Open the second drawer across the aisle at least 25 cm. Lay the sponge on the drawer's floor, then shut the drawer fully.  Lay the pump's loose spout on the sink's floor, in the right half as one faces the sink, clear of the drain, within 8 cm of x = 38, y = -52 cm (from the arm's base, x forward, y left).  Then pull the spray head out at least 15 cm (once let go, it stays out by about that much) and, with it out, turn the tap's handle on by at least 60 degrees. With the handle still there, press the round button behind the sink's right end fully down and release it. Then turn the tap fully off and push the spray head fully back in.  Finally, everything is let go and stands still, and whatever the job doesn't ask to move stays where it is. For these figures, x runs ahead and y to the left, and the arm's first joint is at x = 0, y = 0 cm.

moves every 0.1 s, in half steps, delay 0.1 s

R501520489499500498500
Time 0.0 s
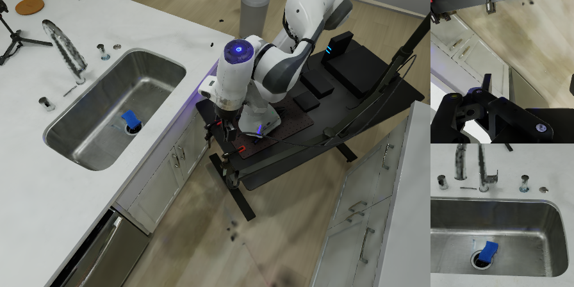C560 R501688368491600501529504404089e583626459

R502538480501500496500
R503568463500500494500
R507590448499500490500
R513624427498502486492
R517648413499502484492
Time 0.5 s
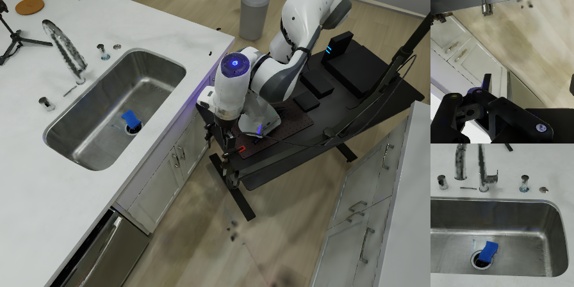C560 R501697364494600502531503405088e580623455

R526666404498500482490
R535672397498498482500
R550672394498496482492
R562668392496494482495
R583658392495490485492
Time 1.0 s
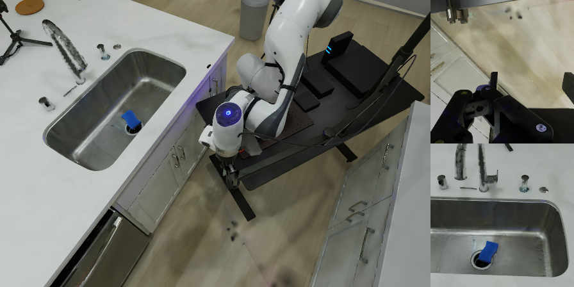C560 R506727348502600501534500406073e563615441

R600650393494486487500
R626628401491480492492
R647608407491474499495
R668582413489468497493
R682562419486466496500
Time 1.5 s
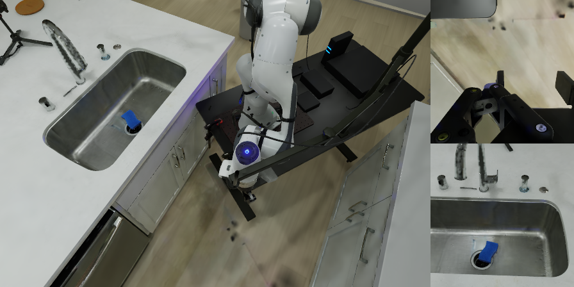C560 R527753332505600498546496412062e543613421

R687550422486466488494
R685546423486466481500
R685548423487466471495
R685552421487466464500
R686554418488464456495
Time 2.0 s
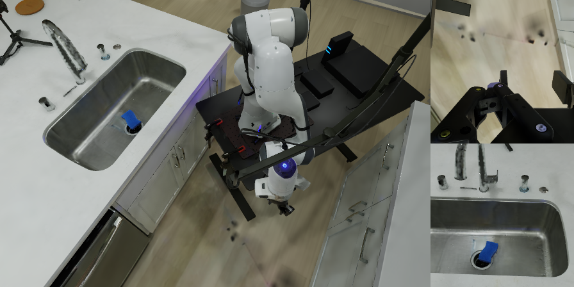C560 R558761321512599491565486425056e533617408

R685558416489464451500
R687558414489462445500
R690560411488460443500
R692558410489460438500
R691558408488462435500
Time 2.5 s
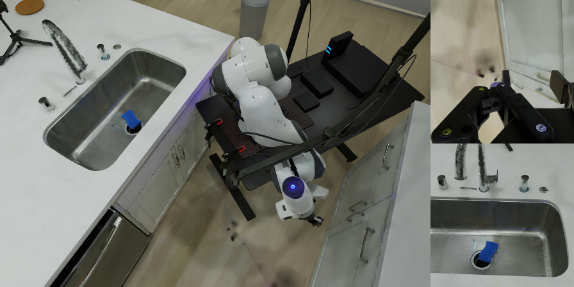C560 R591770310540591491574462444051e520634385

R670552415490468440495
R647548422491472446495
R618540435494476456500
R597532442495480464500
R563520455497488476500
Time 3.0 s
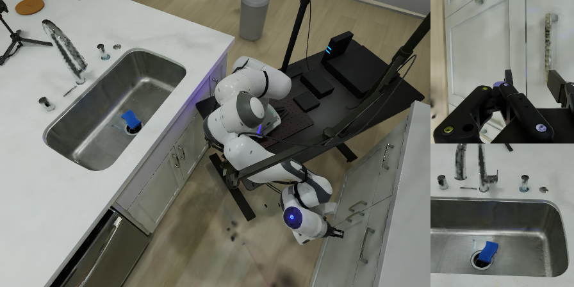C560 R622779299571571499565434462045e509669366

R536510468498492486500
R517504480498494494500
R508498487
R503496491
R502496493
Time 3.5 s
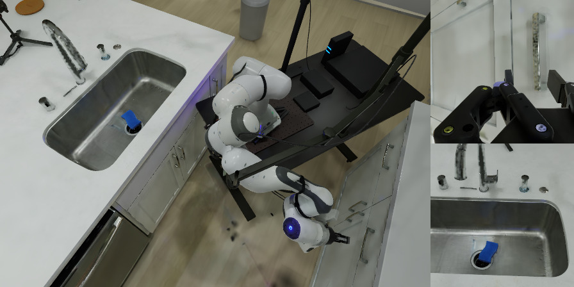C560 R628781295577564501560428465045e508682363

R500500494
R501502496
hold
hold
R499504503
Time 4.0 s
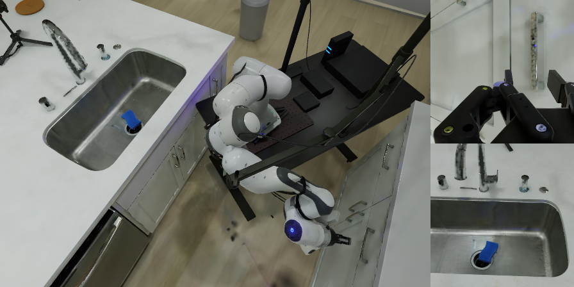C560 R629780294577564501561428466045e509682363

R496504501
R496504501
R496504501
R496504501
hold
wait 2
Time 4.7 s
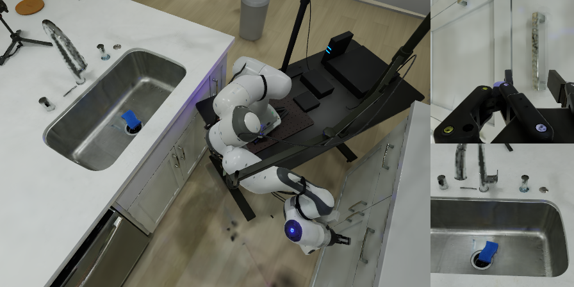C560 R629781294576564502561428466045e510682363

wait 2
R511502501
R519506500
R549516497500502500495
R573526494500502500495
R609540487500504500491
R633550483502506499495
R630558480501508497495
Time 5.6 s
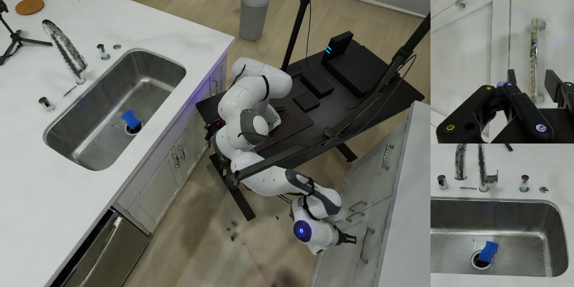C560 R639784295575566503563429469037e517684360

R615560480503508497500
R581554479503510497500
R552544477505510496500
R529532478505512496500
R519524481505510496500
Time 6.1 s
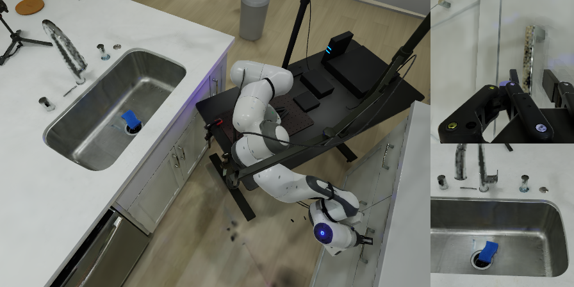C560 R657792295575566503564429471034e533692356

R512516486505510496466
R509510489505510496466
R506508492503508497470
R504506492503508497480
R504506492504508499488
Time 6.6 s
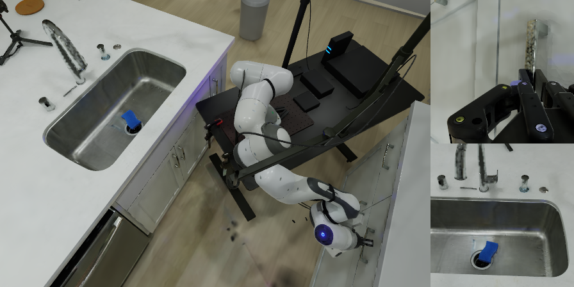C560 R658795294576565503563429470013e535695356

R504506492504508499488e508502499
R504506492504508499488
R504506492504508499490
R504506492504506499490
R504506492504506499490
R504506492502506499490
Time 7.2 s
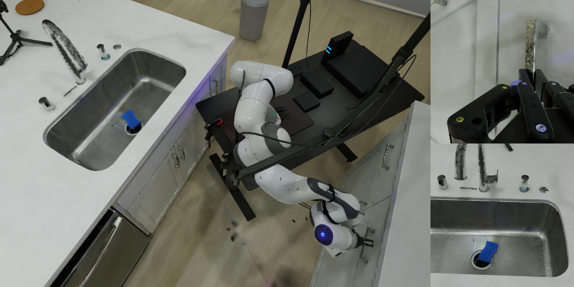C560 R658795294576565503563429469013e535695356

R504506492
R504506492
R504506492
R504506492
R504506492
R504506492
R504506492
R504506492
R504506492
R504506492
R504506492
R504506492
R504506492
R492506501
R477506507
R443506526
R408506546
R370504566
R340504584
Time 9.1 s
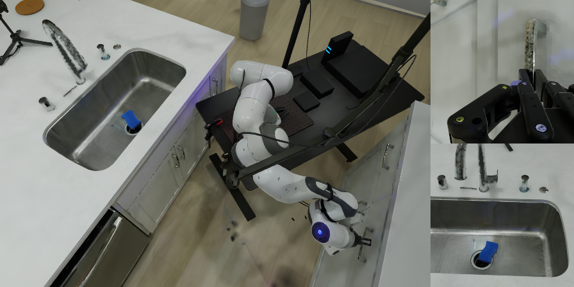C560 R656795295577564501561428467013e531694356

R322504594
R316504596
R316504596
R322504594
R327504590
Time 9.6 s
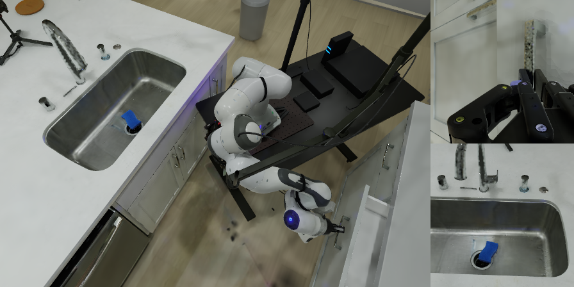C560 R632795308578563502560427467013e509689363

R331504589499502504490
R338504585499502504490
R343504581500502506490e402446590
R369504569498502507490e425448576
R393504555498500507490
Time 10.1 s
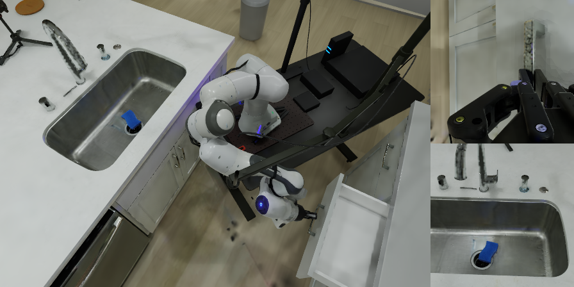C560 R609795321578562502559427466013e489685375

R429502535498500507522
R456502520500500506522
R474502510500498506521
R490494507499498504511
R496490508
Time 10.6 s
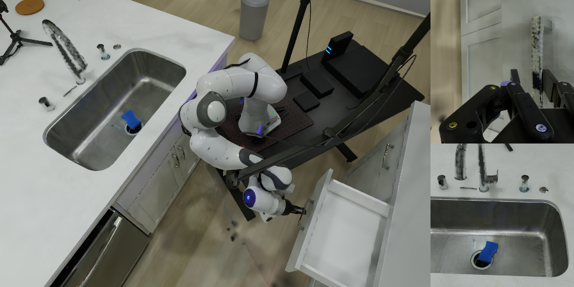C560 R596797327577564501560428465033e483681383

R501488508
R501488508
R502488508
R504490505
R503492503
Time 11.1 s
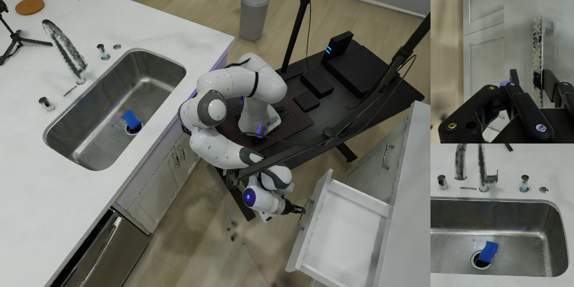C560 R595796327576565501561429466034e483679383

R504496501
hold
hold
R501500496
R501500496
R501500496
R501500496
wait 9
R492492501
R481482500
R449458504503502501500
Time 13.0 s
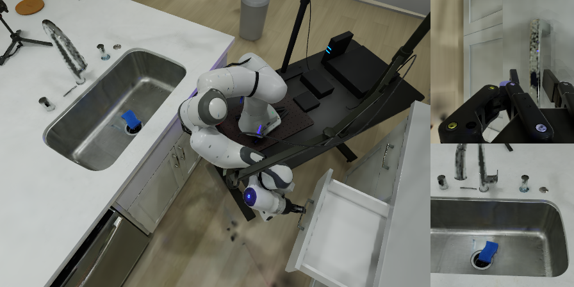C560 R595795327576565501562429466034e482677384

R419434509505502503500
R380406525512502511500
R350388543519502519500
R333380561528504529506
R329380575535508537506
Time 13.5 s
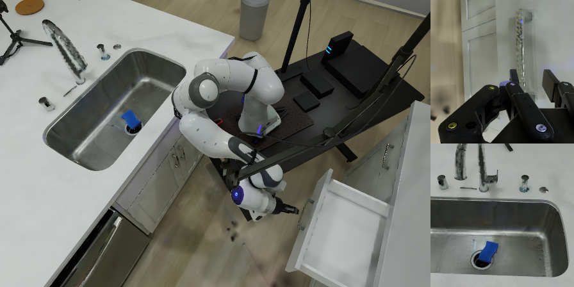C560 R580781324576565500560429462035e477667396

R325392591539512542507
R324406602540514546500
R322428615539518544506
R318442622539520542500
R318456629535524539507e630366614
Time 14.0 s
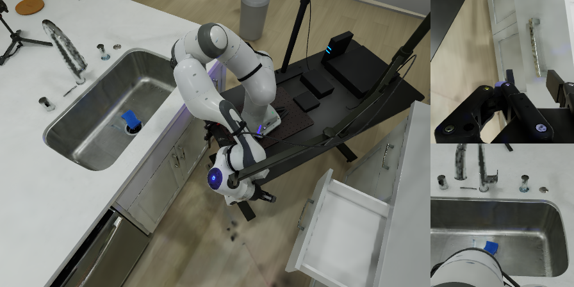C560 R550759334565576505566447446045e483640422

R320464632532526536500e634386605
R321472636530528535505
R323478638529526531500
R326482639527528527505
R329484636524526524500
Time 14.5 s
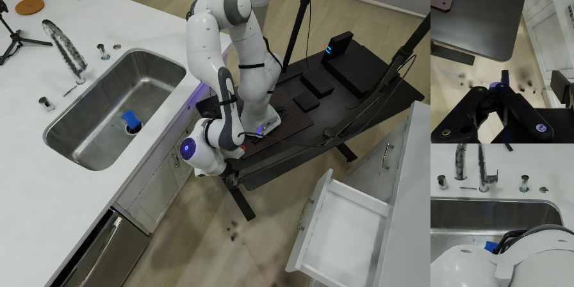C560 R518750353553585506562467428053e500624444

R329484636522526524505
R330482633522526522500
R330480631521528521506
R328476628521528521500
R328476628519530521507
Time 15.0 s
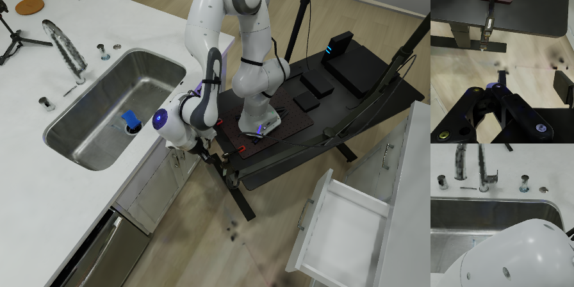C560 R487746375544590505550480416060e509621457

R329476629521530521500
R328478634521530521506
R325480637521532521500
R326482641521532521507
R328482645521532521500
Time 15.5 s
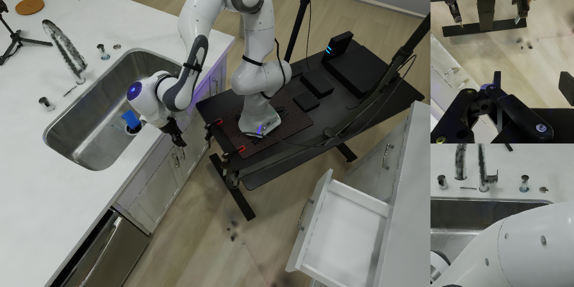C560 R460743392536593501535488407069e513621461

R328484647521532521507
R329486644522534522500
R331492642518536524509
R333500643515542527506
R339518641515546527509e455530516
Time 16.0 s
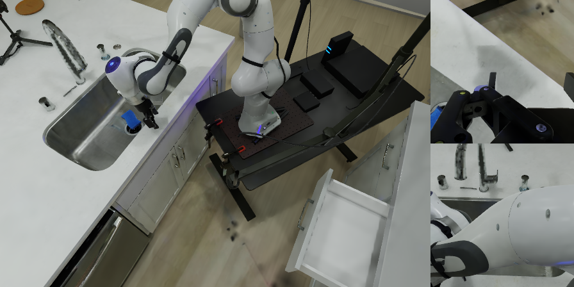C560 R426741418523597500512497401081e509623461

R347538639513548527500e444542530
R360576628514546523505
R372604618513542521500
R386638605513546515500
R399660597510550512500
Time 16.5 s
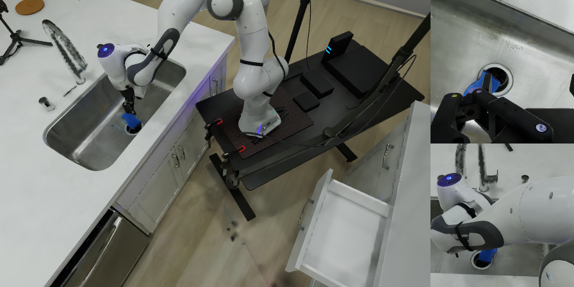C560 R400749442505600503485504401088e499630466

R404672593507562508500
R404674595502570508500e395628525
R407668597500578506500e402632516
R409660598499582504500
R421638584497576503500
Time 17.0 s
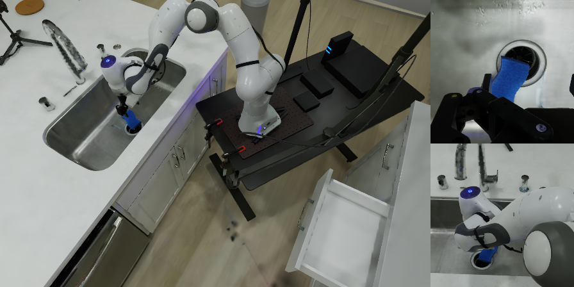C560 R386775456501600503452503412088e484647472

R431620572497568503500
R447594557497554503500
R460574546498544501500
R475550533502530499500
R487532525504518499500
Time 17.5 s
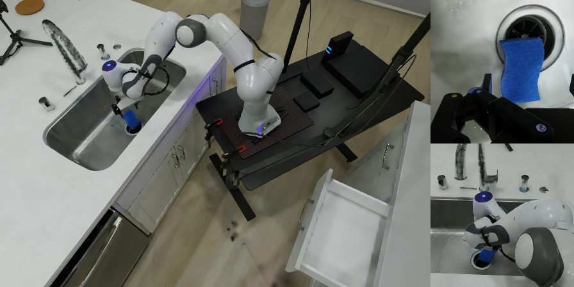C560 R374795466498600498422497438088e475665474

R494522521504512499500
R500516519503508497500
R504516520505508496500
R507518521505506496500
R509518516503504497500
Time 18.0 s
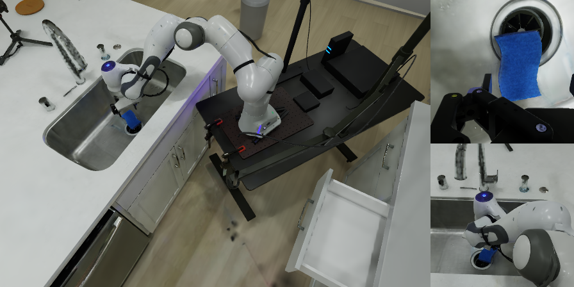C560 R372796467497600498419497441088e474668474

R507512510
R504506505
hold
hold
hold
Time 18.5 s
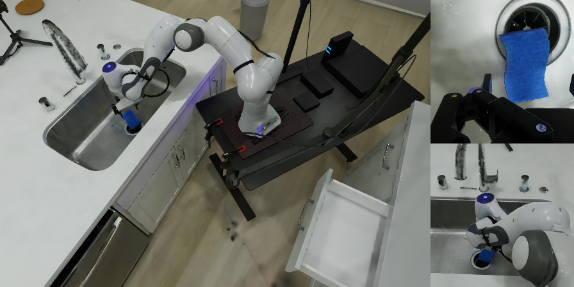C560 R373798469498600499418498443088e473669474

hold
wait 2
R499510504501502497500
R495520506
R483552507502504499500
R471582509500506500500
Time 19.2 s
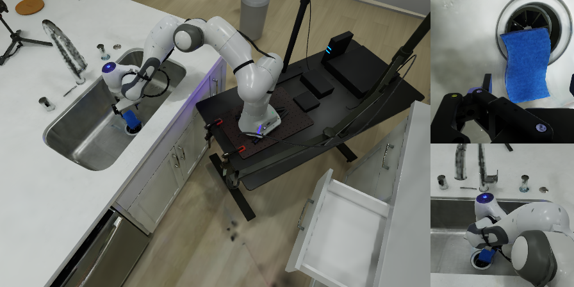C560 R372799470499600500417499444088e472671473

R473598507
R475604506
R478586505
R481566506
R481538506501500504460
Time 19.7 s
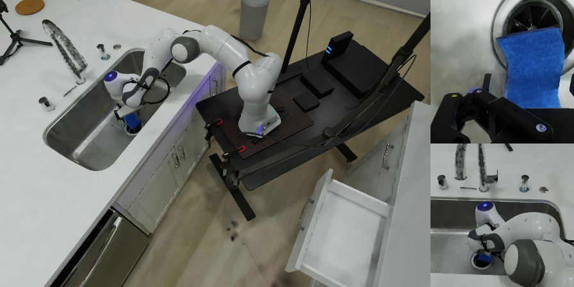C560 R371814470501600500416501446088e469683471

R481518506502500506460
R483508505502500506460
R487504504499498504460
R490504503499498504460
R492506502499498504460
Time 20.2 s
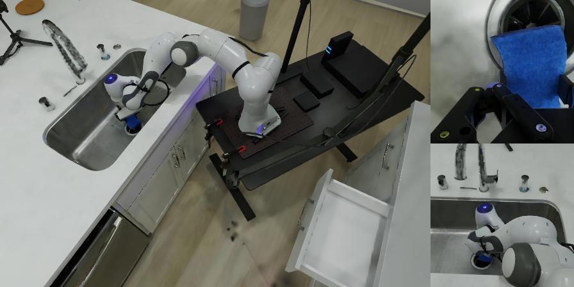C560 R369817470500600500416501447057e468687470

R494506502499498504460
R494506502499498503460
R496504501
R496504501
R498504501
R498504501
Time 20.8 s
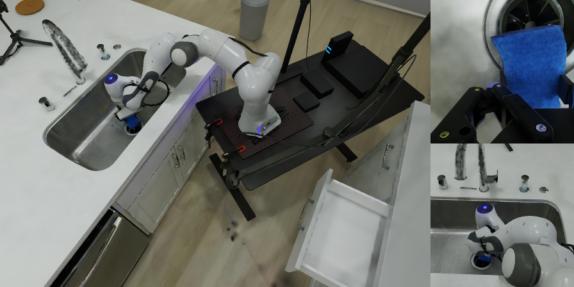C560 R369818471500600500416500446057e468687470

hold
hold
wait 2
R500488500
R500474500
R505432494496496501490
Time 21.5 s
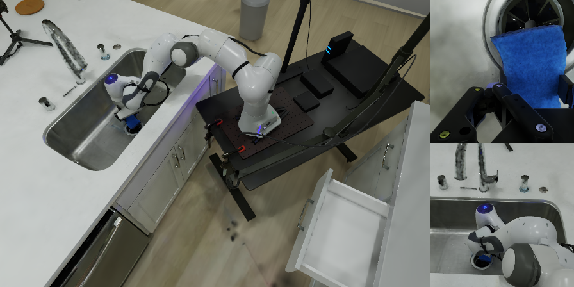C560 R368818471499600500416499446057e468687471

R512392490496492501490
R528340476490480501490
R549304463485468500490
R576286449479452500490
R602284436476440497490e598310538
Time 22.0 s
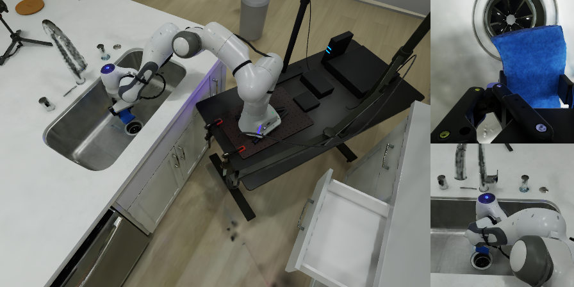C560 R364799468492600494423490438057e472677475

R623298424474430496490e606324531
R635312415474424496490
R647330401479420492490
R655342392482418489490
R663362379491418484490
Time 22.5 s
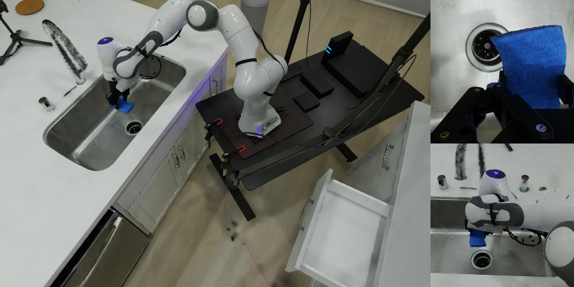C560 R374764455495596473457474414057e486654482

R667376372498420480490
R674394366509424474490e551388421
R677408364518426469490e540392401
R680422368527430466490
R681432369533434466490
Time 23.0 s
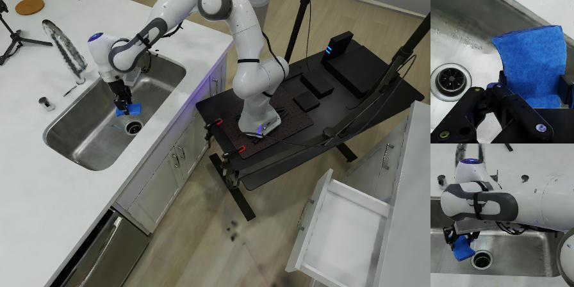C560 R396744430518594472500472404057e494641476

R680444374536434468490
R682454378534434468490
R683468388531432471490e523438388
R681478395525430473490e523446394
R682486400521430474490
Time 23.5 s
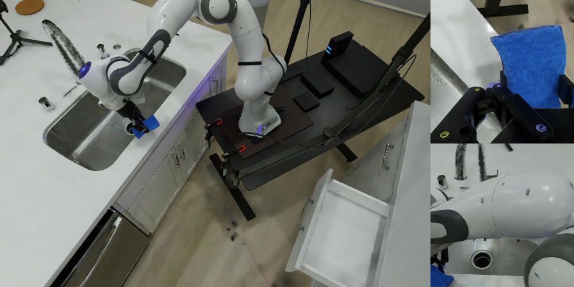C560 R423735401540592498537481409057e492633460

R683490402517428476490
R682496407512428477490
R681502409507428477490
R680510414504426478490
R678518412501426477490e497496425
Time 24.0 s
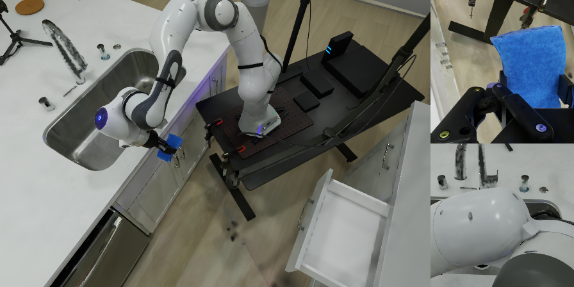C560 R452736376547586520572476434057e490631447

R677526415497424476490e489504424
R675530415495424477490
R674532420491424478490
R670536421487424479490
R671538423481424481490
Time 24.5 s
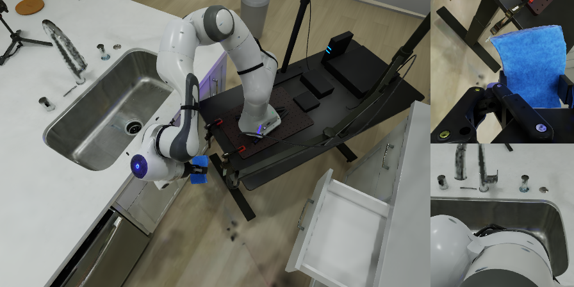C560 R483740354545582535589461477057e486634433

R671540425479424481490e489526419
R673538431476426483490e497524417
R672538433474424483490
R672538439472424486490
R672536439472424484490
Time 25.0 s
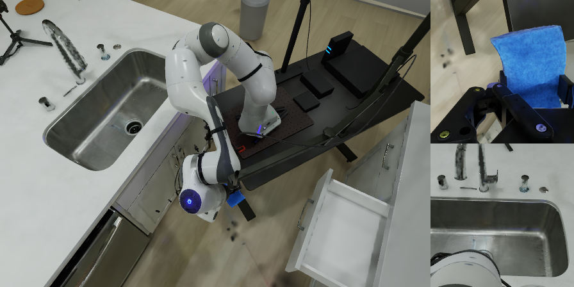C560 R515748334538584538583450527057e482642417

R674536441470424484490
R674536441470426484490e528532401
R674534441467426483490e536532401
R669534438466426486490
R667536437464426486490
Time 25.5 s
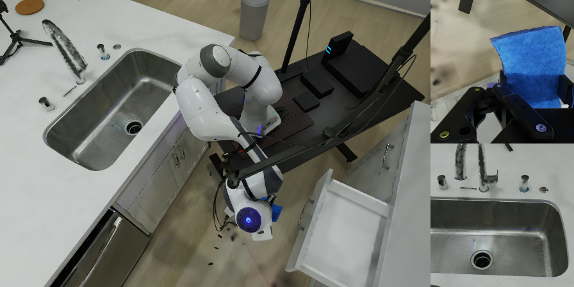C560 R550755319532589533553454571057e485650398

R667538437464426486490
R669540438464426484490
R669540438462426485490
R669538436461428483490e582546409
R667536437461430483490e590546413
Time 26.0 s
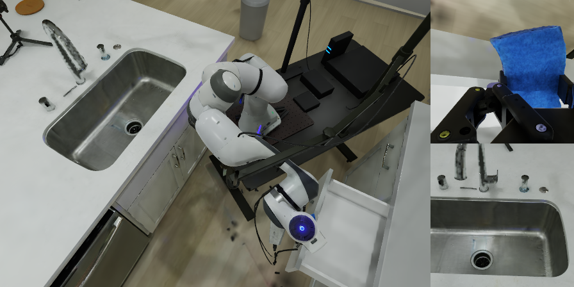C560 R583761304530593523509474596057e494661380

R639530448467440487490
R612522456472450492490
R590516465475458493490
R578512467477462495490
R550506480485474498490
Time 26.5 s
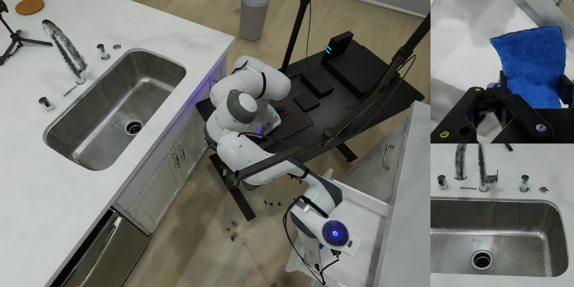C560 R607767295533593515477493597057e507669367

R529502491492484501490
R512498498495490504490
R501494504495494504490
R500492506497494505490
R501492508497496505490
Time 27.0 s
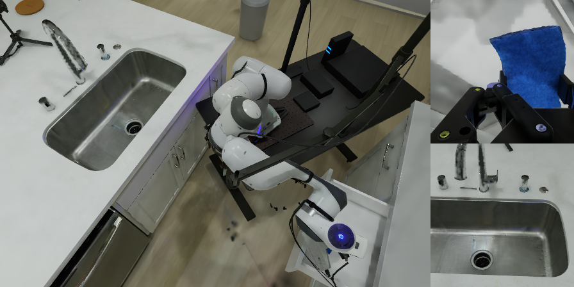C560 R614769292535593513468499595057e510673364

R501492508497496505490
R499492509497496505490
R496492508497498505490
R494494506
R491496505
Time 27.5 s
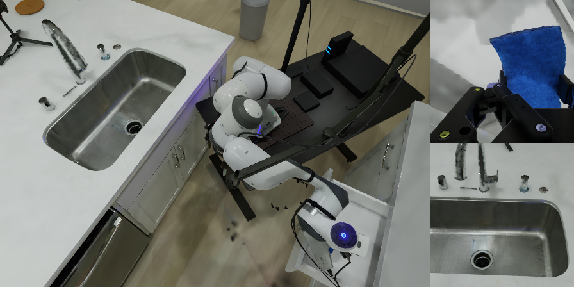C560 R615768292534593512466500594057e511672364

R493500504
R495502504
R497502505
hold
hold
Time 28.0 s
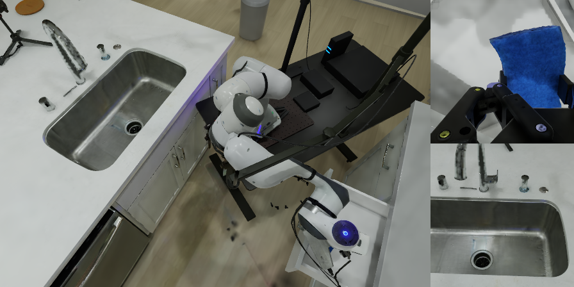C560 R614768293532594512465500594057e511670365

hold
hold
hold
hold
hold
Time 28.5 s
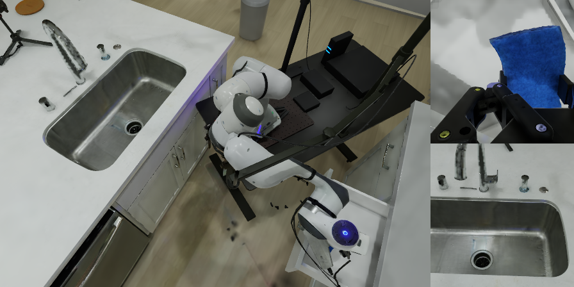C560 R614768293532594512466500594057e512671364

R506508498501496502490
R511516496498492507490
R527544492493480517490
R539568484488468527490
R554604470480454538490
R561626462478446545490
R557642461481452540490
R547652464485460532490
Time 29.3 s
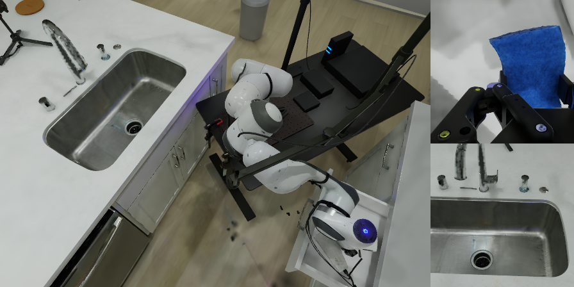C560 R621782292515599508448501586057e526673360

R526642471492474521490e600588477
R509630476498484513490e569586485
R502600480500490506490
R503578482499492503490
R506554486500494500523
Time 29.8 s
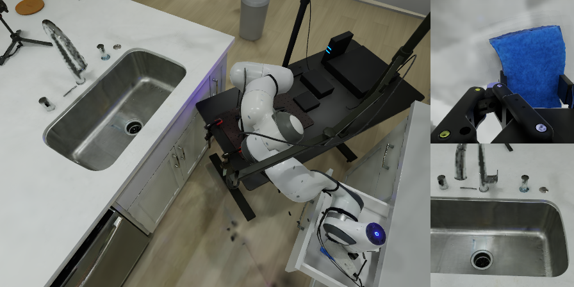C560 R625800290502600504439498579057e541682356

R508540491500494500523
R511532494501494502523
R510530497501494502516
R510532499501492502507
R511532501501492502500
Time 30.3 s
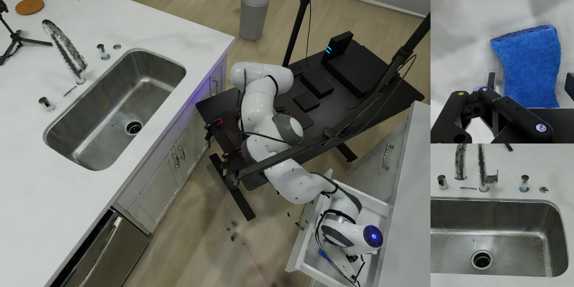C560 R624803288503600503439499579080e542684356

R509530501501494502500
R504522501
R500512500
R495502497
R495496497
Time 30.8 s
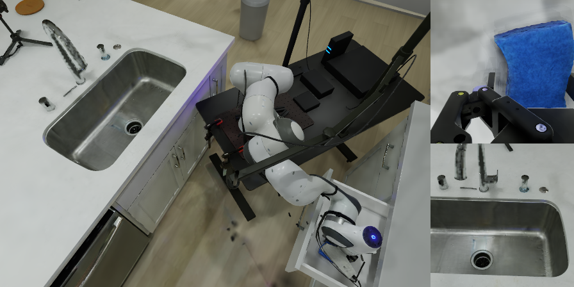C560 R626807288503600504436499577080e544688355

R496492499
R499494503
R499494504
R499494504
R499494504
R499494504
R499494504
R499496503
R497496503
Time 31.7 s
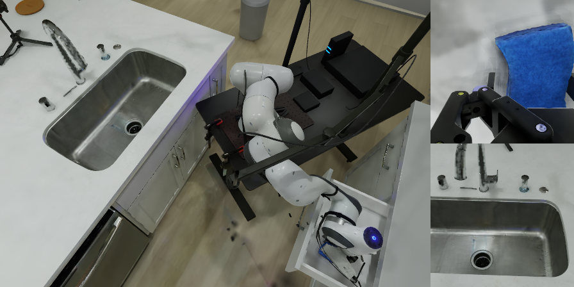C560 R626807288502600504436499577080e544688355

R497496503
R497498503
R497498505
R497500505
R497500503
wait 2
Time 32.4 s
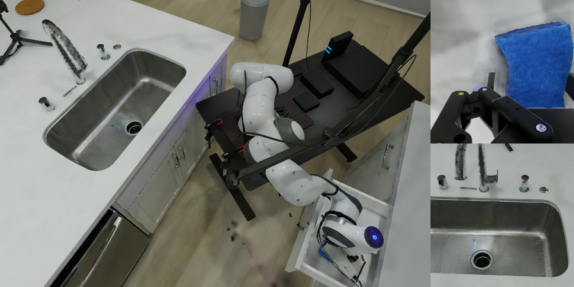C560 R626807288502600504436499576080e544688355

hold
hold
hold
hold
hold
hold
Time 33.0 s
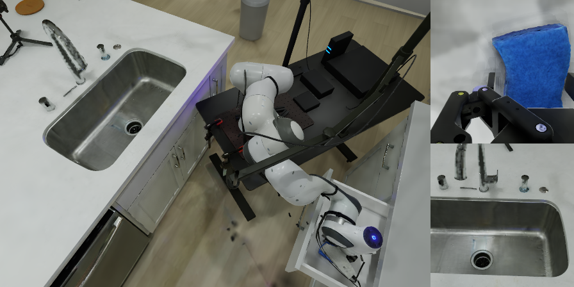C560 R625807288502600504436498577080e543688355

R502486499
R502472499
R492436502507506496500
R485402507515512493500
R462372514529526485494
R445354517541536479494
R431366522550544474492
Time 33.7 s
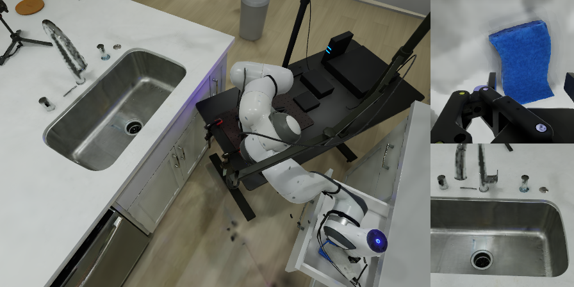C560 R623793288507599511443494582077e538682356

R425382522554548470500
R430406524555548468493
R436422524556550465500
R444430522556552465491e418520520
R449436518556552464495e419530521
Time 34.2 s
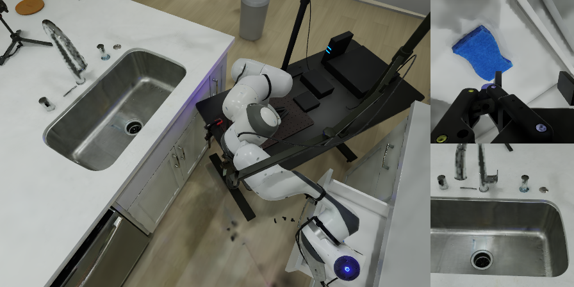C560 R608773292527590535466474591066e522676360

R452440513555554462491
R451444511555554462495
R452450509555556462489
R452454509555558462493
R454464508553560462487
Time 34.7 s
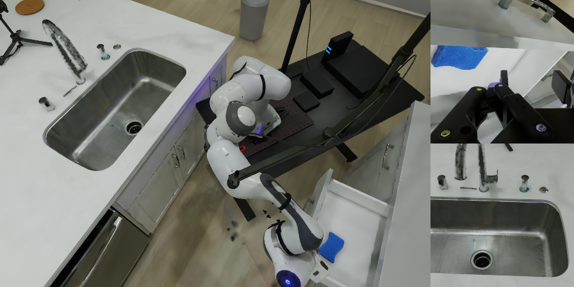C560 R594763296559565548494444583052e505680366

R454470506551560463492
R457484503547564464483
R460498498546566467489e410542573
R463516497543568472481e417534575
R463532497543570478489
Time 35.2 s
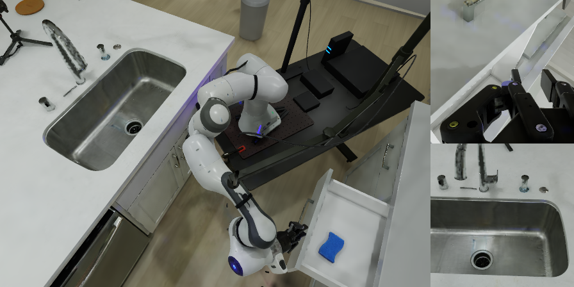C560 R584760300583540539509421561030e488686376

R470542497543570489483
R474544496542570493492
R479548494542568501488
R484550490542568508495
R490554488541564516493
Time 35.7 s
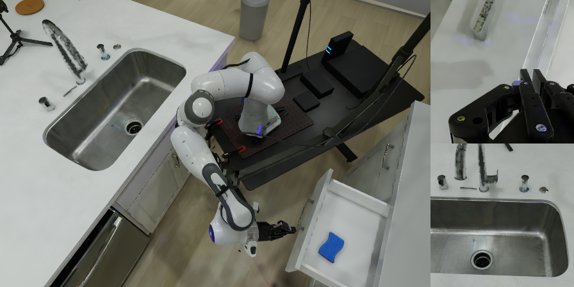C560 R576772301596527505526406523008e475689390

R494556487541560523500e499458509
R503554484538552526500
R510552480536546527500
R524544471526534523500
R537538463519524519500
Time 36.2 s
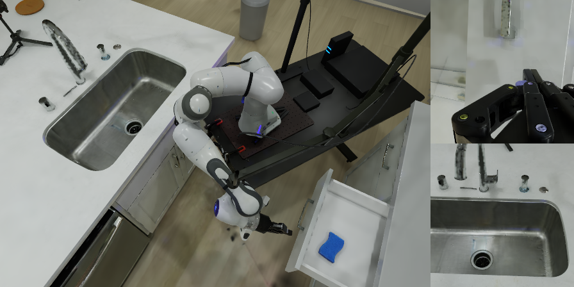C560 R577784300589540478537408485003e474687393

R538524461511512513490
R532512461505506509498
R523502461
R516498459
R515496460
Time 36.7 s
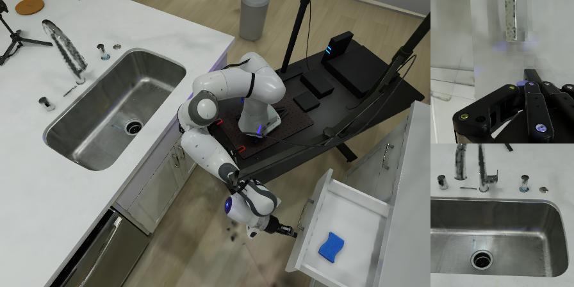C560 R583789299585547475542413475001e478686387

R518494459
R520494458
R522494457
R518492459
R515492460
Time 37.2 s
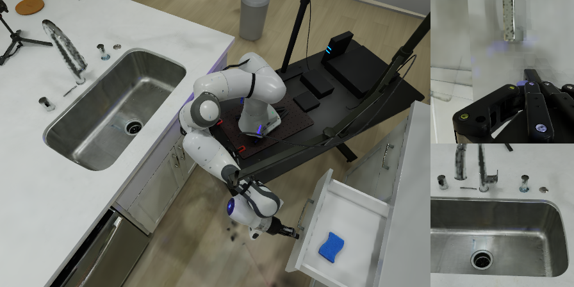C560 R585789298584548475543413475001e480686385

R511492463
R508492464
R508492464
R508492464
R509492468
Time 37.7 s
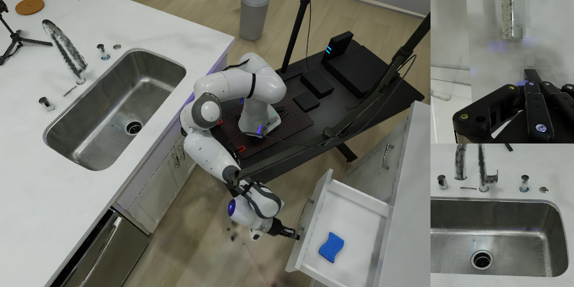C560 R585789296584549475543413475001e480686384

R510494478
R507496487
R506498494
R505498496
R505498496
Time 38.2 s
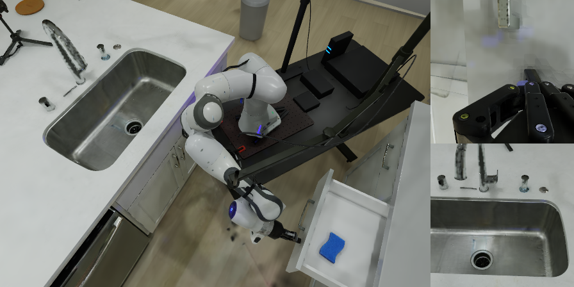C560 R586789293583549474543413476000e482686382

R505498496
R505498496
R503498497
hold
hold
hold
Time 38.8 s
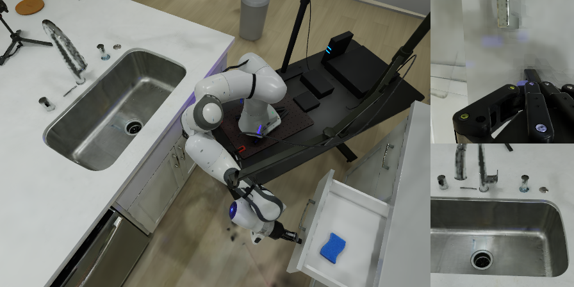C560 R587788293584548474542413476000e482687382

R506498498
R513498494
R529500487
R543500478
R574500462
R597500448
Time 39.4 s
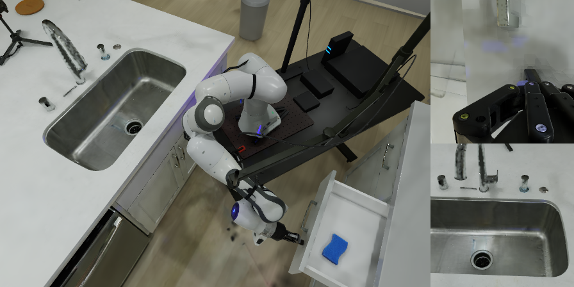C560 R589788291584548474543413477000e484688380

R617500438
R628500432
R631500429
R629500430
R623502432
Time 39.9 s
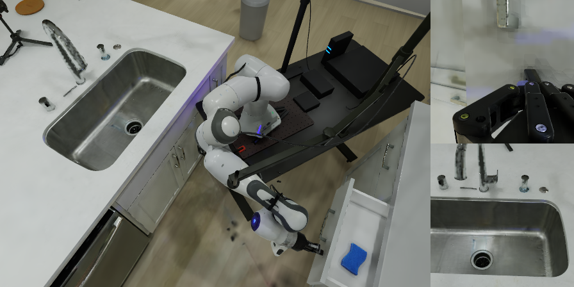C560 R609788280583548474543413477000e498692369

R617506432
R611508432
R605508433
R586508441
R568508451
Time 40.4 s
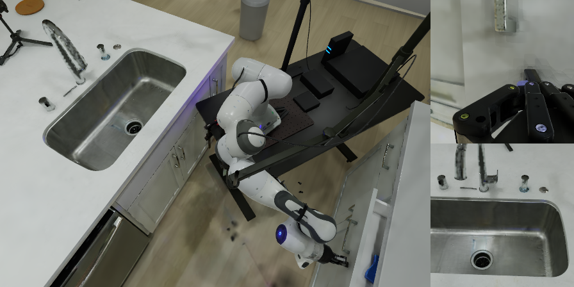C560 R632787269584548474543413477000e517696359

R551510461
R537510465e562504489
R523510474e549500491
R514510479
R507510481
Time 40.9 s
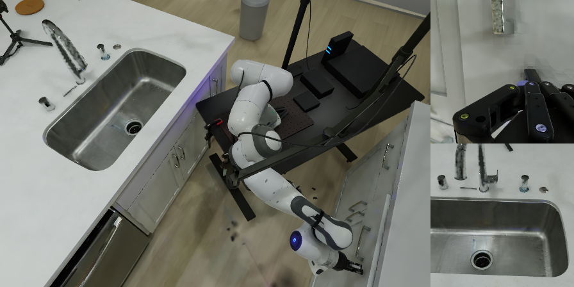C560 R643787263584547473541412475000e530699356

R503510484497496503500
R502510485
R502510485
R502510485
R502510485e532490496
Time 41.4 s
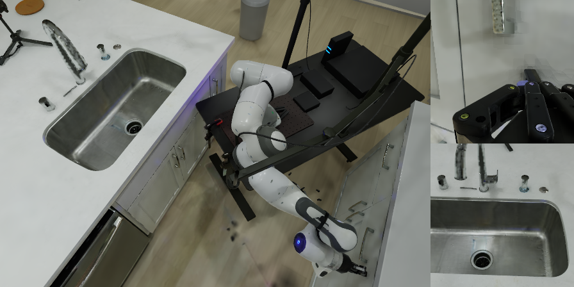C560 R646787261584547472541412475000e534699356

R502510485e532490496
R508508485499494503500
R508502487497494505500
R500500500500500500500
hold
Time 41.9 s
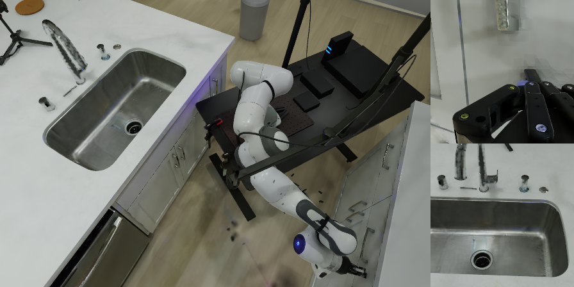C560 R646789261584547472540412474000e535699356

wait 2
R487498504
R472498511
R436492529501500504500
R397488545504500507500
R349482573509500514500
R316474596510498520500
R298468618514498525500
R291470635518500530500
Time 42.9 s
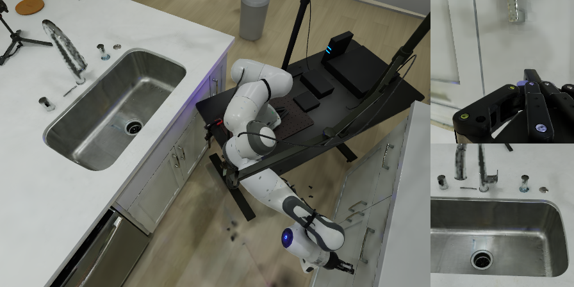C560 R630785265582549471540414470000e522692359

R289476648523500533500
R289480655526502536500
R289480657529504537514
R289478657529506537500
R290474659530506537500
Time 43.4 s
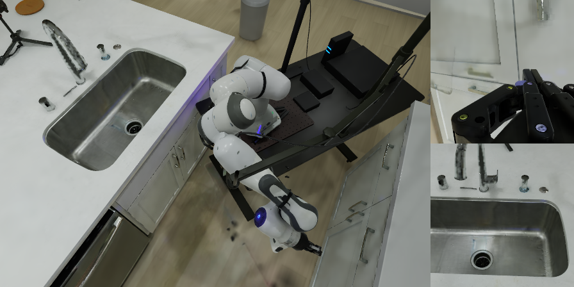C560 R601780280575560473548421462004e503671369

R293472662532506536492
R293470662534508535491
R293468662534510535494
R295466661534512535500
R298464662534512533500
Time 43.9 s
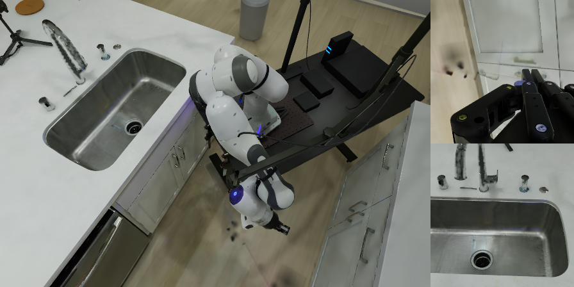C560 R566774302562576479559438448006e502642388

R302462663532514534500
R304460663532514534495
R306460664532516534514
R309458665531516532505
R313456666529518531507
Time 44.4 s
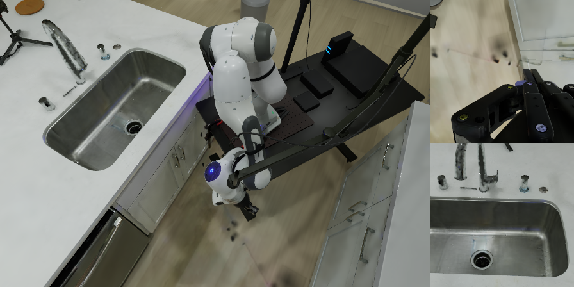C560 R532768322546587485563456436008e513624405

R318456667529518531500
R322454667529522531500
R326454666526522530500
R332452666524526528506
R336450665521528527506
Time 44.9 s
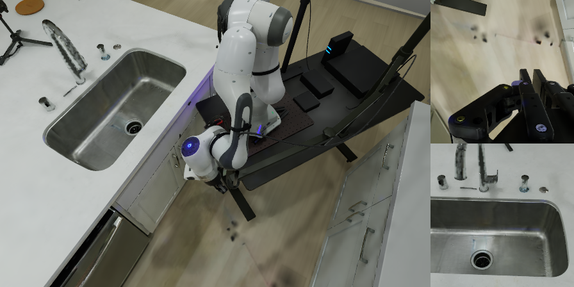C560 R499761342528595491561475425012e525616418

R341448668517532528508
R346448668515534527500
R350448669511534528507
R354450670509536529505
R354458668507536529508
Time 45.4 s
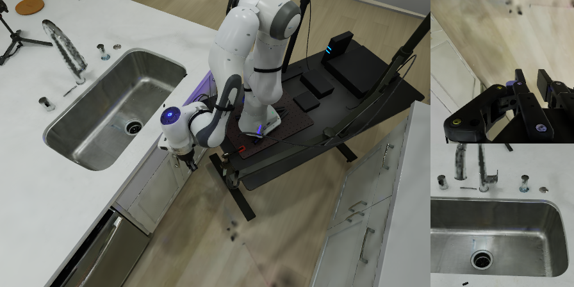C560 R470752362512599492551487415021e532613426

R355464665507534529505
R355472665505534528508
R356478663504532526500
R353486660502532527508
R350492656502530527500
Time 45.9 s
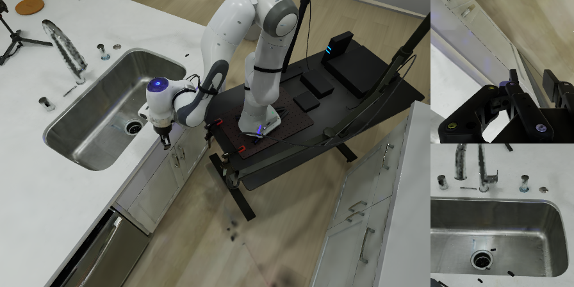C560 R437743388488599491533495406035e533612431

R349504653500528525507
R346514651500528525500
R344524650498528526506
R342532651498528526500
R342540651496528528506
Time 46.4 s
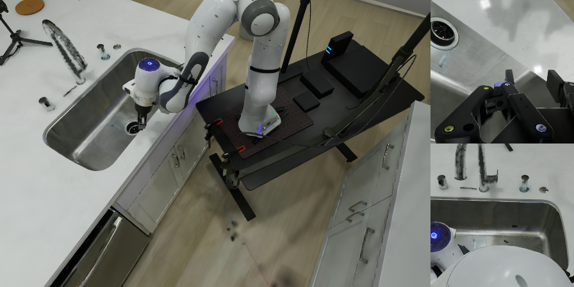C560 R408739411465593492518498402045e521614435

R342544651496528528500
R341550649494528529505
R341552649495526531500
R337550648498524532500
R335550649499522532500
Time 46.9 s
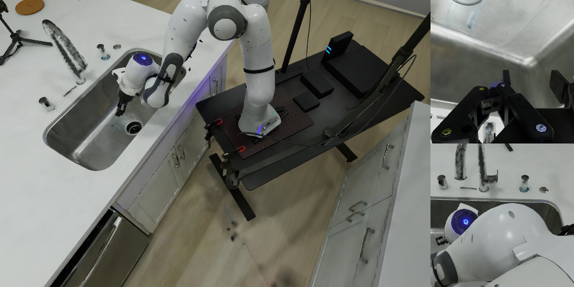C560 R381742431446584495503496400050e502622440

R332542645504520532500
R328534645508518533500
R323526631513514534500
R322522619515510533500
R326522601517508533500
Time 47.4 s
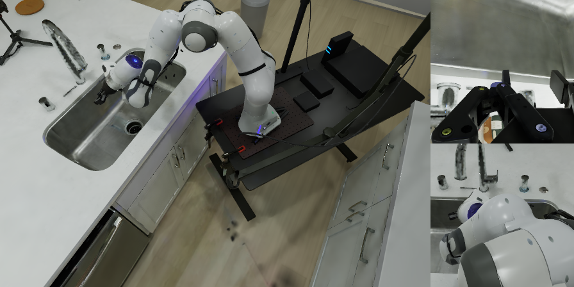C560 R347745453427568503491494401050e480641446

R330524587514506531500
R347524573513504529500
R362524567512504525500
R384526564512502519500
R398526564511502513500
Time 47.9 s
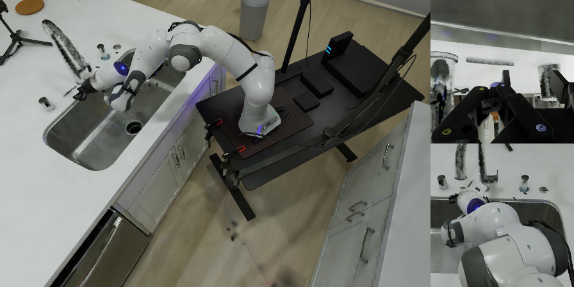C560 R320745460416553507489496401050e467664448

R420526559511502507500
R434524557509502503500
R455522550509502501500
R475520546508502499500
R489520543510502497500
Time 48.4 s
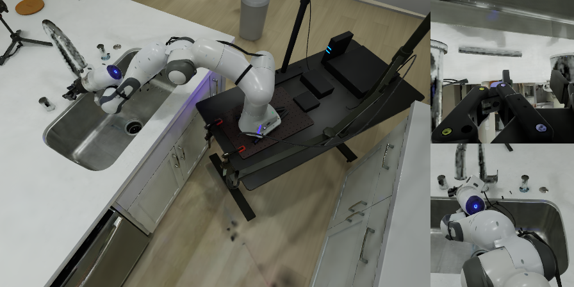C560 R307746463412547508489496401050e462681448

R497522543509502495500
R501520544508502493500
R504522547508502493500
R504518541506502494500
R505514528505500496500
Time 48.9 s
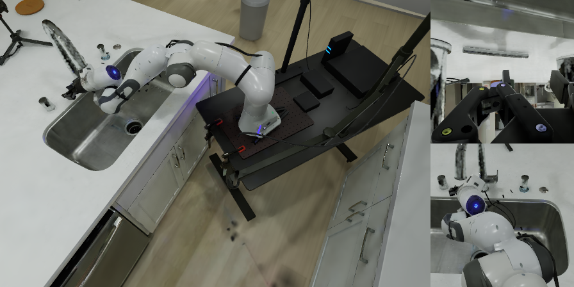C560 R306748466412547509489498401050e462684448

R503508516
R502502506
hold
hold
hold
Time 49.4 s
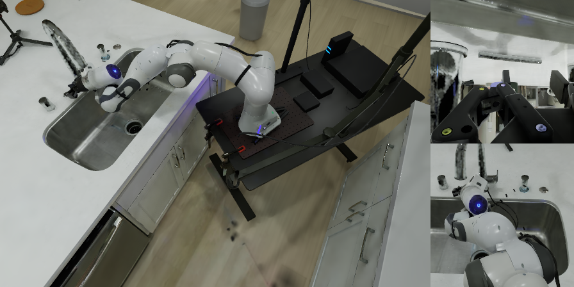C560 R306749469413548511488501401050e462685449

hold
hold
hold
hold
hold
R495502504499500498500
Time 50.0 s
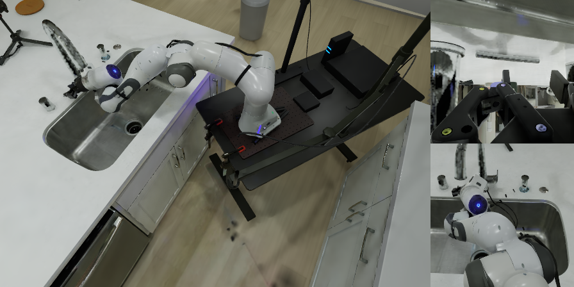C560 R306749468413548510488500401050e462685449

R487504506499500496500
R478506509500500494500
R468508510500498494500
R468514510501498496500
R468518510499498498500
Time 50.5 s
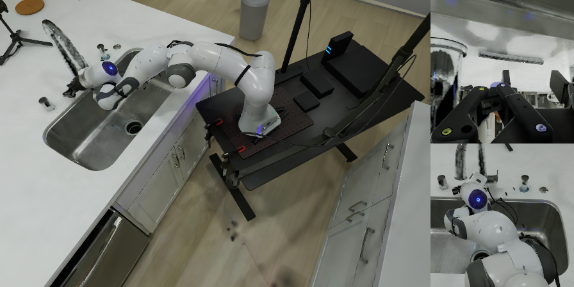C560 R305749469415552510489500401050e462687449

R477522507500500500500
R482522504
R487522500501500502500
R491520497
R492512494
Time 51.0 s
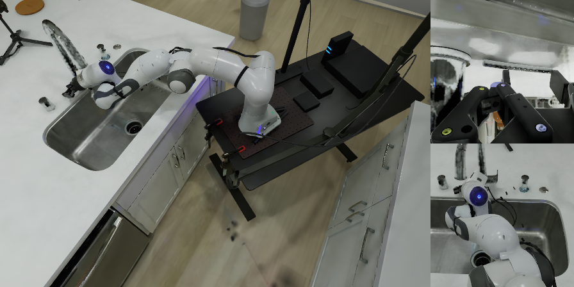C560 R302753471417554509489500401050e462696450

R494506494
R493502492
R495502491
R495502491
R497504490
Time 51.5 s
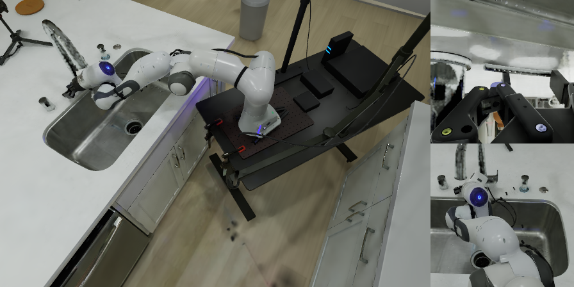C560 R301754472416554509489500401050e462699450

R497504490
R498502492
R498502494
R501502496
hold
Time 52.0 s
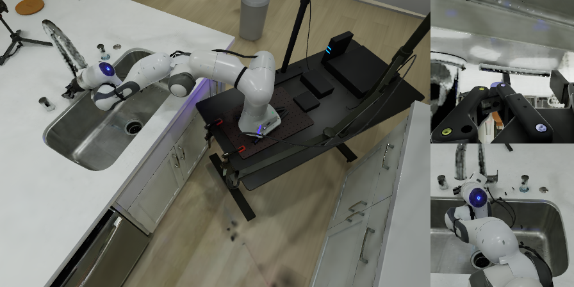C560 R300754471416553509490500401050e462701449

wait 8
R504502501
R506502500
R506502500499500498484
R508500499499500496484
R507502502499500496460
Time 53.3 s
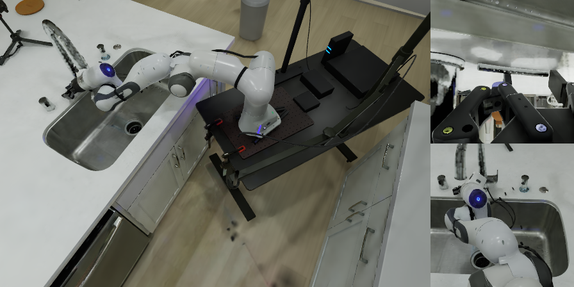C560 R301754470415552509490500401042e462701449

R508502504499500496463
R506504505499502496466
R506504505499502496474
R506504505499502496484
R505504503497502497493
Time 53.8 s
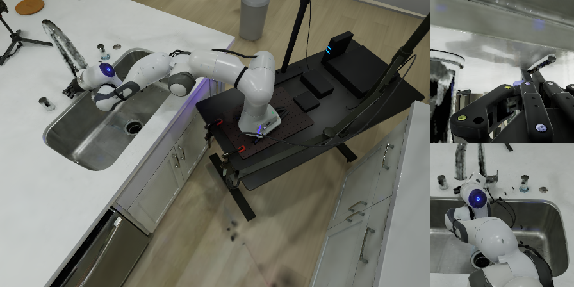C560 R301754470415553509490501401008e462699449

R505504503497502497493
R504504501497500497493
R503504501
R503504501
R503504501
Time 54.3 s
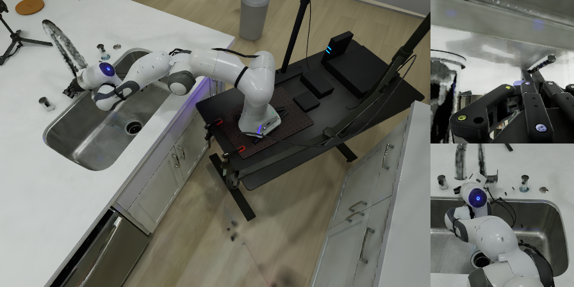C560 R301754470416554509490501401007e462698449

hold
hold
hold
hold
hold
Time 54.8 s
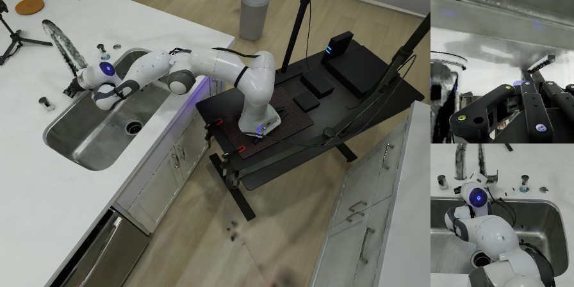C560 R301754471416554509489499401007e462697450

hold
hold
hold
hold
hold
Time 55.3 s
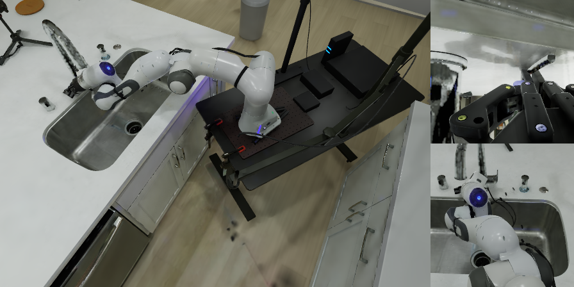C560 R301754471416554508490500401007e462697450

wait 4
R504492499
R510482499501500502493
R533472498
R555462495501502502493
R579458492500502500493
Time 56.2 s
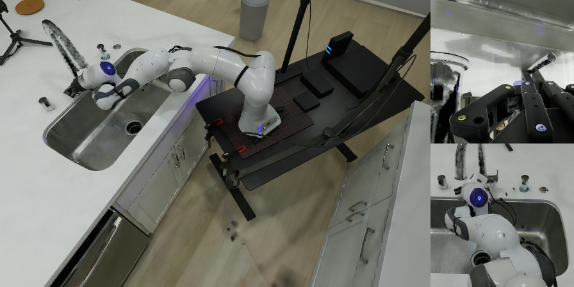C560 R303754471416554508490500401007e462692450

R598454490499500496493
R611454492499502490493
R620454494497504484493
R647456495497508476493
R673458502494510468493
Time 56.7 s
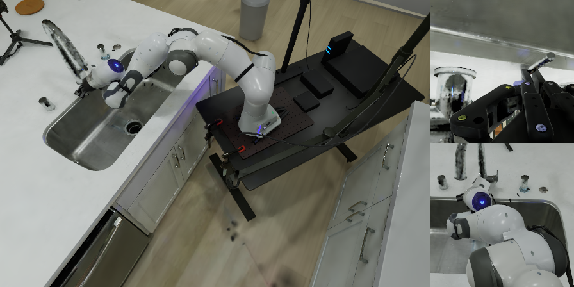C560 R316753469420560508490500400007e465672452

R673466523494514468493
R665472538493516471493
R646494565492520475493
R631518584489524478493
R622544602488528476493
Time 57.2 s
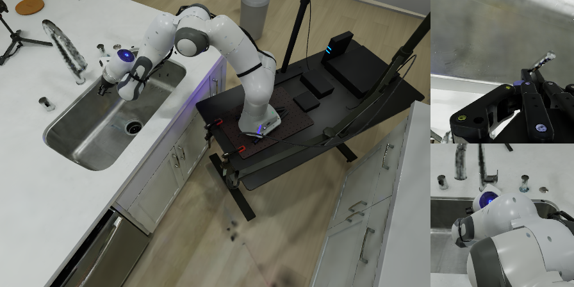C560 R348757472438578509484498401007e476647452

R615562611490528474493
R606572611489528472493
R598574610491530471493
R589576608491530471493
R582582608492530473493e489532539
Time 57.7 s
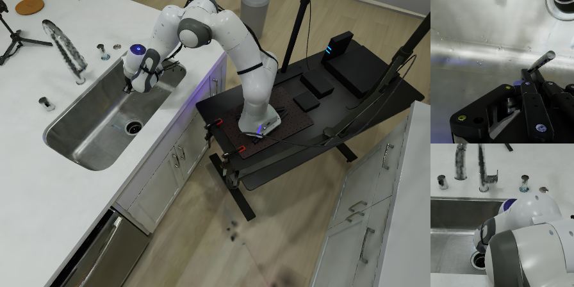C560 R376776491461592510469497405007e480644458

R565584601493528477493e482546541
R552586599495528478493
R520574584500522487493
R488562567505518494493
R459560549507512502493
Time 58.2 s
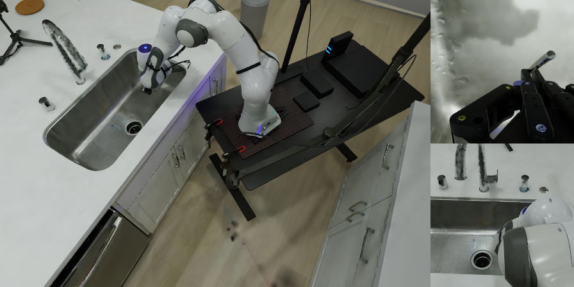C560 R398795504483598506456498410007e479650464

R447562538506510506493
R442554535507508508493
R439546538509508510493
R438530536510506512493
R440518536511506513493
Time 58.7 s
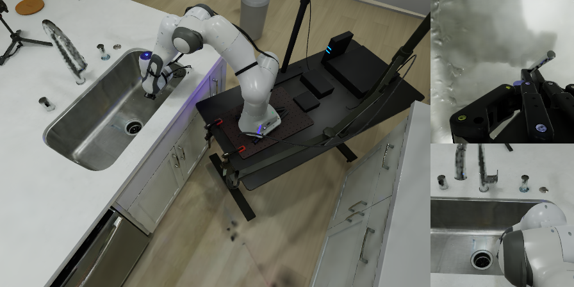C560 R400808504488599505455499411007e474658466

R442510535511506515493
R446504534511506515493
R447502531509506516493
R451508530509506514493
R452512528509506514493
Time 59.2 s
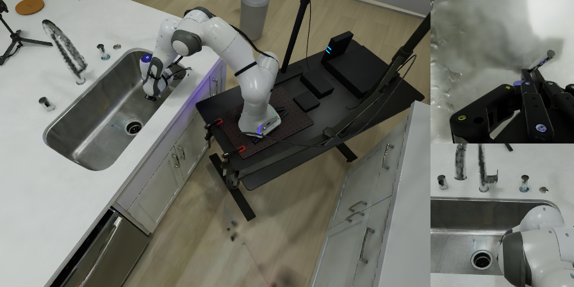C560 R400811505488599506455499411007e473661467

R454516527509506514493
R454516527509506514529
R456516526508506512529
R456516526508506512527
R448506529509506514517
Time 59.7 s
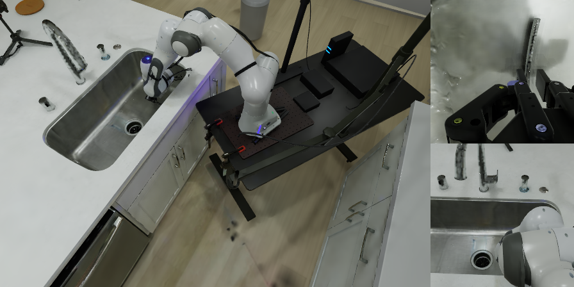C560 R401813504488599506455500411023e473662467

R441492533509506516508
R441488533509506514500
R451490530508506512500
R464492524507504508500
R478496517504502505500
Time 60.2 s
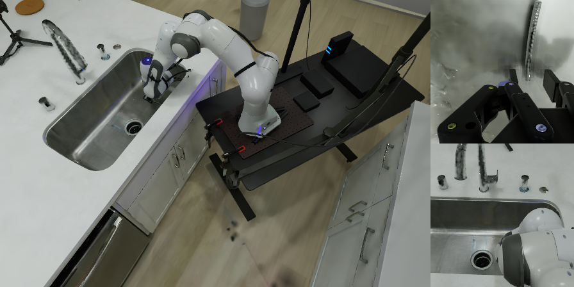C560 R397814506484598508453500412036e472665467

R490498509
R499498504
hold
R504498499
R503498497
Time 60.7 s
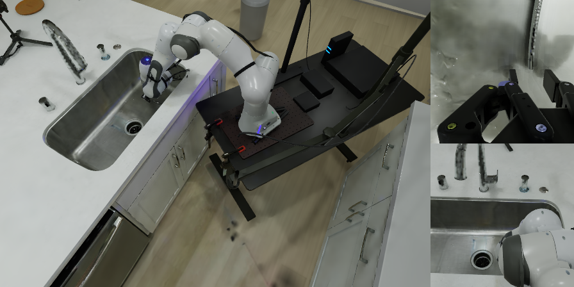C560 R394814508482598510452500412036e472666468

R503498497
R503498497
R503498497
R503498497
R503498497
R503498497
R503498497
R503498497
R503498497
R503498497
R503496497
R501496497
R501496497
R501496497
R499482498
R500468500
R499428498
R499396496
R496354482499498498508
R495324470497498497508
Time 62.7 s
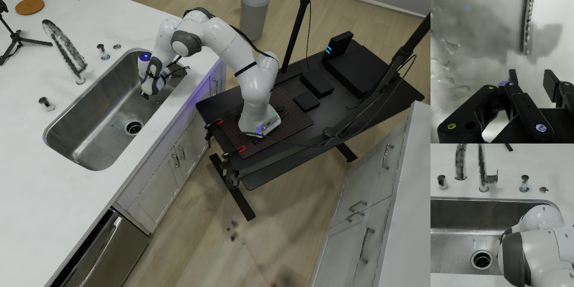C560 R392805508480597510452500412037e474660466

R491312444497496499512
R489312424497496499506
R494320408499496503511
R498326400500498506506
R503330403502498512510
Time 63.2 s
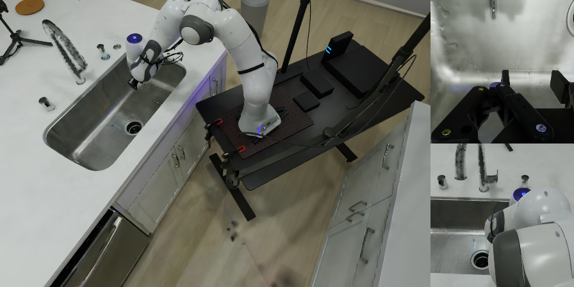C560 R386771497477597509456498410054e485639457

R508330405502498514506
R513330408503500516510
R513328410505500517506
R513326410505500517509
R513326408506500519505
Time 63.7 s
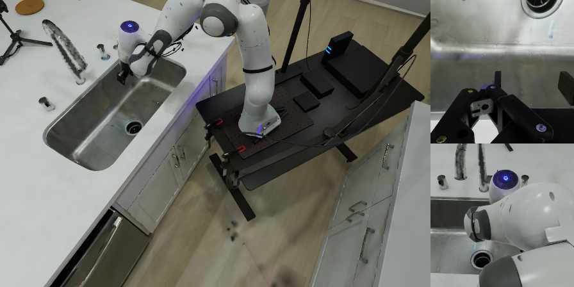C560 R383739479465593511458495409068e502623446

R508330412504500520509
R501334416504502520505
R487342426505502517509
R473350433505502517500
R447366443505500517507
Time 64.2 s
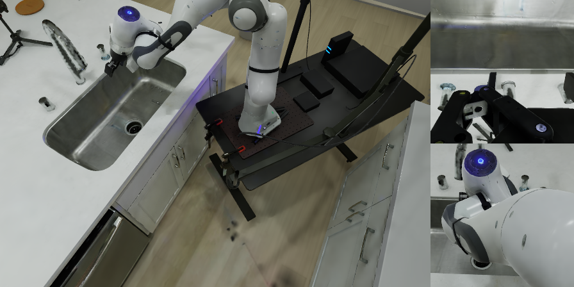C560 R382710463454588514459493409078e520614441

R421378456505500515500
R394408477504500511500
R376434493504502507500
R373468509
R373492515
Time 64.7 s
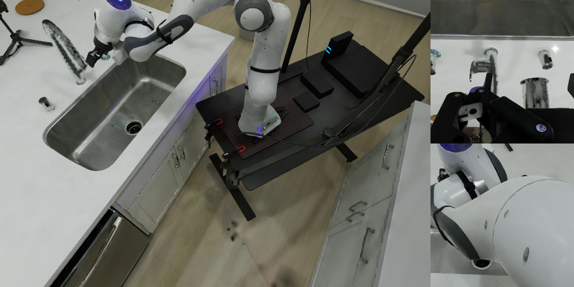C560 R371686455444581516461491408085e522614440

R388506517
R402508516
R419504517500500500495
R430500516498500501495
R447498512497500499460
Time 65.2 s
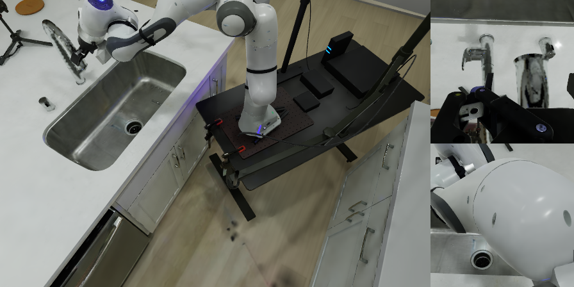C560 R358687457444581518460492409082e510618440

R459500509497500499460
R468500506499498498460
R475500506499498498460
R477502505499498498460
R477502505499498498460
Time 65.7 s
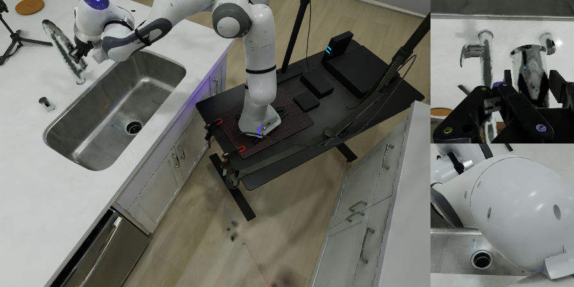C560 R355686457443580518460492409047e507619440

R479500507499498498461
R478500505500498500461
R482498504500498500461
R486496502
R492494501
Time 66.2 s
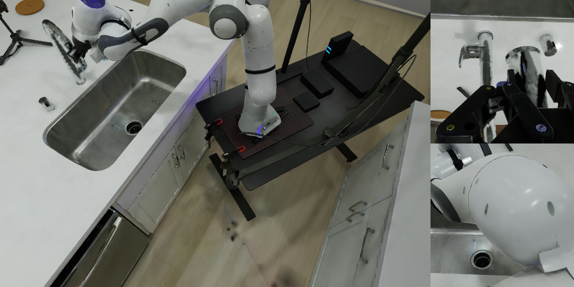C560 R353687458445582517460492409039e505620440

R496494499
R499494498
R499492498
R499492498
R499492498
R499492498
R499492498
R499492498
R499492498
R499494498
R499494498
R502494499
R502494499
R502494499
R502496499
R502496499
R503508497
R505520494501500504490
R509548489504500505490
R516576484504500507490
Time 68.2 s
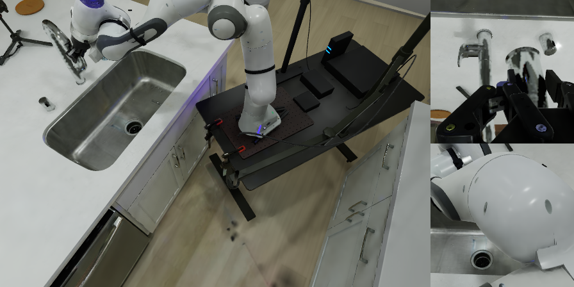C560 R351687458444581517461492408039e504621440

R523604480506502506490
R535628477505502503490
R540644473504504499490
R545650469503504497490
R545646469503504495490
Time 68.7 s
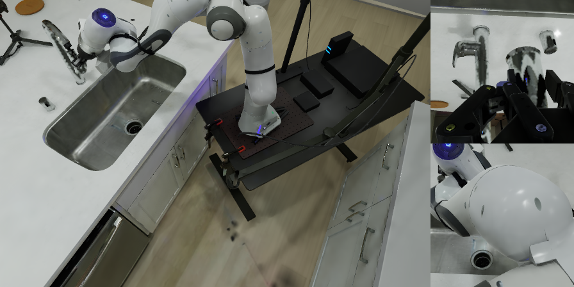C560 R351697457437575520462493408039e503622440

R543640470503502495490
R542630474502502493490
R539624477502502493490
R539618477502502493490
R537618478501502491490
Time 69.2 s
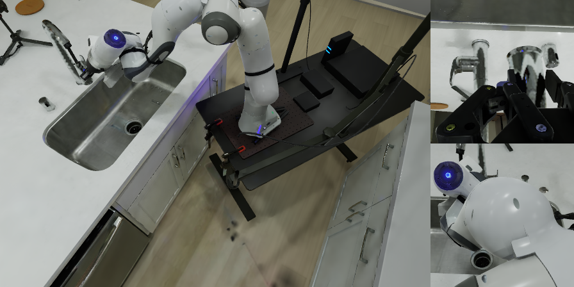C560 R352710454434572522462494408039e499624438

R540618479501502491490
R540618479501502491490
R540614479501502491490
R540612479501502491490
R537592484501502489490
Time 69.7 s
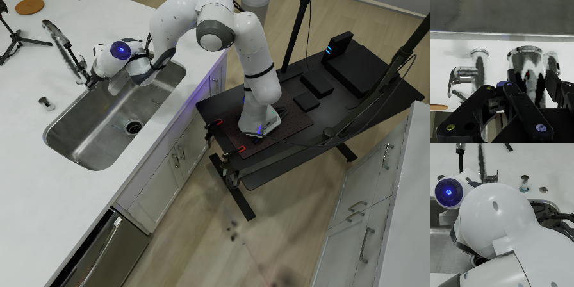C560 R353719453433570523462494408039e495626435

R536574487501502489490
R534558489501502489490
R533548492501502489490
R533548492501502489490
R533548492501502489490
R533548492501502489490
R533548492501502489490
R533548492501502489490
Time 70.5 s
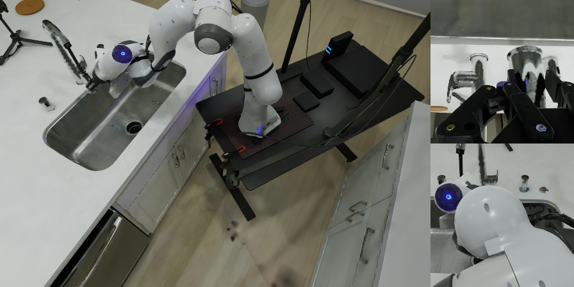C560 R353721452433571523462494408039e494627433

R529544493499502490490
R522532497500502494490
R513518500
R509512501
R505506503
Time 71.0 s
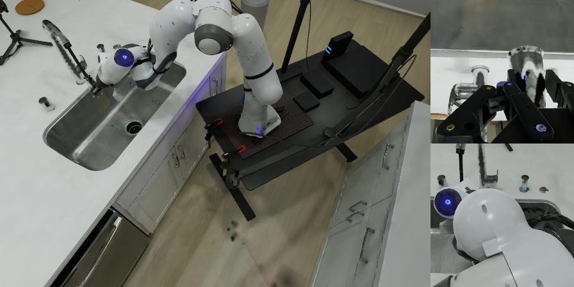C560 R357726451436573523462496408039e494627433

R503504503
R501502504
R499502504
R499502504
R499502504
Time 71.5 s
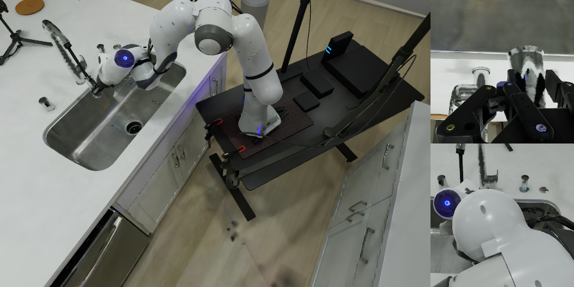C560 R357727451436573524462496408039e494627433

R499502504
R499502504
R499502504
R499502504
R499502504
R499500504
R499500504500502500528
R499500504500502500528
R499500503500502500528
R494488500501498502520
R487472498499498504511
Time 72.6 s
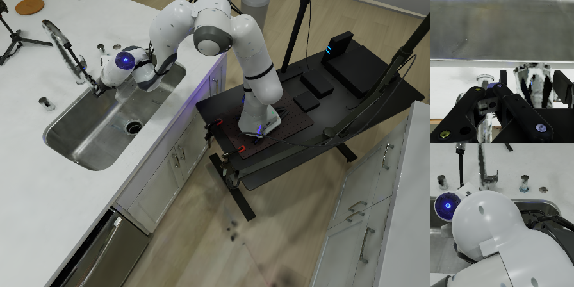C560 R359731452438575525460497409056e493628432

R484468497
R489470497
R493478498
R497488499
R501496497
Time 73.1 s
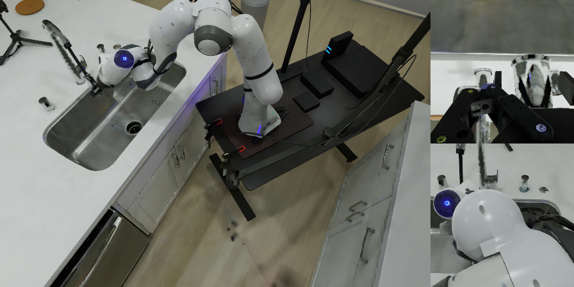C560 R357727452436573524460496408067e494627432

hold
R502504499
R502504499
R516504497
R530502495499500496500
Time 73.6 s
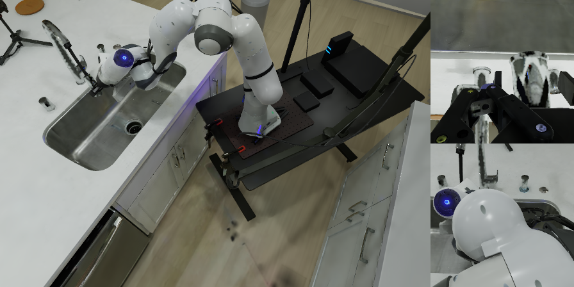C560 R357727451436573524461496408067e494627433

R568498483496498493500
R602494470493498490500
R619488477492496488500
R623484491495494485500
R601482521499492484489
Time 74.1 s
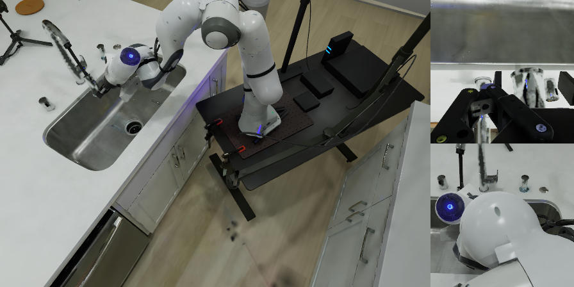C560 R365727449438576521462494408067e500623434

R576484543502490485489
R550486564505488484484
R534490575508486485493
R515492581510482484486
R504492585512480486492
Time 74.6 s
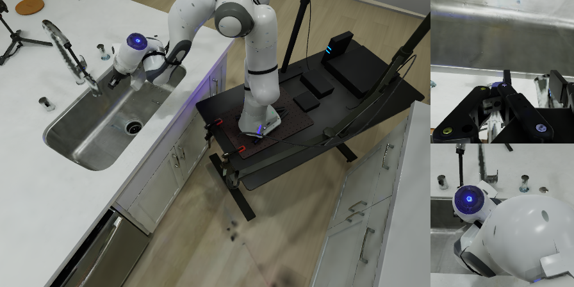C560 R377724458445581518469499405047e510618440

R488490590514476485485
R474486592519474486492
R453484597525466486486
R435486600529462487492
R407490592536454489489
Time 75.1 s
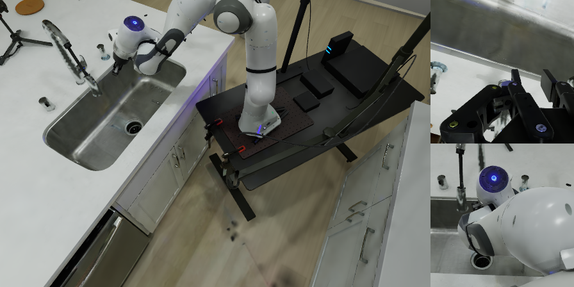C560 R377721473448584517484510402030e510618443

R387494586541448489495
R369496577546442492492
R360496576548438491495
R356496577550438493492
R356494581552436492500
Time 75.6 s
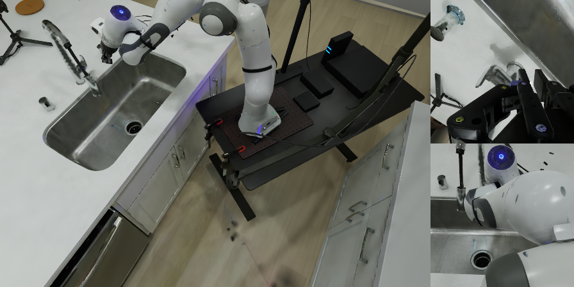C560 R360716489446581521523538411013e499625449

R356492583553436494492
R354492584553436494500
R365494578549444495494
R376498573543450497500
R399504557533462498500
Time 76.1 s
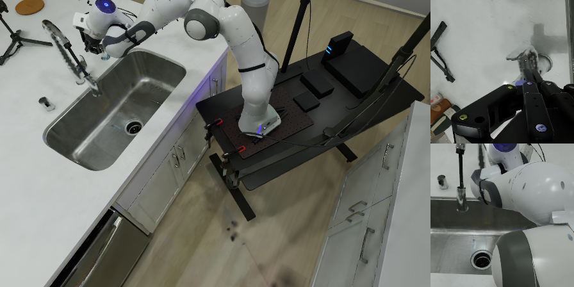C560 R338711501440577522556560444003e486637458

R420508544525472498500
R444510530516484499500
R462510520510494499500
R475512512
R482512508
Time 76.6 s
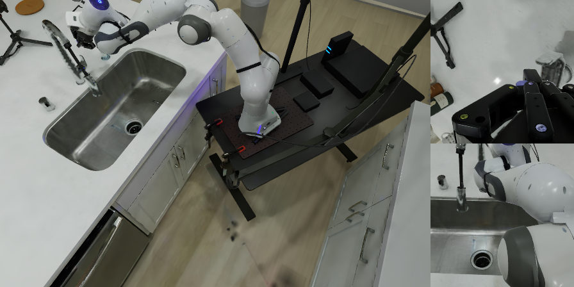C560 R329710507437574521564566461002e480647463

R485514507
R485514507
R487514506
R490510503
R494504500
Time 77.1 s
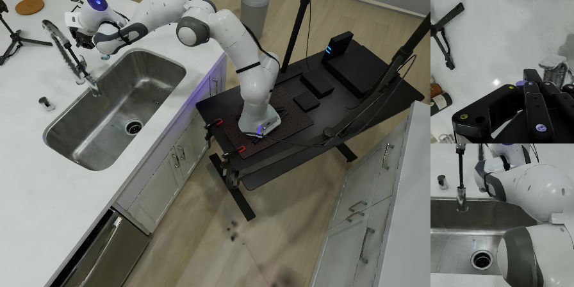C560 R327712508437575522565566462002e479649464

hold
hold
R502496499
R504498501
R505500503
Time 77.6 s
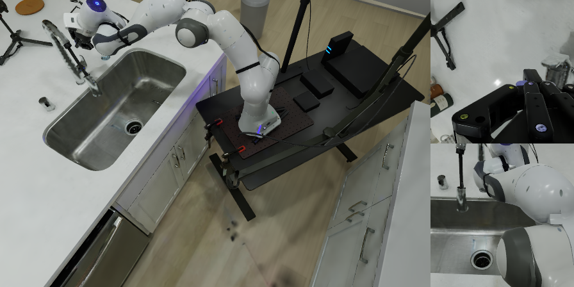C560 R326712508437574523564566461002e478650464

R505502503
R505500503
R504500501
R504500499
R504500499
R496508501
R489516504
R473532508
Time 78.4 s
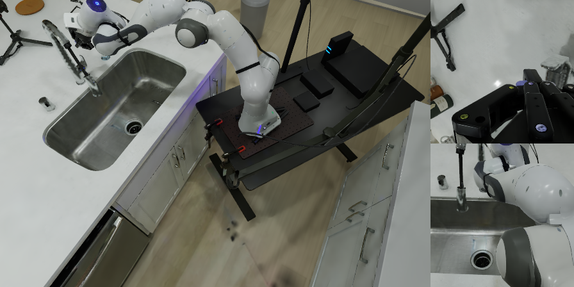C560 R326712508437574523564566461002e478650463

R458546513
R449552518
R445556519
R447550519
R454546519
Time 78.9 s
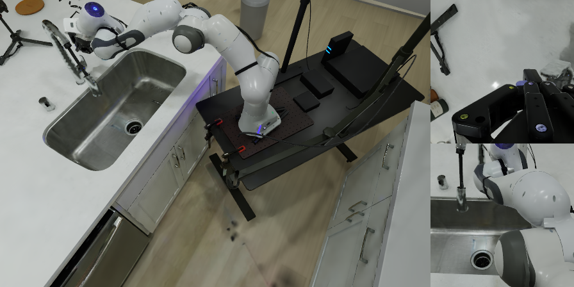C560 R322720510439576523565565460002e473658464

R459536517
R465530515
R482520510
R495510504
R511506496
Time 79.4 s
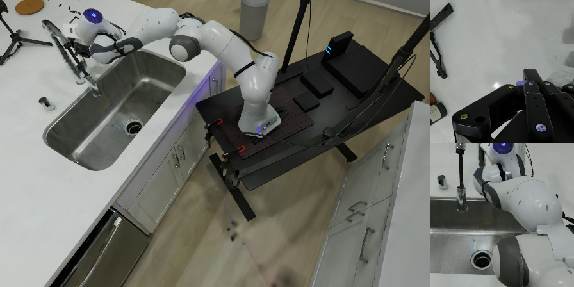C560 R318726511438575523564565460002e470668465

R522504489
R534506483
R549508476
R559512469
R568518464
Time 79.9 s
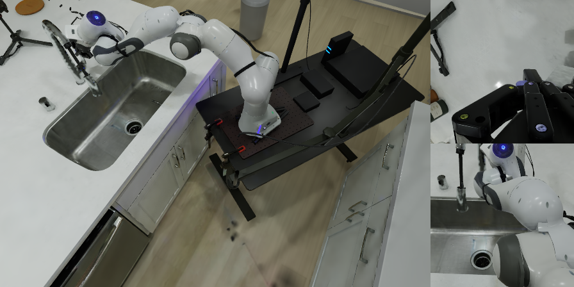C560 R319726510436573524563567462002e471664464

R572528463
R572538463
R567544466
R560546471
R547536477
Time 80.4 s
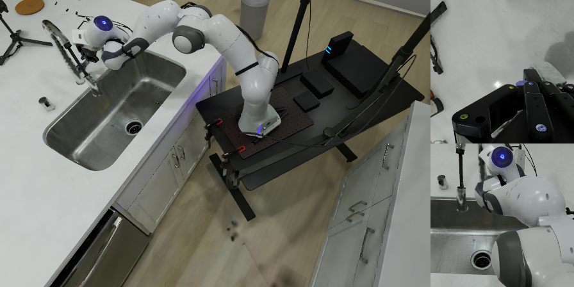C560 R326729506436573524563568462002e474655463

R537524484
R528514489
R522508491
R518506492
R517506493
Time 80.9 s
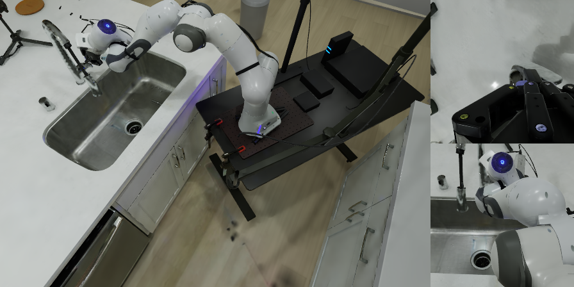C560 R330732504437574524564566461002e476653462

R515506493
R509504495
R505502496
hold
hold
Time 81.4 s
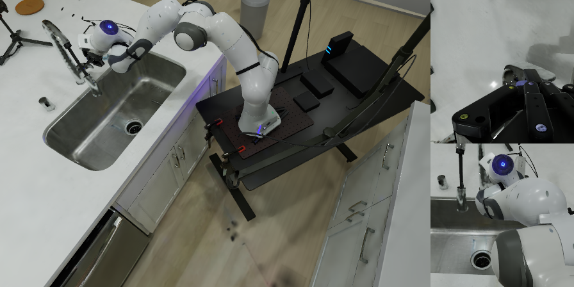C560 R332733503438575523564566461002e477651462

hold
R496498501
R496498501
R496498501
R496498501
R496498501
R496498501
R496484501
R497470503
R505452515495508504498
R515440527491514505498
R538456553483530507498
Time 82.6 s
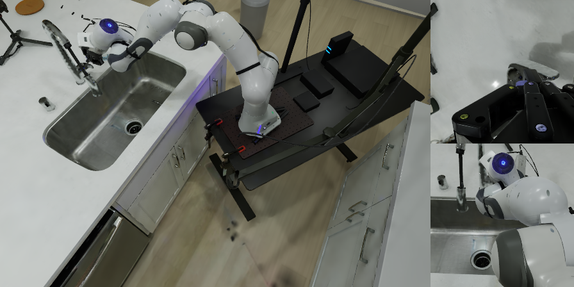C560 R332730504437574524563567460002e478650461

R558480572475544508498
R579504592468558512498
R591514601465566515498
R594518607464570518498
R594518605462570518498
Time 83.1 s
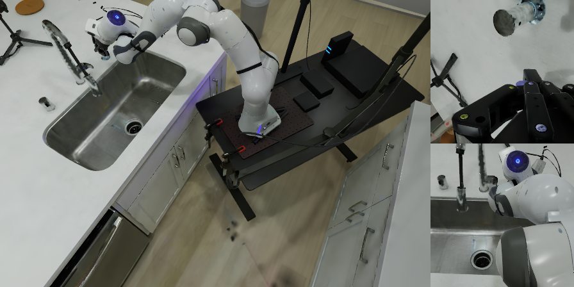C560 R343728521440573532540563433002e481645462

R576526608464564518498
R557534614467558517498
R523548612477542514498
R496562613485528511498
R465572608492516507498
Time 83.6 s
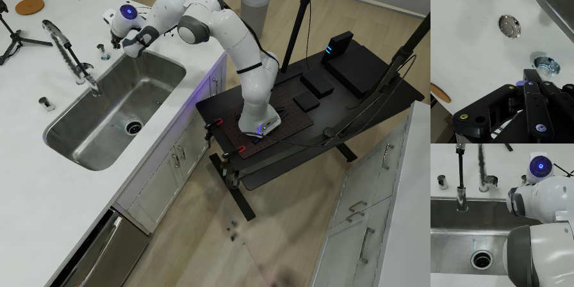C560 R357733543447575540506550414002e482646466

R444576602494508506498
R439566580495502504498
R442552562
R452530540
R461514523
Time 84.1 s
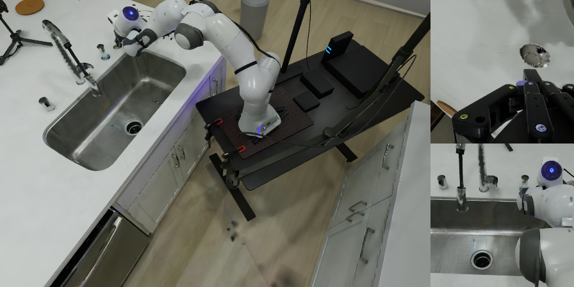C560 R354745558448575541499548412002e478660474

R470506512
R477502505
R482504504
R485502505
R489500506
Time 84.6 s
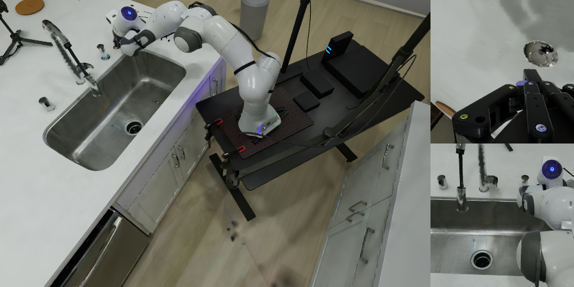C560 R351746559448575540499547412002e476665476

R493496504
R497496503
hold
hold
hold
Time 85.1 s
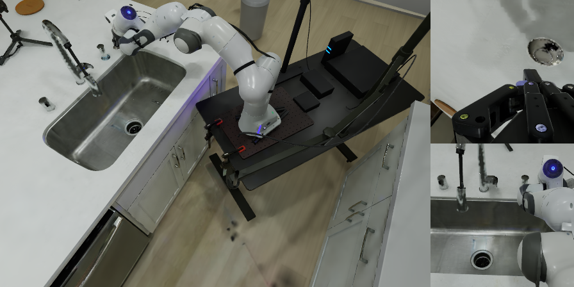C560 R349746561447575540500547412002e476667477

R503500497
R503500497
R503500497
R503500497
R503500497
R503500497
R503510497
R501520497
R501530496
R499536496
R497534499
R496528499
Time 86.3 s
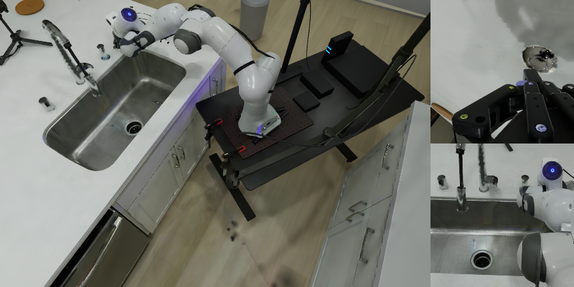C560 R350750560448576539501546411002e475668477

R492522502
R490516503504500505498
R490516503
R492516502
R492516502
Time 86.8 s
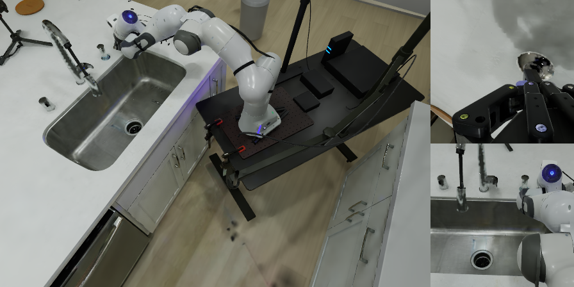C560 R350752560448576539501546411002e475669477

R492516502
R492516502
R492516502
R494516502
R496512501
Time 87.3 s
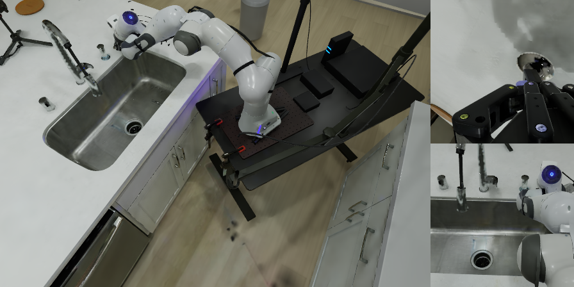C560 R349753560447575539501547412002e475670477

R500510500
R502510499
R502510499
R502510499
R502510499
R504510499
R504510499
R504510499
R504510499
R504498501
R504484501
R509450495501498497499
R512416490503496497498
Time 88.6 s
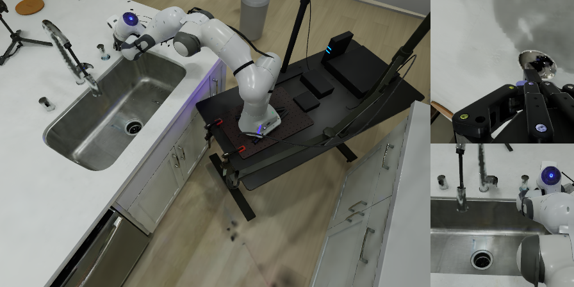C560 R349753560446574540501548412002e475671477

R522408470508484493499
R534410449513470488499
R552428419522454483499
R564442398528442481499
R576454382531432480498
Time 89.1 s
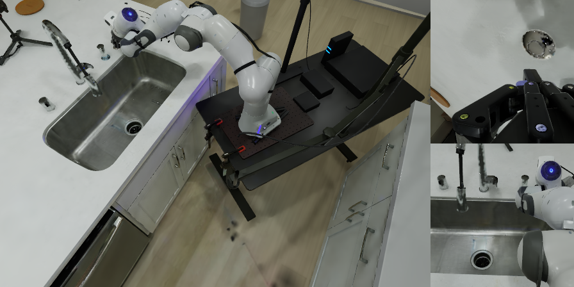C560 R349744555443573538514554417002e478663476

R583458371533428479499
R581458365533428479499
R576456363534428481499
R545462345531438484499
R518470333527446487498
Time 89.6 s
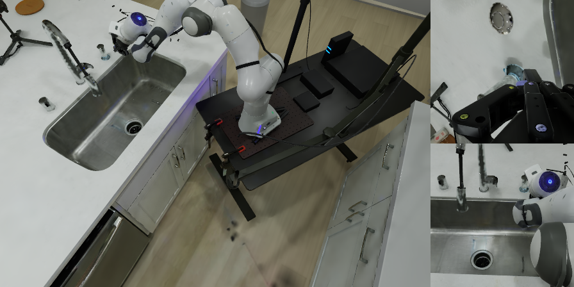C560 R357744535439574528551564443002e485649475

R478482323520462491499
R447488320513476496499
R430490346510488499498
R424488373506494500499
R418490434
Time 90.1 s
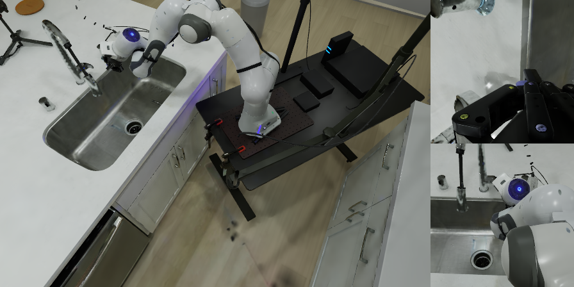C560 R350747503438576522565565461002e481646464

R415496485
R425494522
R436492535502504506499
R454486527
R470480518
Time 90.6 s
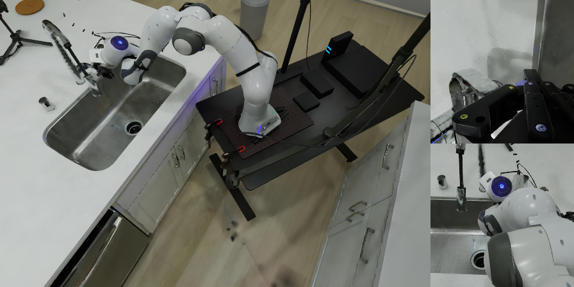C560 R339750498438576522566565462002e475653459

R482474510
R487470504
R490468503
R492470502
R496474501
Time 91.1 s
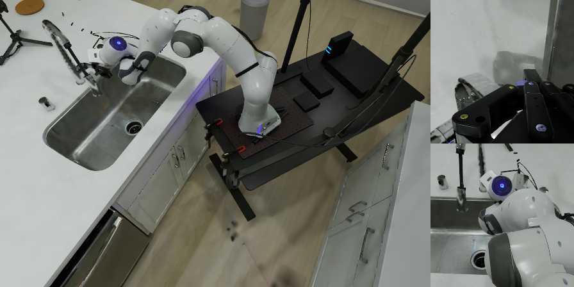C560 R336750500437574523564566462002e473656460

R502482499
R504486499
R504490499
R506496498
R507500496
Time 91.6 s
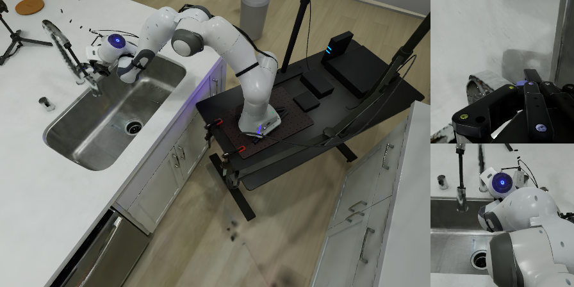C560 R335747500437574523563567461002e473655460

R507502496
R506502498
R506502498
R506502498
R506502498
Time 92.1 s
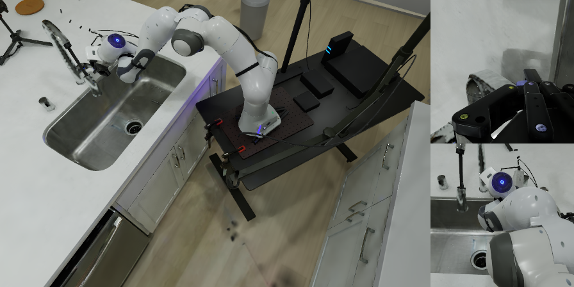C560 R335747500437574523564567461002e474655460

R504500499
hold
hold
R500488500
R500476500
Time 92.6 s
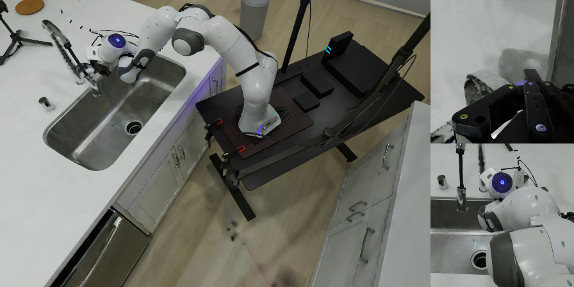C560 R336747500437574523564566461002e474655460

R498460501
R498450501
R493442504
R488438508
R483442512
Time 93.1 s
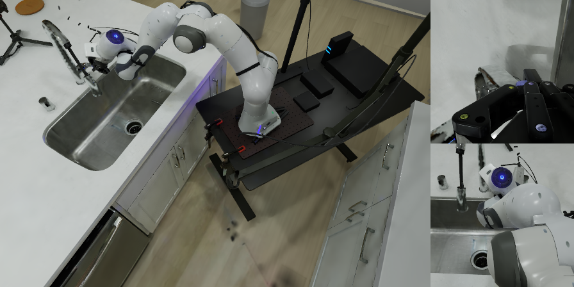C560 R336743500438575523565566461002e476652460

R478450515
R474458517
R471464520
R467470521
R467474521
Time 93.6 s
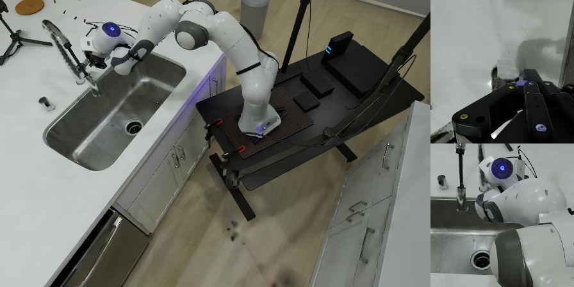C560 R335735500438575522565565461002e478649461

R465480522
R465484522
R463488522
R462492520
R460496521
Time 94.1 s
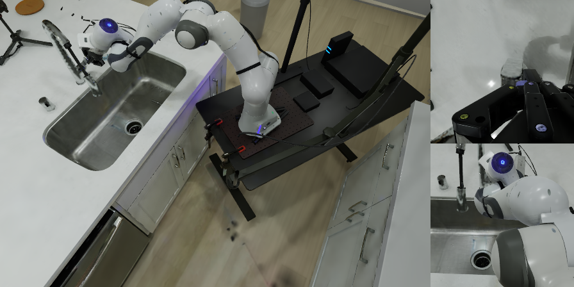C560 R333732501438576522566565461002e478649461

R459498521
R459498523
R459500521
R462504520
R466506517
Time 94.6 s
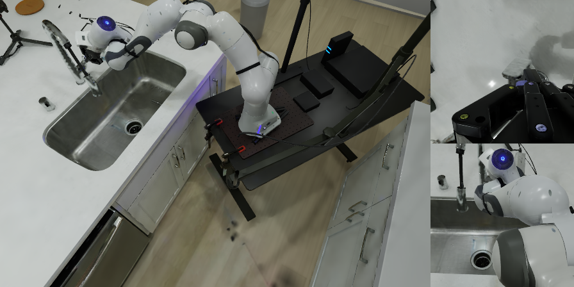C560 R331730503438575522566565462002e477650462

R469508516
R471508515
R473504515
R477496514
R482484510
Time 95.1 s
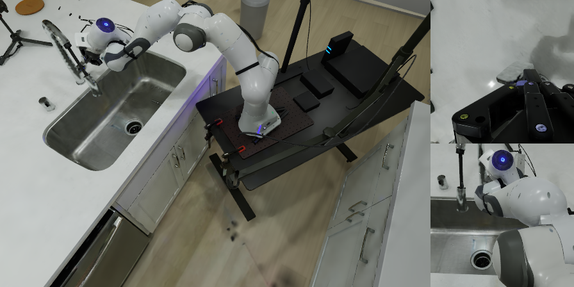C560 R329733504439576522566565461002e475654463

R487478506
R493480504
R493480504
R493480504
R493480504
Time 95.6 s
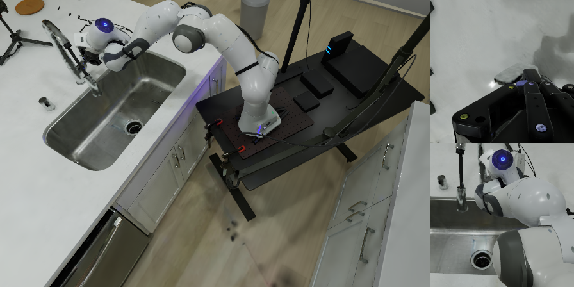C560 R328733504439576522565565461002e475655463

R493480504
R493480504
R493480504
R493480504
R493480504
R493480504
R505480496
R516478491
R550476472499502504499
R582474453497504505499
R609476440490516503499
R631484436480528498499
R639488435470542497514
R642490438461554497509
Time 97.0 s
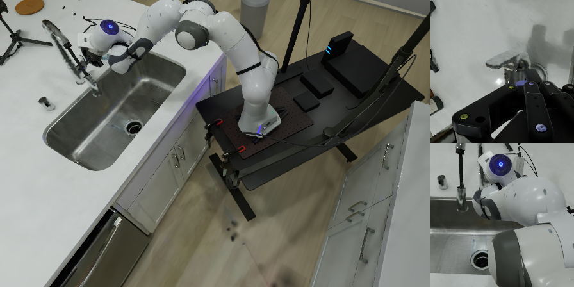C560 R334730498436574522560565454003e479647459

R643492442454562500512
R644494444449568499500
R644496444448570500511
R644496446445572498507
R646496445445572498511
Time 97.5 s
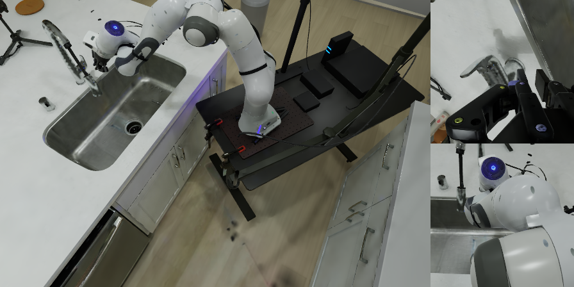C560 R349728488443579523536549420020e487634449

R646496445445572498506
R641496436448570500514
R637494428450566501510
R624494415456558506518
R615494405460552506511
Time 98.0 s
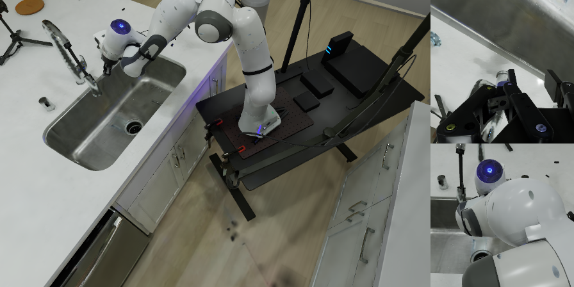C560 R363726478448583519498521402039e497626443

R603492400467546508521
R593492397472540511512
R579492406477534514520
R569496413480530515511
R554500424483526514518
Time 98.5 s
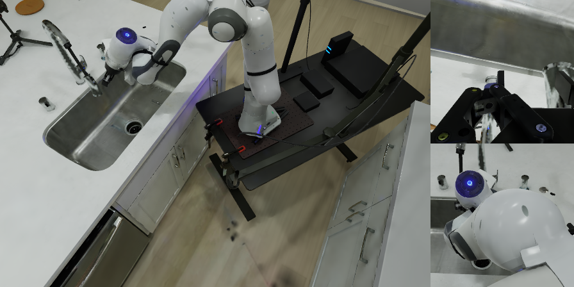C560 R370722460446582519474505404065e505620437

R542504432486524515510
R516510451488520514514
R495514466490516516506
R468522493496512514505
R445530513502508512500
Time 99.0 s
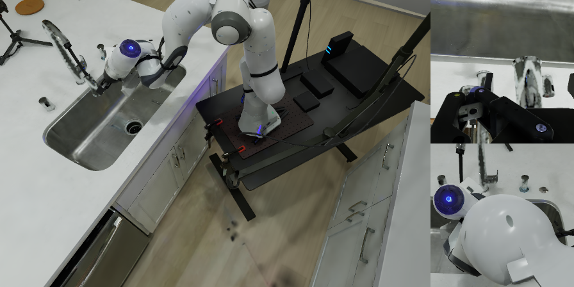C560 R368720449439577521464497407085e506620433

R444530522503506510500
R450530522502506506500
R464524520499506503495
R477518520494506502495
R495514516494504500460
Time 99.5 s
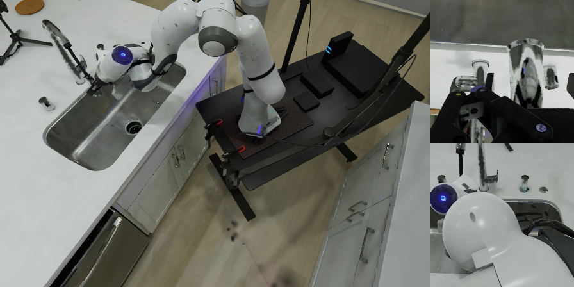C560 R356722450436573525462498407081e497626429

R509514514496502499460
R518514509496502499460
R523514505495502497460
R523514505495502497460
R525514505495502497460
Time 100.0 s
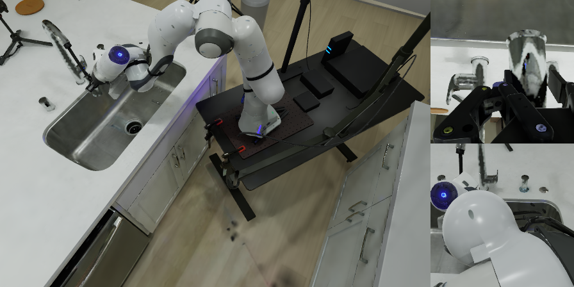C560 R354722452436572525462498408047e494627430

R525514505495502497460
R525514505495502497460
R525514505497502497460
R525514505
R522514504
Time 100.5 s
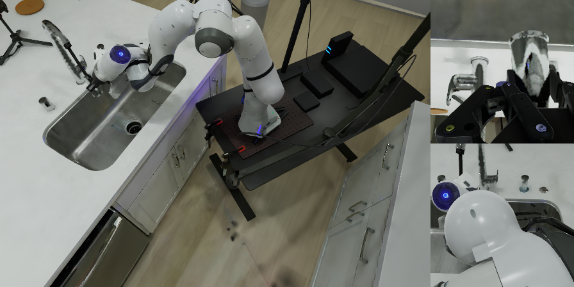C560 R354722452435572524462496408041e494627430

R518512503
R515512502
R511512501
R509510501
R506510500
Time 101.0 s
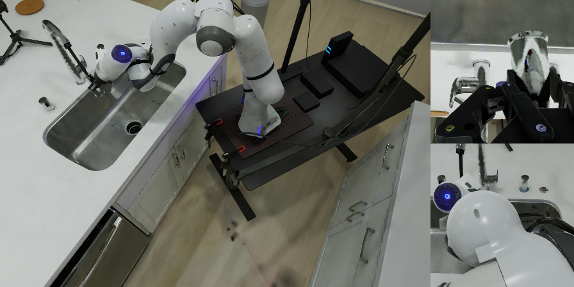C560 R356723452436573523462496408041e495626431

R506510500
R504508501
R504508501
R504508501
R504508501
R504508501
R504508501
R504508501
R504506501
R504506501
R504506501
R504506501
R504506501
R503506501
R503506501
R503506501
R503506501
R503492501
R501478502497502497490
R497452505496502495490
R495428510496502493490
R490404516496502495490
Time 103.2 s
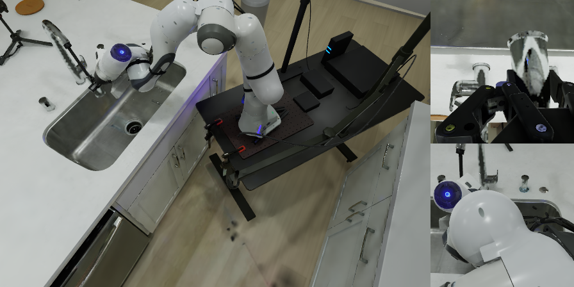C560 R357723452437574522461495408041e496626432

R485388519497502497490
R479382521497502499490
R476382522497502499490
R474384523497502499490
R470386524497502499490
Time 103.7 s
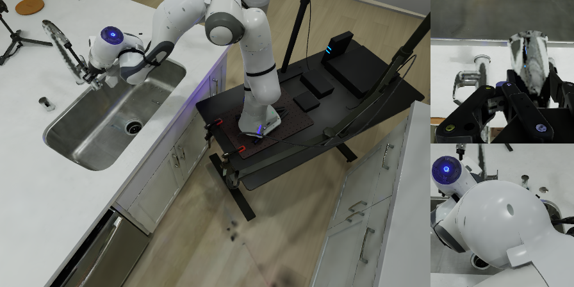C560 R357710452442579519461493408041e502622436

R469386527497502499490
R467386527497502499490
R469394527
R469402527
R470412526
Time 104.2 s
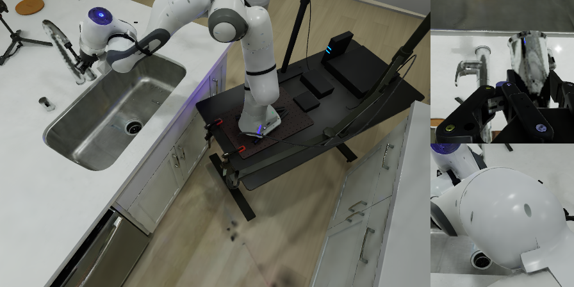C560 R355698454445582517460492409041e504621437

R472418525
R472420524
R474420523501502504490
R474420523
R472420524
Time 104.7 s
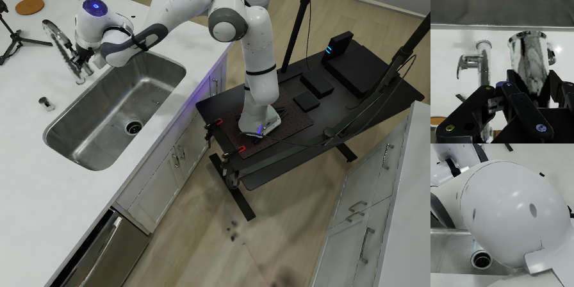C560 R354693456446583517460492409041e504621438

R474428523502500508490
R475436520502500508490
R476442518504500507490
R476444518504500507490
R476444518504500507490
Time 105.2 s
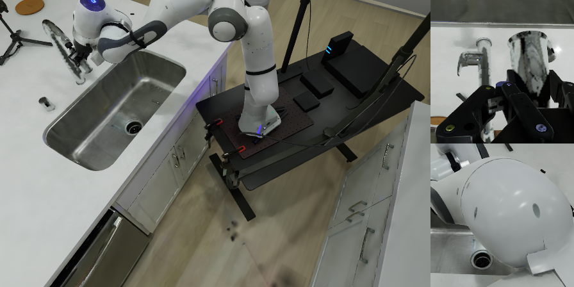C560 R354691456446583516459491409041e504621438

R476444518504500507490
R478448515504500505490
R483460512
R487474506
R490490501
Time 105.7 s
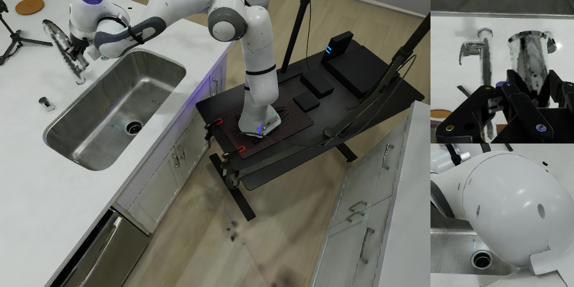C560 R352685458445582517460492409041e504621438

R489492499
R489492499
R489492499
R489492499
R489492499
R489492499
R489492499
R489492499
R489490499
R489490499501500504531
R492490501501500504531
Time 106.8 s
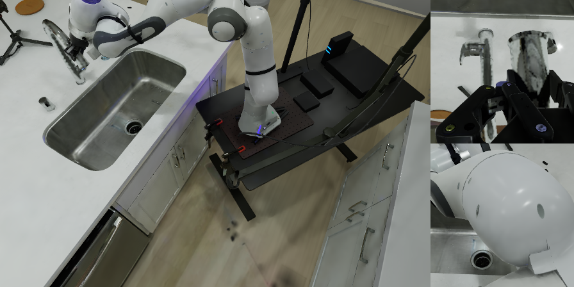C560 R352685459446582517459492409041e504621438

R492490501501500504531
R503512497499500498522
R512538492500500494513
R514542491500500494500
R514534491
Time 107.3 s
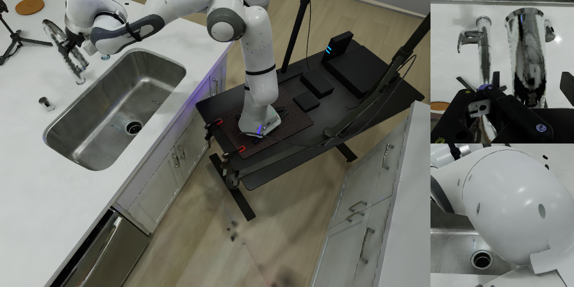C560 R349680460443580518460491409071e503621439

R514520491
R510506493
R508496493
R507494496
R508492498
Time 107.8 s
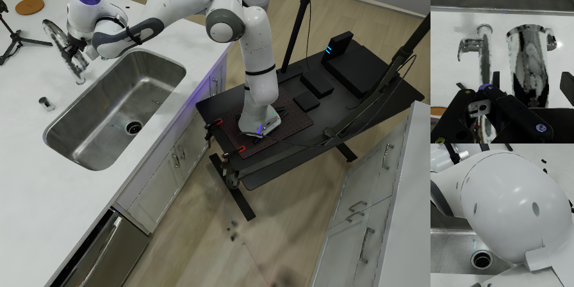C560 R350684459444581518460492409071e503622438

R508494499
R522494497
R533496492
R573494479500500500505
R609490468499498498505
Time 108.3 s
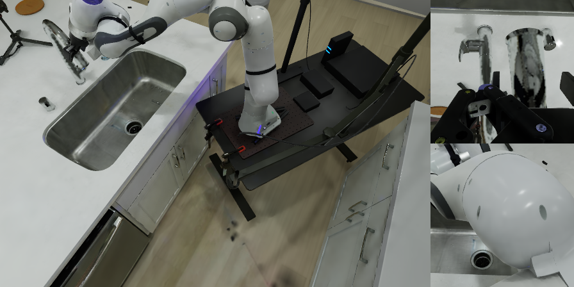C560 R352683458444581518459492409072e507620439

R640488460497498499506
R658484456
R636486465
R609492472
R566496483
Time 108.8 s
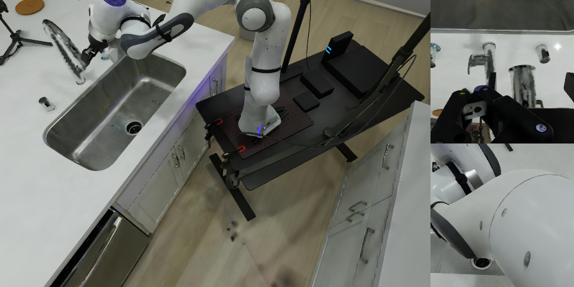C560 R374681451444581517460492409079e525613440

R533502492
R510502497
hold
R492498501
R492496501
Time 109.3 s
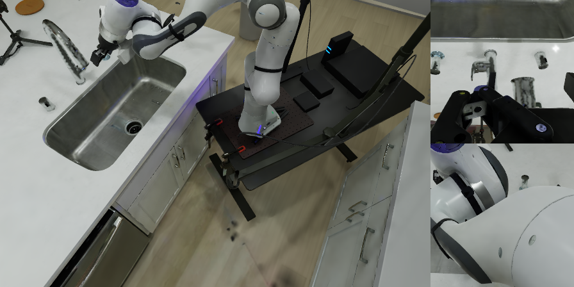C560 R381681449444581516460491409079e533612441

R492496501
R492496501
R492496502
R493496504
R493498504
R493498504
R495500504
R495502504
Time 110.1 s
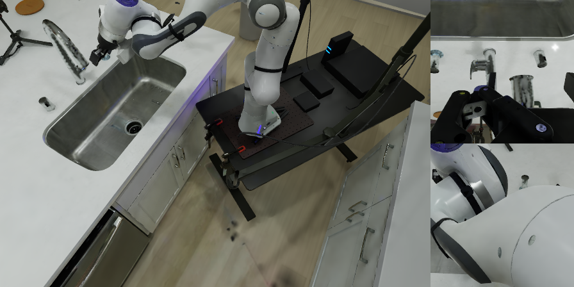C560 R381680449444581516460491409079e533612441

R497504503
R499504503
hold
hold
hold
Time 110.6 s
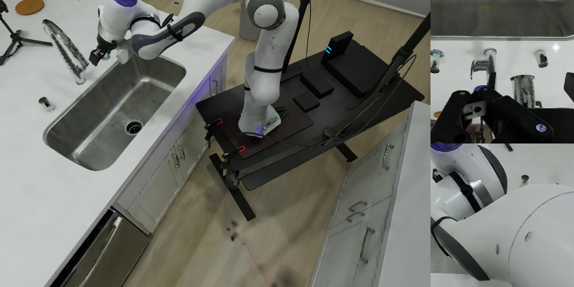C560 R380681450444581517460491409079e532612441

hold
hold
hold
hold
hold
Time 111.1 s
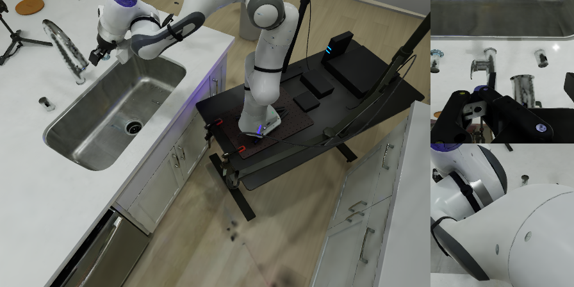C560 R380681450444581517460491409079e532612441

hold
hold
hold
hold
hold
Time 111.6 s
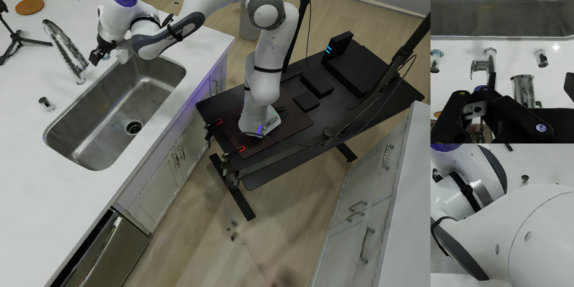C560 R380681450444581517460491409079e532612441

done
